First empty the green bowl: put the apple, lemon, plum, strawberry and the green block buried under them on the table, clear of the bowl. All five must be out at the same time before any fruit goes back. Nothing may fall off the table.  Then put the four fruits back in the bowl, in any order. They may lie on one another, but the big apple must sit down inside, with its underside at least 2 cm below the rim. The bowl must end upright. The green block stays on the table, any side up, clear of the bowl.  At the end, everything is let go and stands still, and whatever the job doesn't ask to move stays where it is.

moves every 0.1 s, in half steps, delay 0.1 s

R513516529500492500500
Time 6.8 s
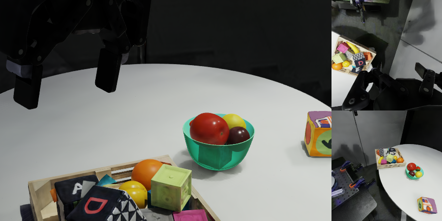C524 R480545352478598495441483421088e607452328

R527530557502486498500
R541548604504472499500
R545560638507464497500
R544568660509454497500
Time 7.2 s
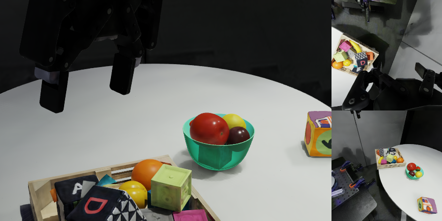C524 R485550362480598494449484415088e606451331

R540572669509450497500
R533574672509444495500
R529574673509442495500
R527572675511440494500
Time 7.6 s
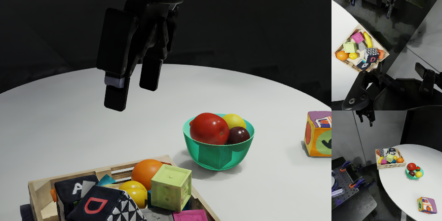C524 R494560386484598492472488405088e601451338

R526570677511438494500
R528570677511436494500
R530572678511436494500
R532572680511434494500
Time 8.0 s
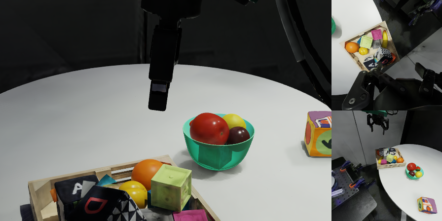C524 R501570410489599492503492400088e590452348

R534572682511434494500
R533574684511436494500
R535574687511436494500
R535574687512438492500
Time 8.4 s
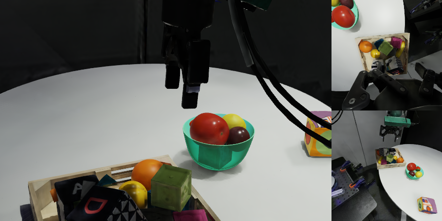C524 R509580435493600493534496406088e579456360

R535576689512440492500
R535576689511442494500
R536576691511444494500
R536572683509450495500
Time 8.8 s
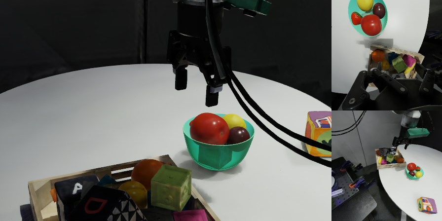C524 R516591459497600496559498419088e571464374

R533570676509454495500
R525554640507468497500
R518540607504480499500
R505522566502488498500
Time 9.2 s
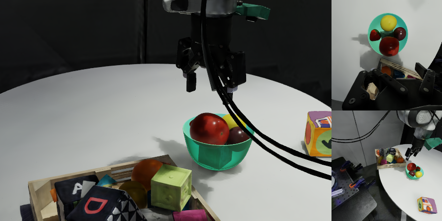C524 R523600479500600499572499430088e566473385

R495508540502492500500
R490500523502494500500
R491496515
R496496513
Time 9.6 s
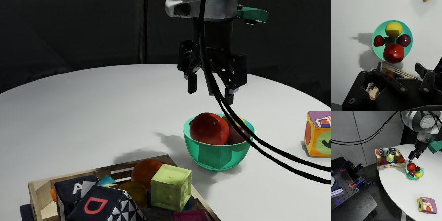C524 R523601482500600500573500432088e566476389

R498496514
R500498512
R501500508
R501502504
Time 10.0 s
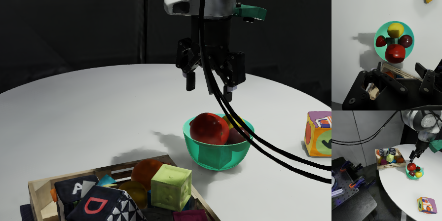C524 R523600484499600501574501433088e566476389

hold
hold
hold
hold
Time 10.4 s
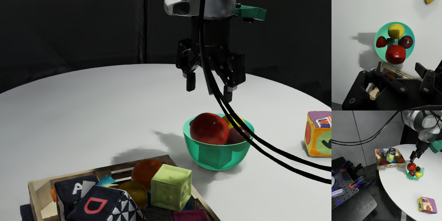C524 R523601484500600500574500433088e566477390

hold
hold
R501528506
R504556515
R503580519
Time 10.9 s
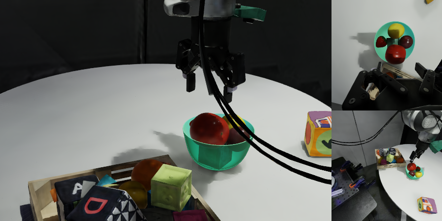C524 R523603484500600499574499433088e565479391

R500594522
R494592521
R491584519
R489568516
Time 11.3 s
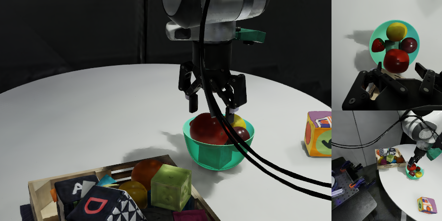C524 R525616485502600498574497433088e563484395

R489554516
R492532509505500505500
R498514502505502505500
R498502500505502505460
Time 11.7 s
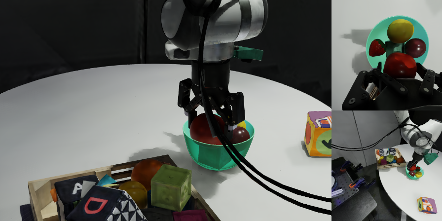C524 R524623485502600498574497433088e562489398

R496498501505502505460
R496498499505502505460
R496496499503502505460
R500480500503502505460
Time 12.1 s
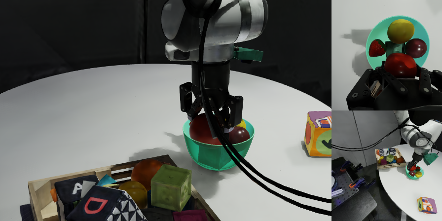C524 R524623485502600498574497433071e562489398

R502464498503502505460
R506436503503502505460
R508412503
R512404502
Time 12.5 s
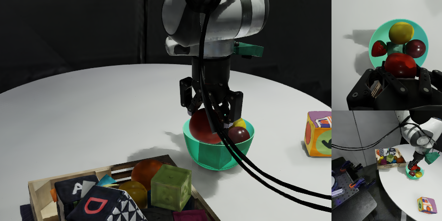C524 R524618488500600500574500433071e563486397

R514406500
R515434494
R514460490
R512482488
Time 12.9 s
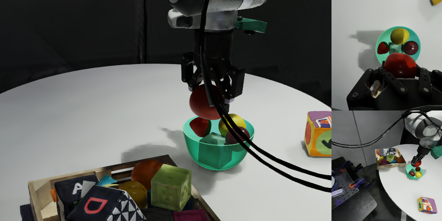C524 R524607489499600500574501432071e566482395

R513494486
R511494486
R510494488
R510492490
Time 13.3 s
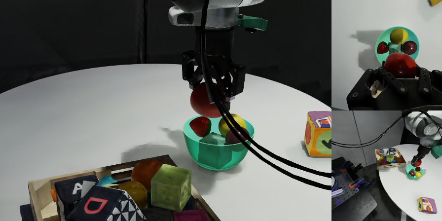C524 R525607489499600500574500432071e566481394

R508492491
R505492493
R503494494
R500498498
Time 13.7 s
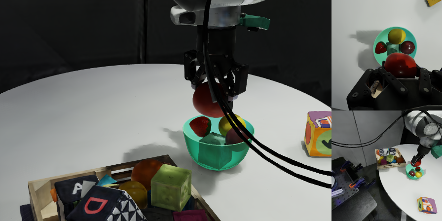C524 R526606488500600499574500433070e566481394

hold
hold
hold
hold
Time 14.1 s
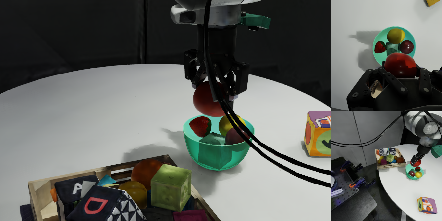C524 R526606487500600499574500433070e566480393

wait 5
R464504520502516500490
R428506538504534503490
R387518556505566505490
R357534565505588509490
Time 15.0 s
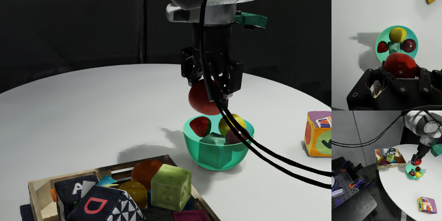C524 R520605490499600501564501424070e563484394

R348560569504602511490
R349582574504608511490
R370612571505596509490
R387636570505582509490
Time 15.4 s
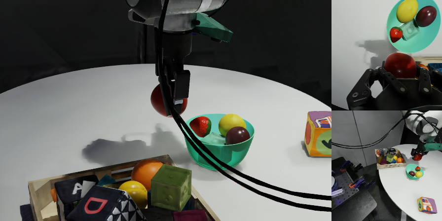C524 R499612496496600505519506402070e554498397

R419638559503554507490
R443630549503530505490
R465600541501516504490
R474574534501510504490
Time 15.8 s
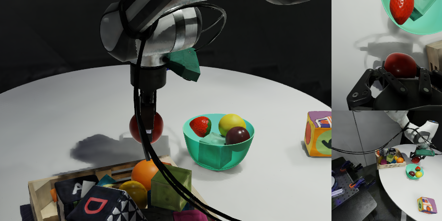C524 R491632501497600507500507400070e548517401

R486538520501508506490
R496512510501508506490
R497500506499508506517
R497496506499508506517
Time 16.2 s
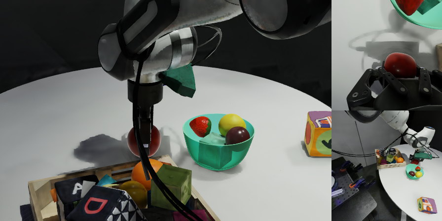C524 R490637502498600508499508400070e548524402

R497496506499508506517
R497494506501508506510
R503464496501508506500
R509436485499506506500
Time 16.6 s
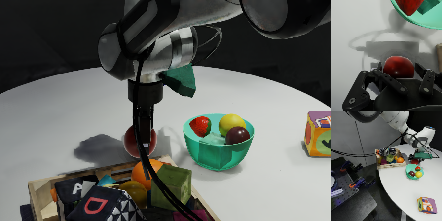C524 R490636502497600508499508400087e548522402

R532394481497528506493
R549364476493548503493
R588372473490576500479
R617392467486594500484
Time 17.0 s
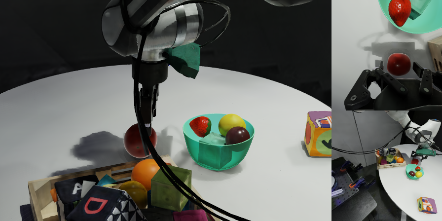C524 R495620503497600508480508402077e550511400

R640430465484600499478
R648460467484598499488
R622486476486576500491
R592502485489556502500
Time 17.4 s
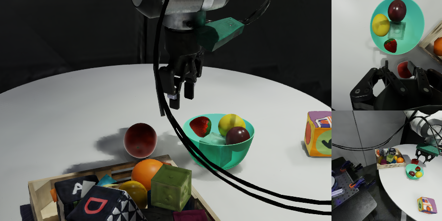C524 R516610503501600503437503422055e553498398

R549506488493534503500
R520506487495520503500
R502502486495510503500
R496500487497506504500
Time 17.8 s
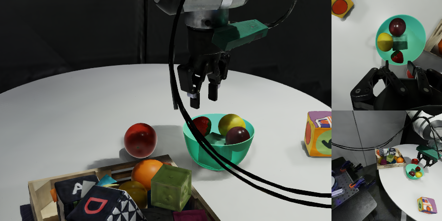C524 R522611503501600501428502430055e555496398

R496498487497506504500
R496498489
R497498491
R497500493
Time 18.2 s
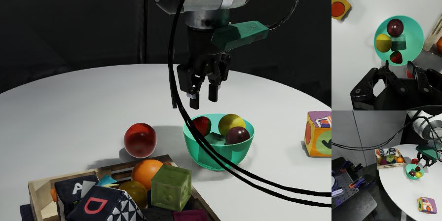C524 R522611502500600500426500432055e555495398

hold
hold
hold
hold
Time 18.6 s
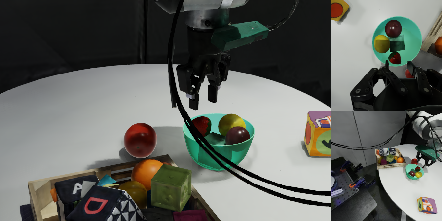C524 R522611501500600499426499432055e555496398

R501500504
R501500504
R501500504
R501500504
R501500504
R499500504
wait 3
R497530508
R496560513
R495580517
R494594521
R494588523
R492574523
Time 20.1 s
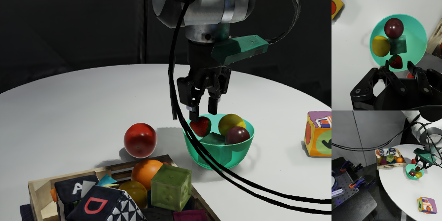C524 R522621501499600499426499433055e555499400

R496548513
R499526504
R499514504502498498460
R499510504502498498460
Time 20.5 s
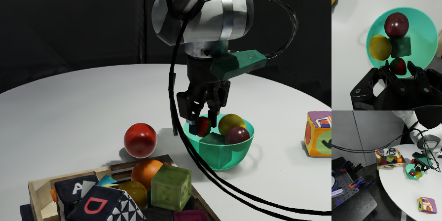C524 R522626501500600499426499433051e555503401

R499508504502498498460
R499506504502498498460
R505488495502498498460
R511472484502498498460
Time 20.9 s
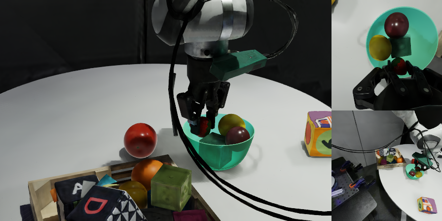C524 R522625501500600499426499433044e555502401

R514436480
R517406474
R515396482
R517398487501496496490
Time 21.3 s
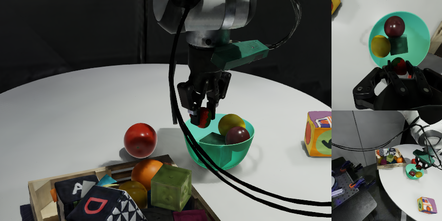C524 R522615501498600501425499433044e556497399

R517434483497496493490
R519468483497496493490
R519494483497496491490
R519506483497496491490
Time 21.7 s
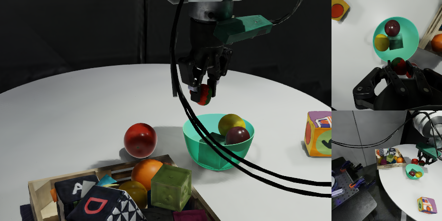C524 R522606501496600501426498433044e558491397

R517506487497496491490
R514502488497496491490
R512500492499496494490
R507498495
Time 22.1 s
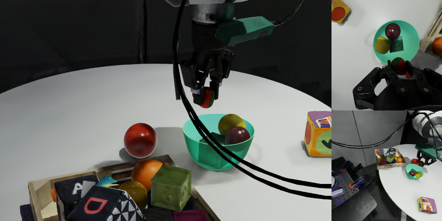C524 R523607499499600500426500432044e557491396

R505498497
R502498498
hold
hold
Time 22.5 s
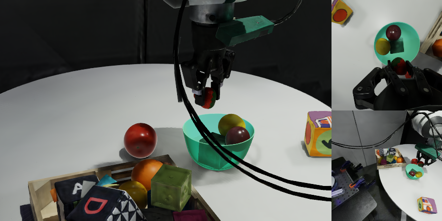C524 R524607499500600500427500432044e557489395

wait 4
R524500470
R549500441500498500490
R578498410500496500490
R598494391502492500490
R610504377504492503490
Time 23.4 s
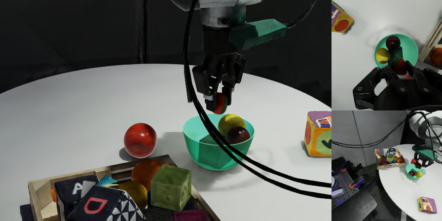C524 R533608490501600498428499430044e560483391

R614512369506490503490
R611536371506490503490
R606558378506490503490
R583588405506494503490
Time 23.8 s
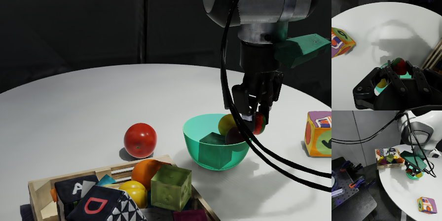C524 R550613471502600497432499427044e566473386

R565610430506498503490
R533612473507500505490
R512608512508502503490
R501592531508502503490
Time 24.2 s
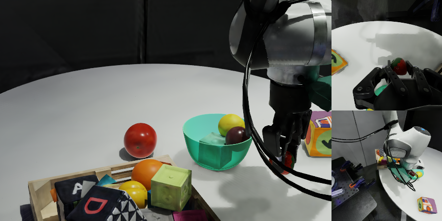C524 R559628460501600497434498425044e568474387

R496578536508504501490
R497550532508504503490
R498528526508504503490
R498516526506504503517
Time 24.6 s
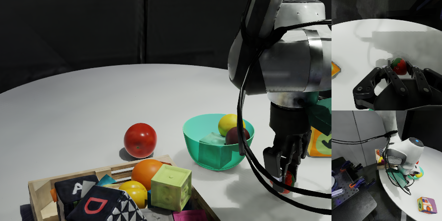C524 R559635459501600497434499425044e567479392

R497512528506504503517
R495510528506504503517
R495508528506504503510
R498480522506504503500
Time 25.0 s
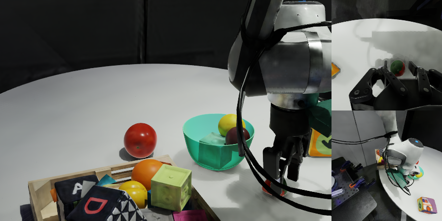C524 R559635460501600497434499425061e567478392

R499454516506504503500
R487408538506504503500
R474372554
R445366582
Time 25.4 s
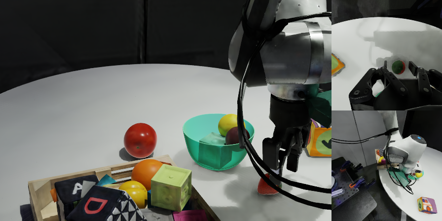C524 R558627463501600499435500424061e568475389

R422376602502506500500
R411416615502506500500
R410454623502506498500
R429492604501506496500
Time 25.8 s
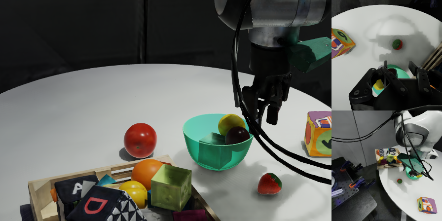C524 R546608476498600500435498424061e569472385

R447520586501506494500
R467532561501506494500
R480532543501506496500
R486524532501506496500
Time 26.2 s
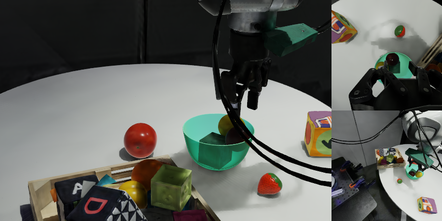C524 R540608483499600500435499424061e566476388

R489516527
R490512523
R492510523
R493510519
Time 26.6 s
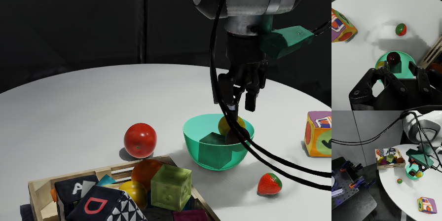C524 R539609485500600500434500425061e564478390

R496510513
R499508508
R501502504
hold
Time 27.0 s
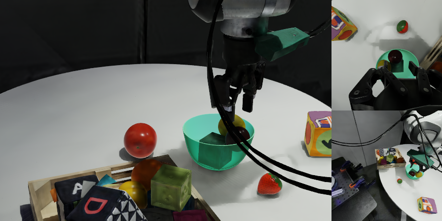C524 R539611487501600500433500426061e563480391

R502496498
R502496498
R501496496
R501496496
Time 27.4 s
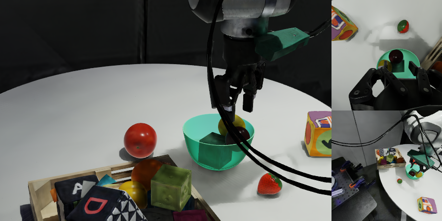C524 R539611487501600500433500426061e563480391

R499496496
R499496496
R499496496
R501496496
R501496496
R501496496
R501498496
R501498496
R501500496
R503500496
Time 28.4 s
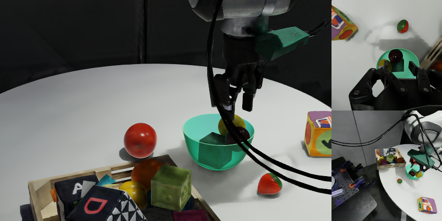C524 R539610487500600500433500426061e564480391

R503502496
hold
hold
hold
hold
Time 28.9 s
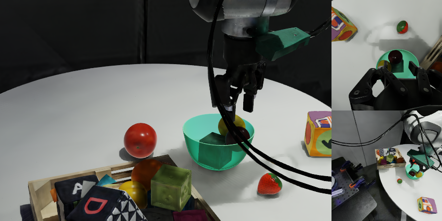C524 R539611486500600500433500426061e564480391

hold
R497528508500498500495
R495558515500498500495
R495578517
R496592522
R495586528
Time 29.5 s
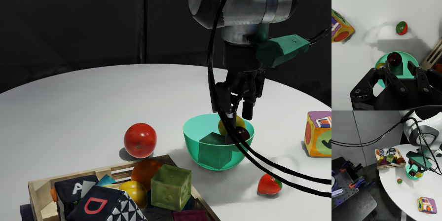C524 R539617485501600498433499426056e563482393

R491576529
R492552523
R493532515506500503500
R493520515505502505460
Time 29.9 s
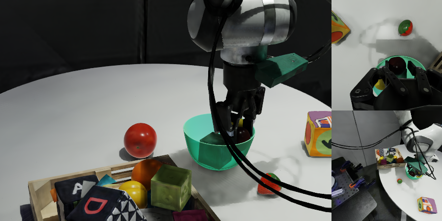C524 R540624485502600498433500425056e562486396

R493514515505502505460
R496514513503502505460
R496512513504500503460
R494494513504500503460
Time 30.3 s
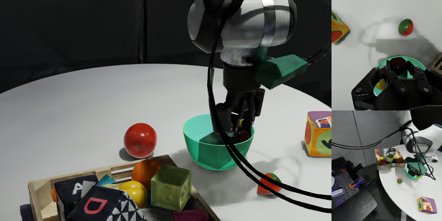C524 R540624485501600498433499426050e562486396

R492476511504500503460
R487440516
R482408519
R483398515
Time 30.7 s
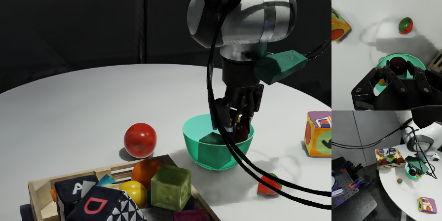C524 R538619487500600500434499425050e563483394

R486400512
R491434507
R495468503
R500494502
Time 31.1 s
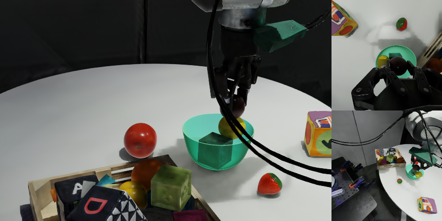C524 R536605488498600500435499424050e565478391

R502506502501504496490
R499508504
R499508504
R499506506
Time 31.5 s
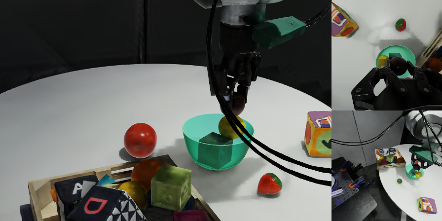C524 R536606487500600500433500425050e565478390

R499504506
R499502508
R499500508
R497498508
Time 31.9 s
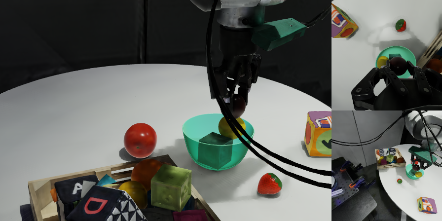C524 R537606487500600500433500426050e564478390

R497500506
R497500506
hold
hold
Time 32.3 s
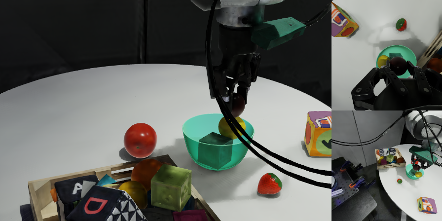C524 R536606488500600500433500426050e564478390

hold
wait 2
R538504490500512500490
R575506478500524500490
R622530472500544502490
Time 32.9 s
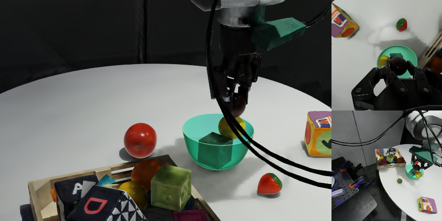C524 R540607488501600500430501428050e565479391

R652548465499558504490
R645582462499562504490
R624608463499560504490
R574620482500542502490
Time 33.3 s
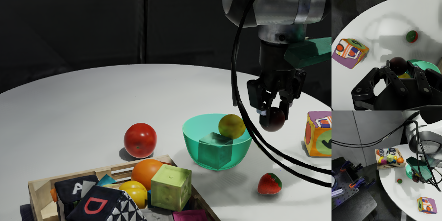C524 R563618486501600500412500452050e568480394

R534624504502524502490
R502602511502510502490
R490580512
R489542504
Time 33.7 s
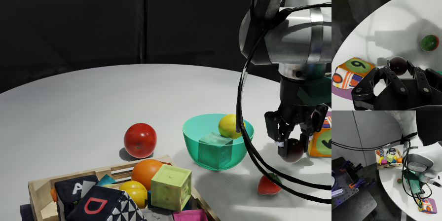C524 R568634485501600499408501460050e568487400

R492514497
R495506493502502502517
R495506491502502502517
R495504491502502502517
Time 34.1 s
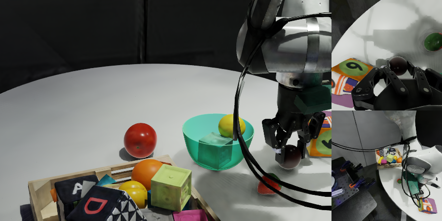C524 R567635486501600500408501460057e568489402

R497502491500502502510
R498470486
R499438480
R485398495500528502500
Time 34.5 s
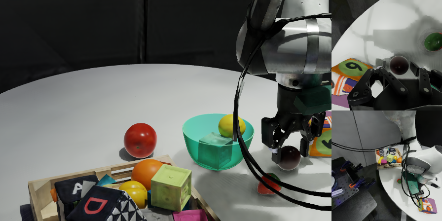C524 R567635486501600500408501461067e568488400

R468364509500552502500
R443366513498580502500
R426384518495596503500
R415420520494606501500
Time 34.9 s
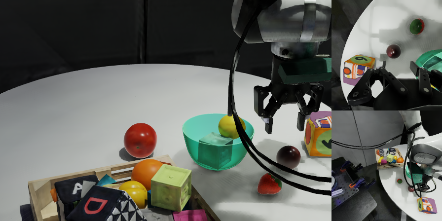C524 R561617492500600503400500495067e565483395

R413450524494610501500
R407476531494612501500
R402492540494612501500
R415510534494590499500
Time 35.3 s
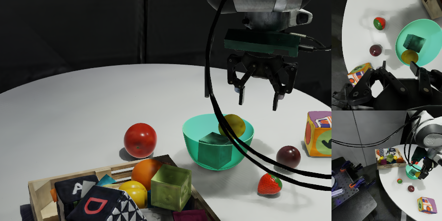C524 R546609496499600502413498550067e560484393

R427520526494570497500
R457520513496542497500
R481514505496522499500
R496506499496512499500
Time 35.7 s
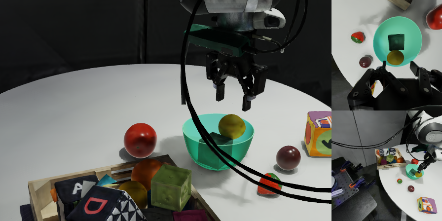C524 R537612500500600502430499571067e554490394

R502498498494506501500
R503494494494504501500
R499496494494504501500
R499498494
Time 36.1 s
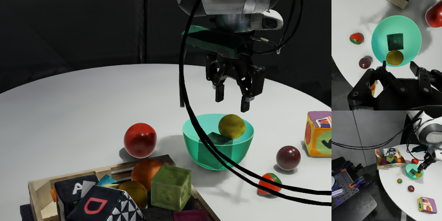C524 R537611500500600501432500573067e554492394

R499500496
hold
hold
hold
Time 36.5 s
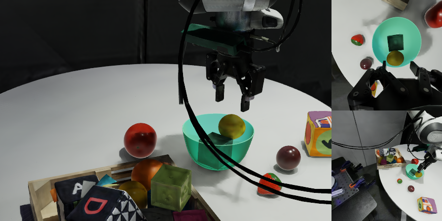C524 R537611500500600500432500574067e554492394

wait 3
R497528506
R492556511
R494574513
R493584515
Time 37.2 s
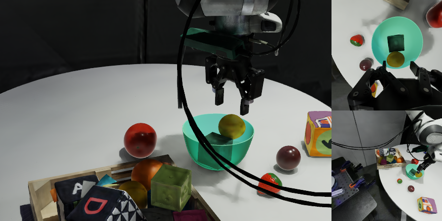C524 R537616499501600498432502574067e553495395

R495574517
R497560520506498503500
R500534512505498505500
R502514502505498505500
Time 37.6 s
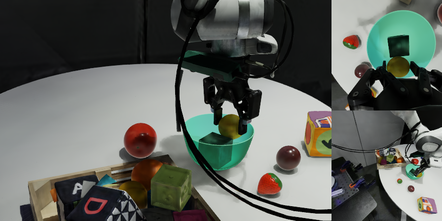C524 R537626499502600497432504574067e551501398

R500502502505498505460
R499498504505498505460
R500496502505498505460
R500496502505498505460
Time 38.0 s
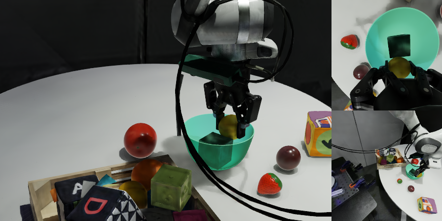C524 R537627499502600498433503574056e551502398

R499480492505498505460
R501464482505498505460
R498436475503498505490
R493410472
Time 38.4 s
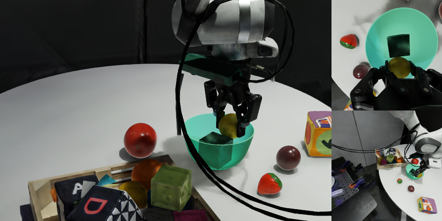C524 R537625499501600499433502574056e551499397

R490402478
R491406482
R499434480
R506462479
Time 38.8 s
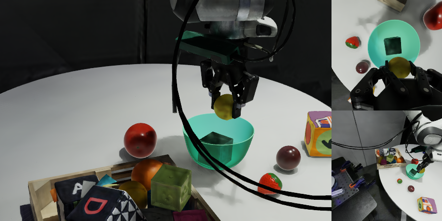C524 R533612500499600502432498573056e552493394

R512484478
R514494480
R514494480
R511492482
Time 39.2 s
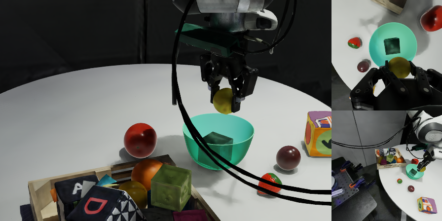C524 R534611499499600501432499573056e553491393

R509490485
R504490489
R501490492
R501494496
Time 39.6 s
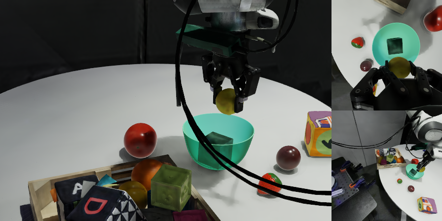C524 R535610498500600500432500573056e553490393

hold
hold
R500504502
R500504502
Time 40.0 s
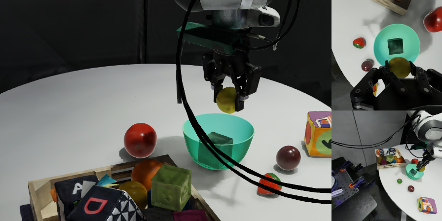C524 R535610497500600500432500573056e554490393

R499504504
R497504504
R497504504
R497504504
R499504504
R520506536500490500490
R543508570500482500490
R579526609500464502490
R607544634500452502490
R611584635500448502490
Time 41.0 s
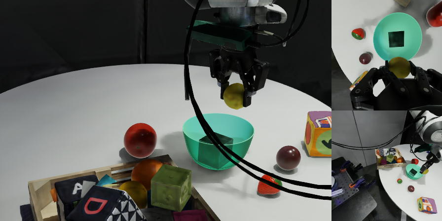C524 R544610507500600500423500564056e558495399

R600616627500448502490
R561632596500462500490
R527636568500476500490
R498612544500484500490
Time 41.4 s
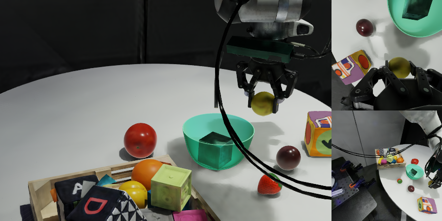C524 R559626520500600499413500550056e566509410

R486584532502488500490
R487544518502492500490
R493514507504494503490
R497500508504496503517
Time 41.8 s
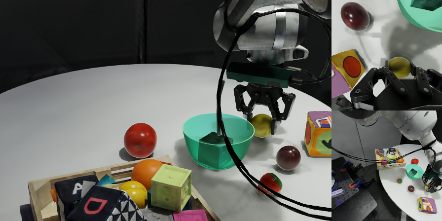C524 R558636521501600498412502547056e568519413

R499498508504496503517
R499498508504496503517
R499496508504496503510
R500462498504496503500
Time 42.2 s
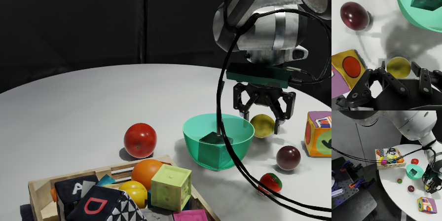C524 R558636521501600498412502547073e568518413

R502430488504496503500
R478392462504500503500
R456366436502506500500
R420380399500512500495
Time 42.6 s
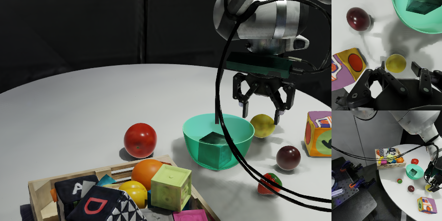C524 R555625520499600500412500547073e565510410

R397406367500520500495
R390448351498524498495
R396476348500524498500
R421496383501520496500
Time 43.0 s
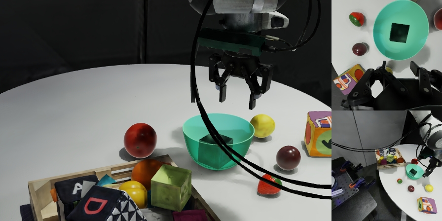C524 R536614502499600499416500555067e558495399

R443506417503516496500
R479504456502510498500
R503500482504508499500
R516496499504506499500
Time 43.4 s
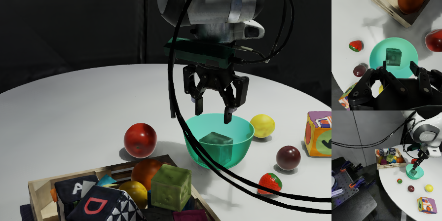C524 R526615492500600498419501559067e553490392

R518492503
R512492502
R508492501
R506494499
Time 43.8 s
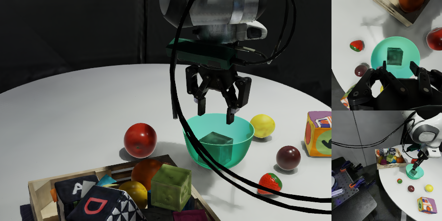C524 R528615492500600499420500560067e553490392

R504496499
hold
hold
hold
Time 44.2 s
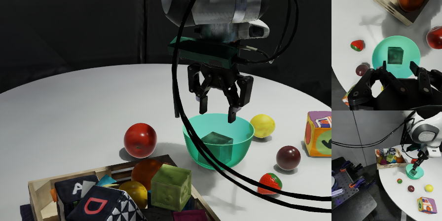C524 R529614492500600500420500561067e553489392

hold
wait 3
R496534510
R493566519
R493592519
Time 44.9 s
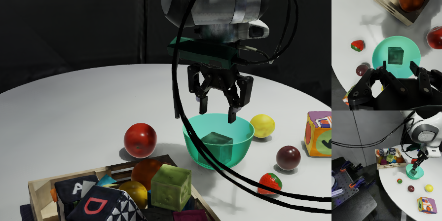C524 R529616492501600500420500561067e553490392

R490610521
R488602520
R486588522
R487556514499502506500
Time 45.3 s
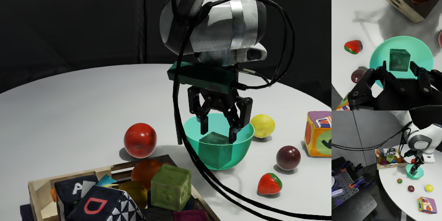C524 R530629491503600500420502560067e551496395

R491530507499502508500
R489516506499502508460
R488510508499502508460
R489508506499502508460
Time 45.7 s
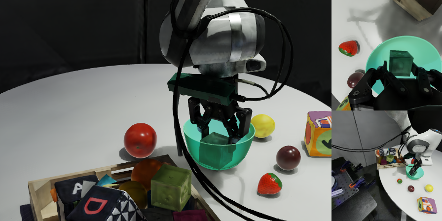C524 R530631491503600501420502560053e550499396

R489508506499502508460
R492494499497502508460
R495478491497502508460
R497448491497500506460
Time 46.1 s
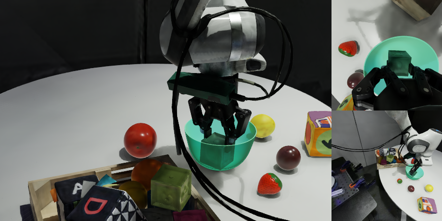C524 R530631492502600501421501561049e551497395

R498418489497500506490
R500392488
R503376482
R501386484494498501490
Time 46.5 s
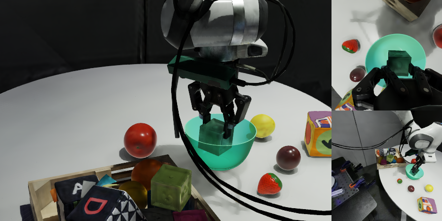C524 R529619494500600503421498561049e553492393

R498402489494500499490
R500438488494500499490
R504470487494500497490
R507492485494500497490
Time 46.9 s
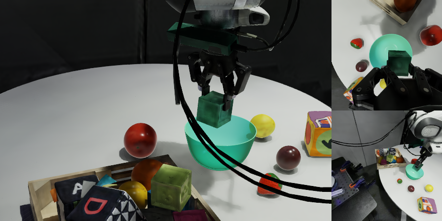C524 R528607494498600503421497561049e555486390

R507500485495500495490
R507498485495500495490
R504496489494500497490
R504496490
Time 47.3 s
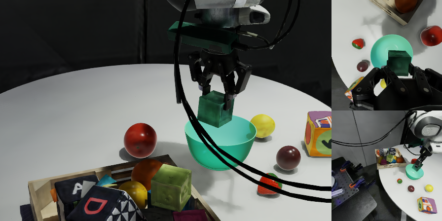C524 R528607493499600501421499561049e555485390

R503496494
R502494498
R500494500
R498496502
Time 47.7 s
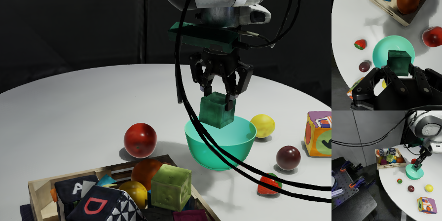C524 R529607492500600500421500561049e555485390

hold
hold
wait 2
R503492460
R508482418500502500490
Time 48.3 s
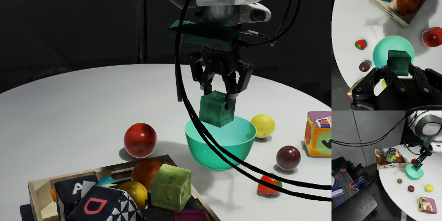C524 R529607492500600500421500561049e556483388

R511478364500506500490
R513474328502508500490
R515496316504510503490
R517522316504510503490
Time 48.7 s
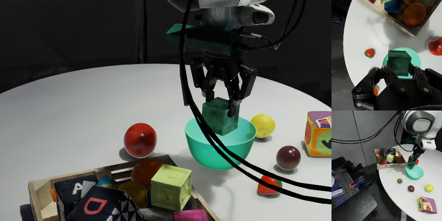C524 R529605473502600498423503564049e557476380

R520578351506508503490
R523624388506506503490
R514640444506506503490
R506640489506504503490
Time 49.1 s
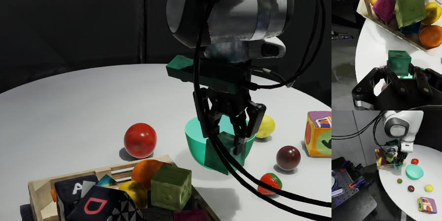C524 R529617452501600497425502567049e557472374

R503614519506502501490
R503592529506500503490
R502556525506498503490
R503528517505498505490
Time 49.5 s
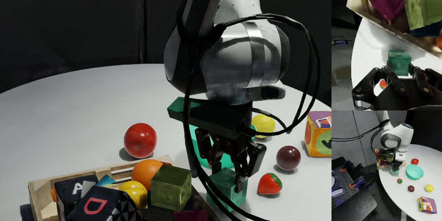C524 R530631451502600497426503567049e552478379

R502512514505498505517
R500508512505498505517
R500506512505498505517
R500504512505498505510
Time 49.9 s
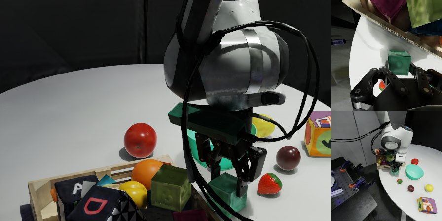C524 R531632451502600497426503567065e552479380

R503472509505500505500
R506442503505500505500
R492416521506498503500
R480402533
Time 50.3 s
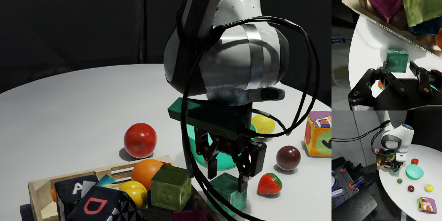C524 R530627454501600499426501567066e553477379

R446416566504472503500
R416436597506446503500
R397466626508418501513
R388494643510400500513
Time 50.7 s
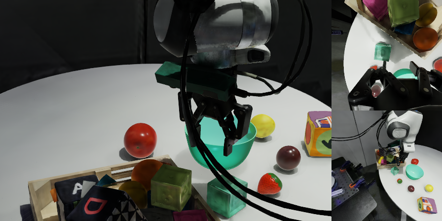C524 R519612464499600503413498550068e554476378

R384518655513388498518
R381534660513384498509
R381540658511390498510
R380540656508398499500
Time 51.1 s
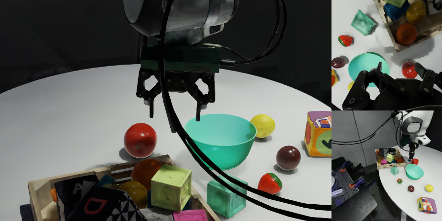C524 R502610484497600508400497496087e552486387

R403540627506424501500
R424540599506448501500
R452538565504468503500
R467532539502482502500
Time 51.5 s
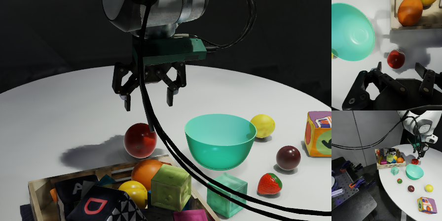C524 R491613498495599509406499466089e550499396

R480524523502488502500
R485516516500492502500
R490514512500492502500
R492514511500494502500
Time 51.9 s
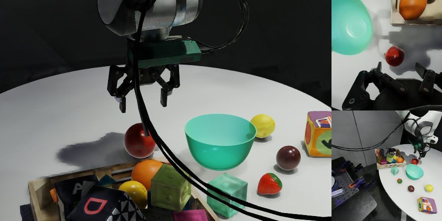C524 R489614500495599510407499463089e550504398

R494514509
R497512508
R497508504
hold
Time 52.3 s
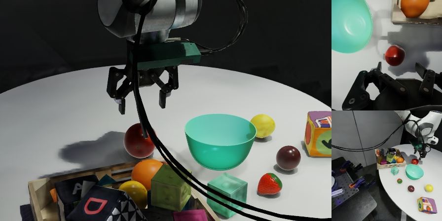C524 R489616501494599509408498461089e550506399

hold
R498496498
R500496498
R503498496
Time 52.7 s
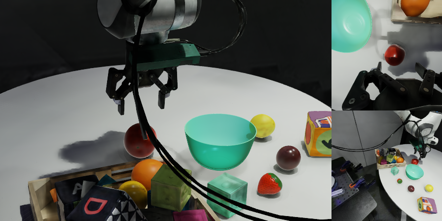C524 R488616501494599510408498461089e550508400

R503498496
R503498496
R503498496
R503498496
R503498496
R496538510500520502500
R490578523497538504500
R487610526499536504500
R482628531499526504500
R481614529501514504500
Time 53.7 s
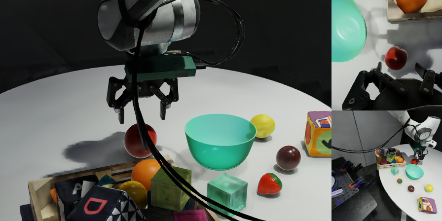C524 R489627501495600508404497474089e549515401

R478588531503510505500
R482550519505506505500
R488520508505506507500
R489504506505506507460
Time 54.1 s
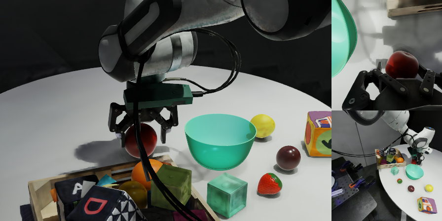C524 R489638503496600508403498475089e549525403

R489498506503506507460
R491498503503504505460
R493496503503504505460
R499472492503504505460
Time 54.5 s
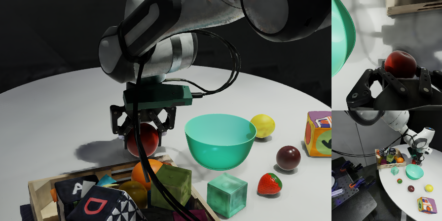C524 R488637503495600509403497476072e549524403

R507444483503504505460
R521400475502500502460
R532362467498494502490
R567350463494482497490
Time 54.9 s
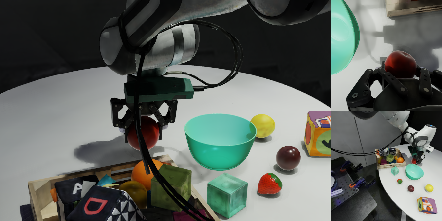C524 R489628503494599510403496475072e550516402

R601356454491472492490
R641394449488464490490
R665428447488460490490
R669468450488462490490
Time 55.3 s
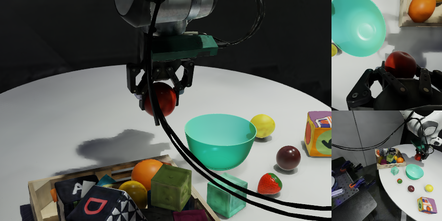C524 R504610501496600506408499460072e555498399

R661492451489466492490
R620504462491474494490
R585506476494482497490
R543502485498488500490
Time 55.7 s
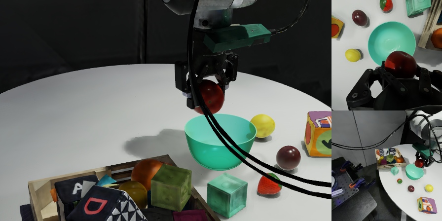C524 R526610497500600499415500448072e563489399

R518498491502494500490
R503494492
R499492494
R499492496
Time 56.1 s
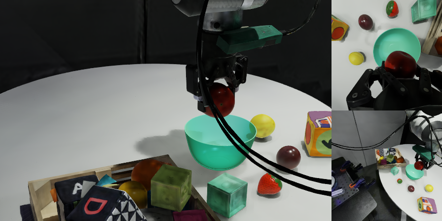C524 R528611496501600498416500446072e564488399

R500492498
R502494500
R502496500
hold
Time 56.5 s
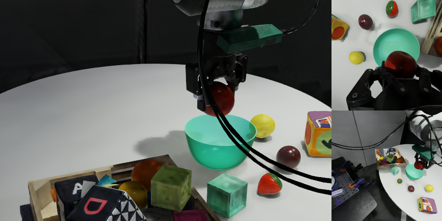C524 R528610496500600500416500446072e565487398

hold
hold
hold
hold
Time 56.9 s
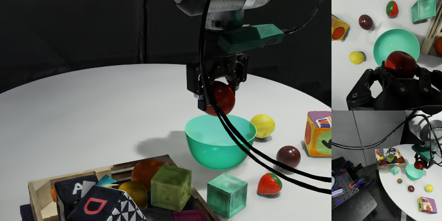C524 R528610496500600500416500446072e565487398

R494526509
R491550517
R491582519
R493606519
R492610521
R492604523
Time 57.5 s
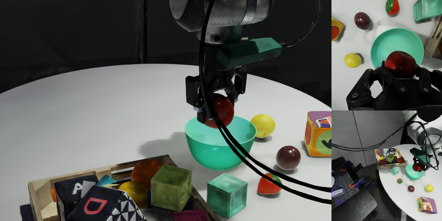C524 R528620495501600500416501445072e563491400

R490582523
R490566525
R491540515
R495520507
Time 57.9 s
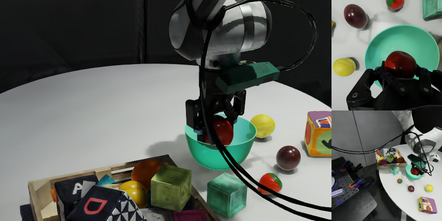C524 R528630495502600500416501445072e562497403

R495510505499502504514
R495508505499502504509
R497508506499502504509
R497506506
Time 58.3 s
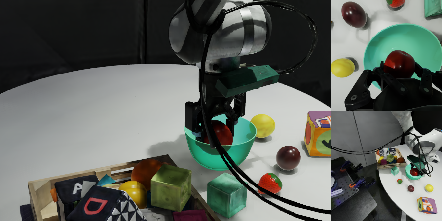C524 R528631495501600500416501445080e562498403

R501478496
R504452487
R508428487
R516410489498504502500
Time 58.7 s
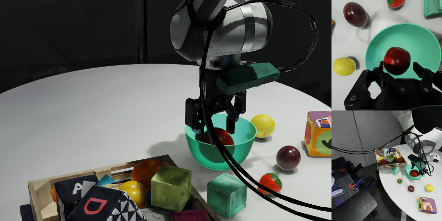C524 R528627496500600502416501446080e563496403

R541424531496512501500
R569442571494520499500
R599476598494528499500
R614502613494534499500
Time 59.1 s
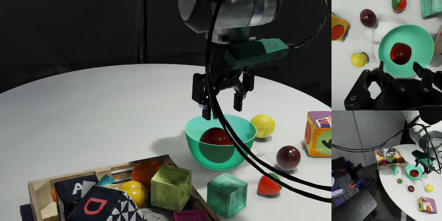C524 R536615503500600503413501451080e567492403

R609524610494536501500
R597536606494534501500
R570536579494526499500
R549532555496518499500
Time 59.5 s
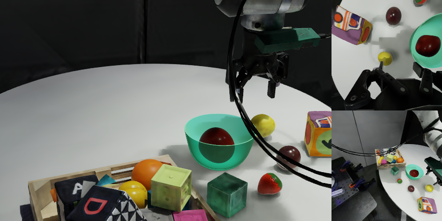C524 R556616518500600502406500465080e574498409

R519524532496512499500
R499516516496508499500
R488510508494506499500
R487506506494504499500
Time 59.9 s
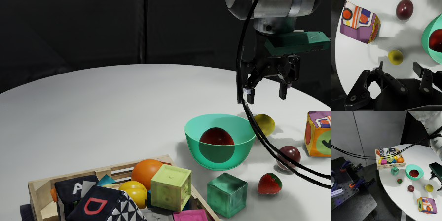C524 R559618521500600502405500467080e576503412

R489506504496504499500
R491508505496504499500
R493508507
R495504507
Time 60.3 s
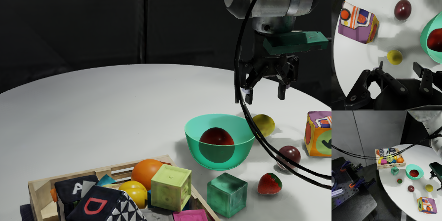C524 R559619521499600500405499469080e576505412

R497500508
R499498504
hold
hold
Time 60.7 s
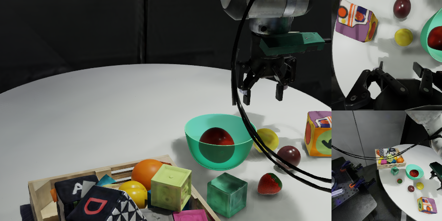C524 R558619522500600500405500469080e575506413

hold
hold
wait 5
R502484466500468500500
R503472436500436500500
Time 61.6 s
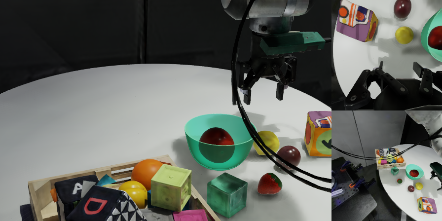C524 R558619522500600500406500467080e575504412

R502462419500408500500
R500452415502392500500
R499452413502384502493
R501458413504380503493
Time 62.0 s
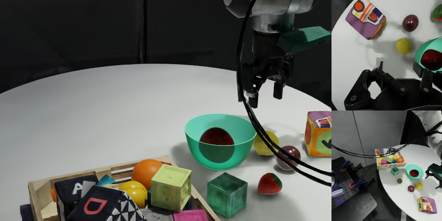C524 R558615512500600498432499427079e577496409

R503500423504390503492
R506542432504400503500
R501584470506432501500
R495612505506460501500
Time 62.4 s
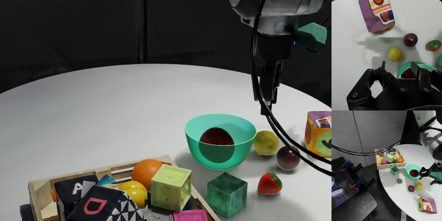C524 R558618502500600497474497404070e579491407

R492608521506478501500
R491598527506486501500
R491578529508490501500
R493562529508492501500
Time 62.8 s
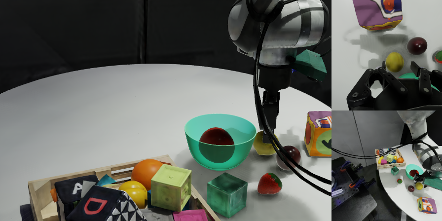C524 R558633501500600496480496402070e579497410

R495534519508492501500
R496514510508492501500
R496504510508492501500
R496502510508492501500
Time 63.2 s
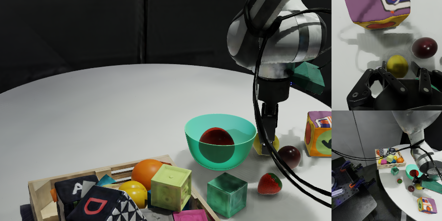C524 R558637502501600497480497402070e579501412

R497502508506492501460
R497502508506492501460
R497502508506492503460
R497500508506492503460
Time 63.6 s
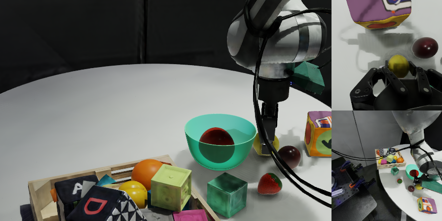C524 R558637502501600497480497402053e579500412

R498468500506494503460
R502436490504494501460
R502382486504512501460
R501334484502530500460
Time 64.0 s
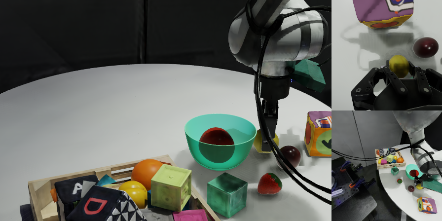C524 R558633503500600500482500402052e580496410

R496318475500552500490
R492322464496568499490
R464378435496576499490
R438432414494580499490
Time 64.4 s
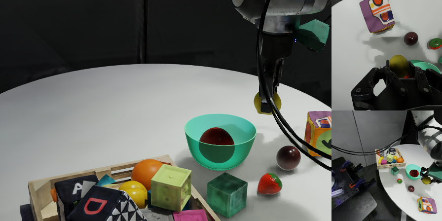C524 R557608504499600502455502411052e580485402

R411490391494582499490
R395522380494586499490
R405526403498570500490
R422518432500552500490
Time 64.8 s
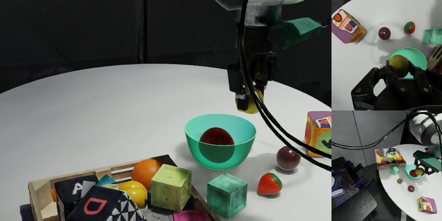C524 R541609489500600499424499435052e574479396

R460504463502532500490
R488492486502520500490
R505488497502512502490
R506488499502508502490
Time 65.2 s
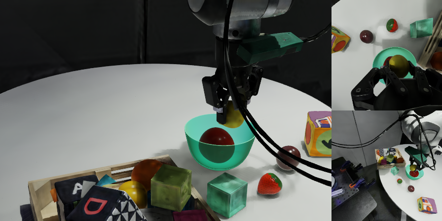C524 R536611485501600499418500443052e570479394

R503488496502508502490
R499488494502506502490
R497488493
R497492493
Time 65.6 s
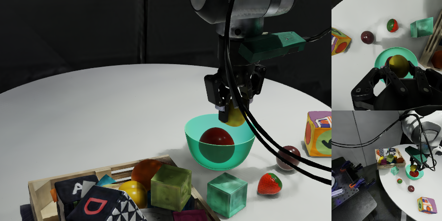C524 R536610485500600499416500445052e570478393

R499496496
hold
hold
hold
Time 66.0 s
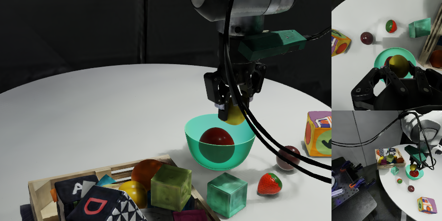C524 R536609484500600500416500446052e570477392

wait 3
R494526509
R491552517
R491568515
R491578515
R489570516
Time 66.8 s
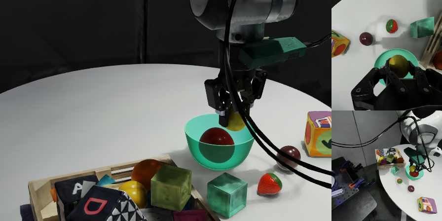C524 R537615484500600500416500446052e569480394

R487560516
R490536510
R493518503
R493508503500498502514
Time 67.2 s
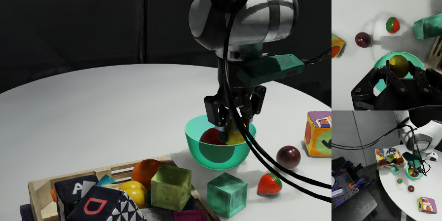C524 R537621484501600500416501446052e567483396

R493506505500498502509
R493504503500498502509
R493504503
R491478507
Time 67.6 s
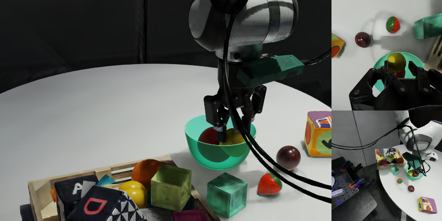C524 R537621484501600500416501446060e567483396

R488452510
R503420505
R521396496
R571404490496494499500
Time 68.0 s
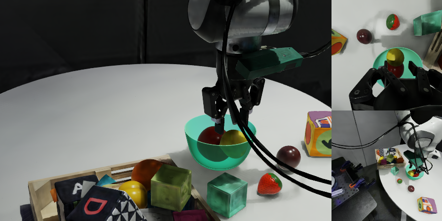C524 R535614486499600502415500447060e569480394

R614420485494490497500
R651464483494486497508
R665500482492484497508
R641546480494484497506
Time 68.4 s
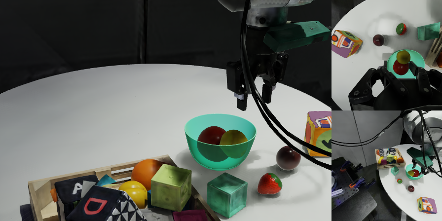C524 R553605487499600502417500444069e576474391

R608580484496486497500
R558584496498488500500
R521580508498490500500
R500556514500492502500
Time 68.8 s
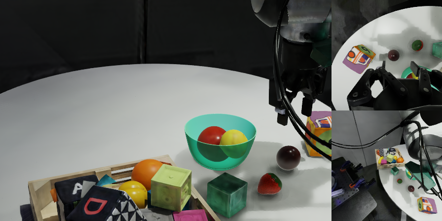C524 R568615484501600500419501441069e580475394

R491532517500494502500
R493516517
R495508517
R497506516
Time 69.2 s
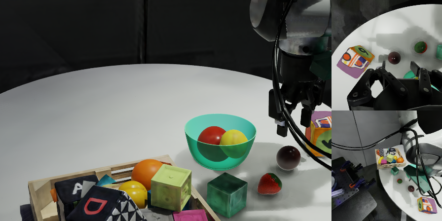C524 R567618485501600500420501440069e580477396

R498508514
R498508512
R499508508
R499506504
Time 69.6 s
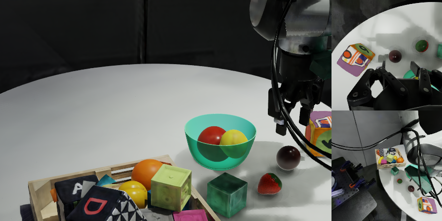C524 R567619486500600500421500439069e580478397

hold
hold
R499498496
R499496496
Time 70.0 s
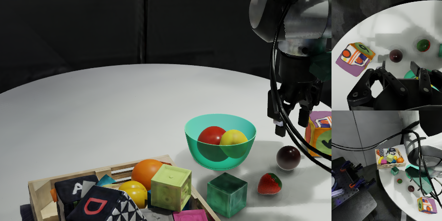C524 R567620487500600500421500439069e580479398

R501496496
R501496496
R501496496
R501496496
R501496496
R501496496
R497532504
R494568509
R494594511
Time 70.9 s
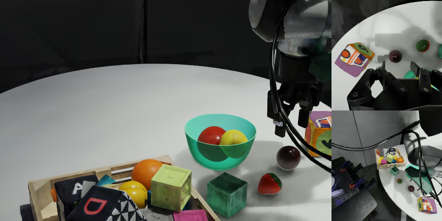C524 R567621486500600499421499439069e579480399

R495612515
R499600520
R501584520506498501500
R500552514506498501500
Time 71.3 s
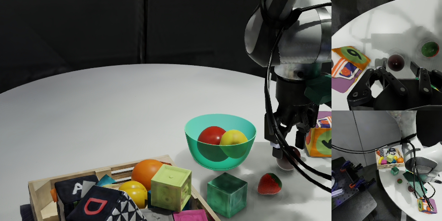C524 R566635485500600497421498439069e578487404

R501526508508500501500
R499512508508500501460
R499506508508500501460
R499504506506500501460
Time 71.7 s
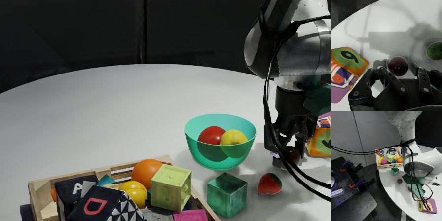C524 R566637486500600497421499439055e578489405

R499504506506500501460
R500474498506498501460
R501444492506498501460
R495408491504476501460
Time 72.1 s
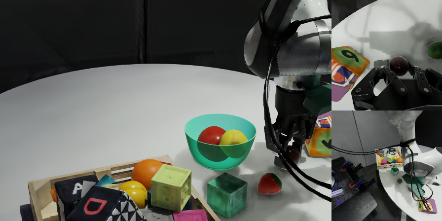C524 R566636486500600498421499439051e578488404

R492380490504452501490
R479376503500424498490
R471382515498406498490
R464402518498396498490
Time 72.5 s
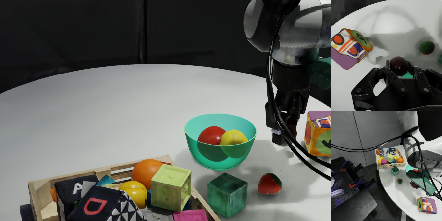C524 R562620489499600500444500417051e580481400

R460422520498392498490
R452442520499390496490
R445454523501388496490
R434466527501388496490
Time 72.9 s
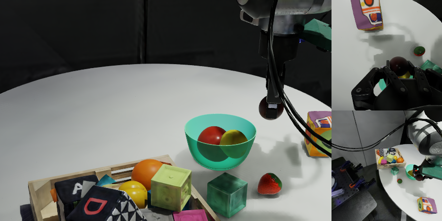C524 R554609492498600500496500400051e583478398

R426472532501388496490
R430488529501408496490
R437504524499426496490
R464516518499454496490
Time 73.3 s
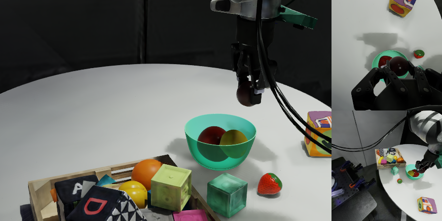C524 R542604494498600500545501411051e583479399

R485518516499474496490
R500516514501488496490
R504510511501494496490
R505508509
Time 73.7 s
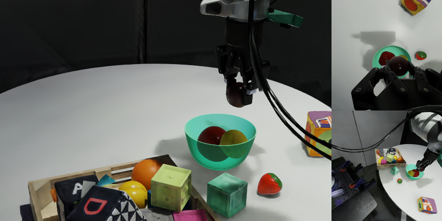C524 R540605495498600500553501415051e582481400

R503506509
R501506506
R499506504
hold
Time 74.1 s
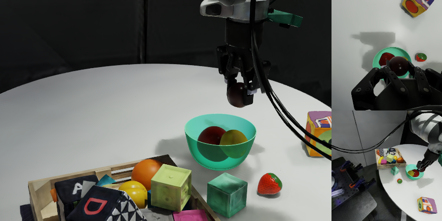C524 R540606496499600500555500416051e582481401

hold
hold
hold
hold
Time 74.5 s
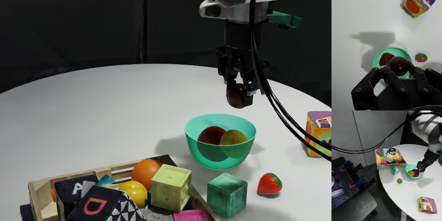C524 R540606497500600500555500416051e582482401

hold
hold
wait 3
R480500474500494500490
R458502452500488500490
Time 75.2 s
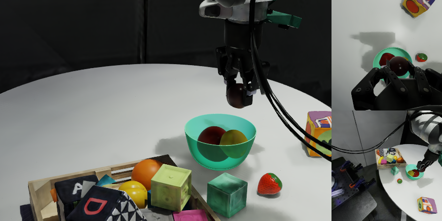C524 R539606496500600500554500416051e581482401

R434514436500482500490
R423522430500478498490
R428540437502476498490
R434558448504476501490
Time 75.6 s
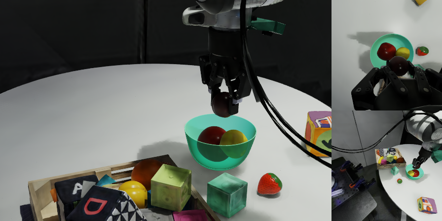C524 R528609487501600497563498422051e579483401

R455574478506484501490
R471586505506490503490
R484580522506496503490
R489570531506498503490
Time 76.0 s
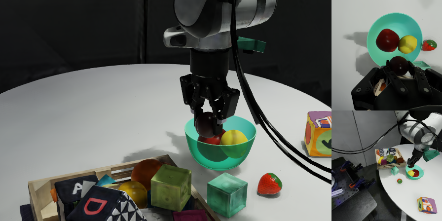C524 R523619483501600497567497426051e575486402

R494542523506498501490
R498520512506498501490
R497506508506498501514
R497500508508498501509
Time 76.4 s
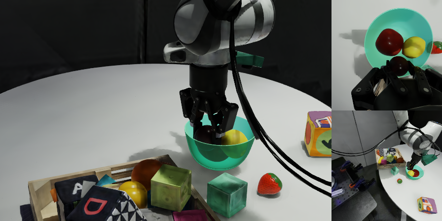C524 R523624484501600497567497426051e575490405

R497498508508498501509
R499498508506498501500
R506470501506498501500
R511442496506498501500
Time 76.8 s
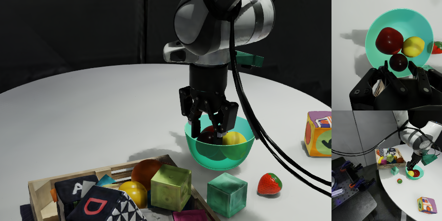C524 R522624484500600497567498426059e575489404

R529412487506508501500
R549390474504516499500
R587402440500546500500
R618422407498570500500
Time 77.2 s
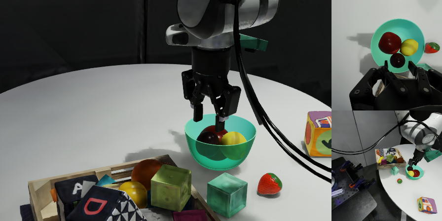C524 R526612486500600501562501421059e577482399

R636462381496590499500
R640494372498600502500
R620538383502596502500
R599572397504590503500
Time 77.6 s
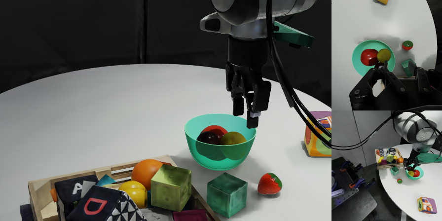C524 R545610472502600499520498402059e582472391

R562576434504568503500
R531568463504548503500
R508540487504528503500
R498522498503516505500
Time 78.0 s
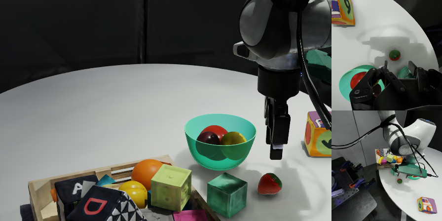C524 R553620464502600499491499400059e582470390

R498510502503510505500
R500504502504506503500
R500504502
R500504500
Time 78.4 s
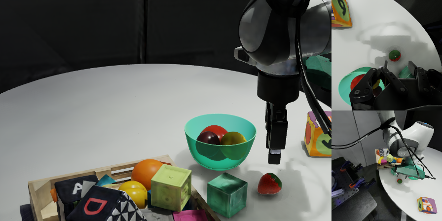C524 R553621464501600499489499401059e582471391

R500504498
R501504496
R503504496
hold
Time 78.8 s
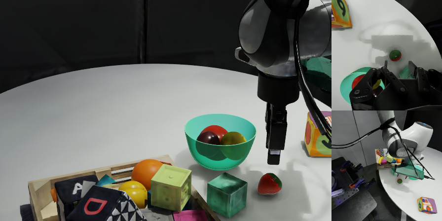C524 R553621464500600500487500401059e581471391

hold
hold
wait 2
R499534506
R498568512
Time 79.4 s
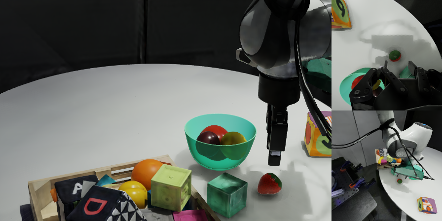C524 R553622464500600500487500401059e581472392

R498590512
R498602514
R497588516
R495570517
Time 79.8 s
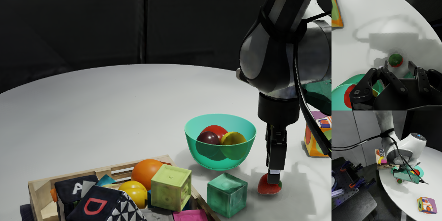C524 R553635463500600500487500401059e579478397

R496538511
R499516508
R499502506500498500460
R499498508500498500460
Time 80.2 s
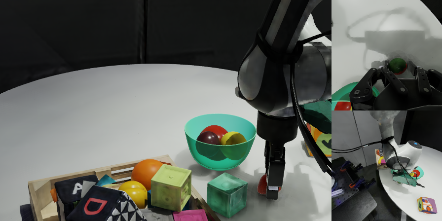C524 R553640463500600500487500401056e578482400

R499496508500498500460
R499494508500498500460
R500466502500498500460
R503438496500498500460
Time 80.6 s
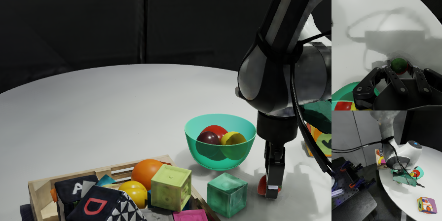C524 R553640463500600500487500401045e578481400

R499390506500486500490
R497350508498474500490
R483330542496448497490
R473328574496426497490
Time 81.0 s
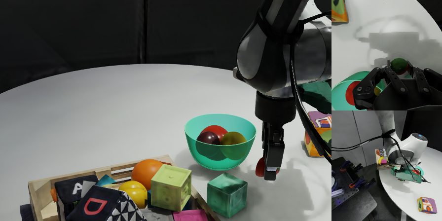C524 R551625468499600502497502400045e580476395

R463362609496408497490
R459402635497400495490
R457452643495404495490
R455488644495414495490
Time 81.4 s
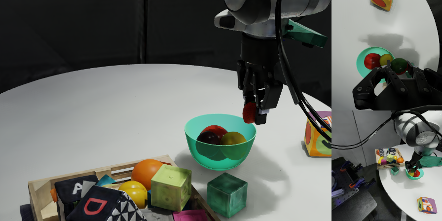C524 R544605484499600503543503410045e583474393

R463514619494436497490
R474526593494456497490
R488520561494476497490
R498510536494486497490
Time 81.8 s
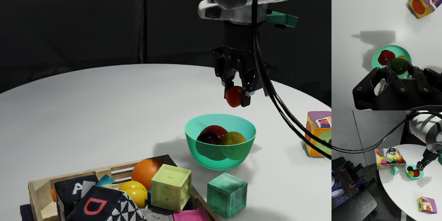C524 R538607497499600502566502425045e582482401

R504498523496492497490
R507490515496496497490
R510488510497496495490
R511488508497496495490
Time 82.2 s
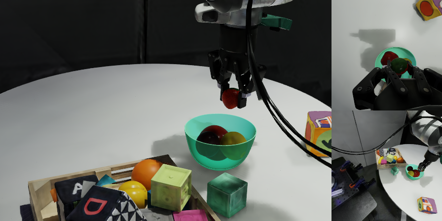C524 R537608499499600501567502426045e582485403

R509492508
R505498505
hold
hold
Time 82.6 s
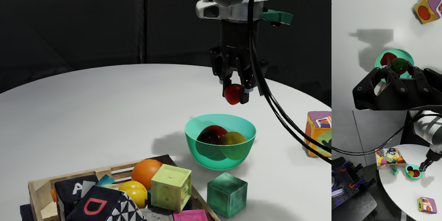C524 R539607500500600500568500427045e582485404

hold
hold
hold
hold
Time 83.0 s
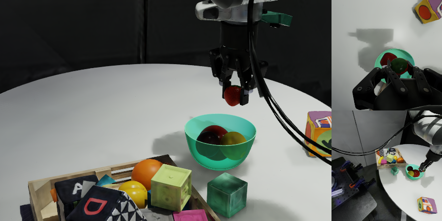C524 R538607500500600500568500427045e583486404

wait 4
R509522483500512500490
R515548470500524500490
R512570478500532500490
R505582495502534500490
R496576511504526503490
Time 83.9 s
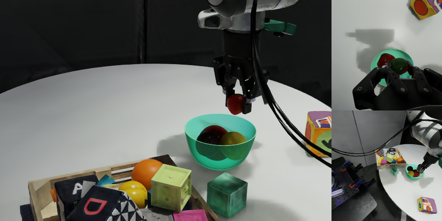C524 R541614497501600498560498420045e582488405

R488564520504518503490
R489538516506512503490
R492516511506508503490
R494504509506508503514
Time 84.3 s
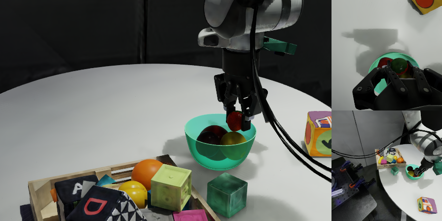C524 R540622497501600497557497418045e581492408

R495500507506506503509
R495500507506506501509
R495498507506506501500
R495466495504506501500
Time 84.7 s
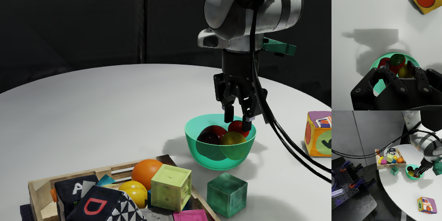C524 R540622497501600498557498418054e581491407

R494434487504506501500
R489386480504506501524
R487352469502506500524
R487360469498506502531
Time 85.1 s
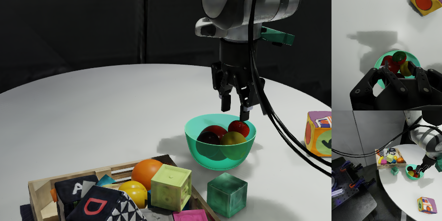C524 R538611499500600501556501417067e581487405

R486380473496504501522
R494430475496504501512
R500472476
R502498478
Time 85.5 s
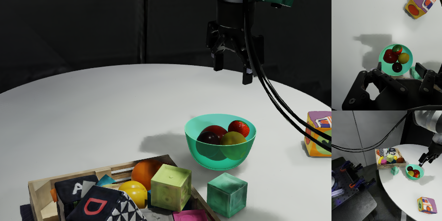C524 R536595499500600502555501417089e582480399

R502506476496504501500
R501504480
R501502482
R500498486
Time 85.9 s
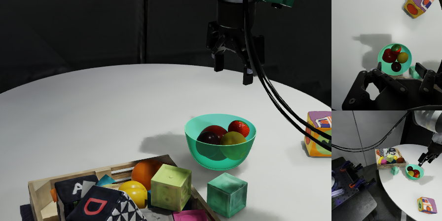C524 R536596497500600500555500416089e582479399

R502496490
R501494494
R501494496
R502496498
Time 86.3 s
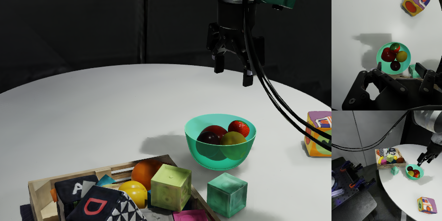C524 R536596496500600500554500416089e582479399

hold
hold
hold
hold
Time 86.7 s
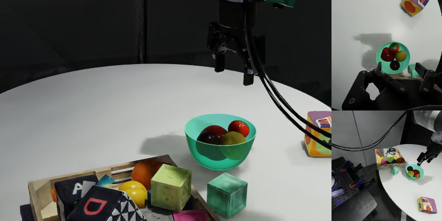C524 R536596496500600500554500416089e582478398

hold
hold
hold
hold
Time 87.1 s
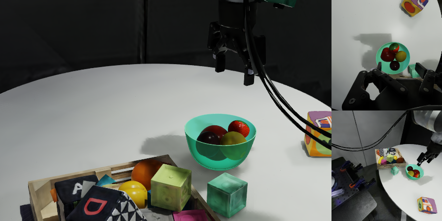C524 R536596496500600500554500416089e582478398

hold
hold
hold
hold
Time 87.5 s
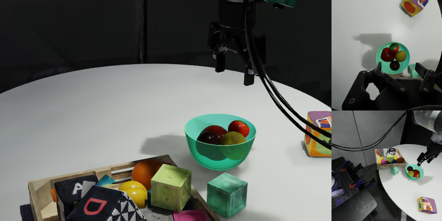C524 R536596496500600500554500416089e582478398

hold
hold
hold
hold
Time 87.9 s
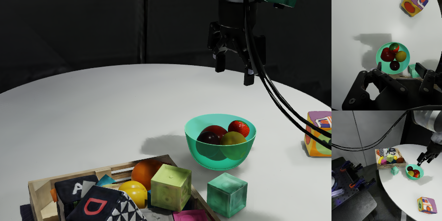C524 R536596496500600500554500416089e582478398

done
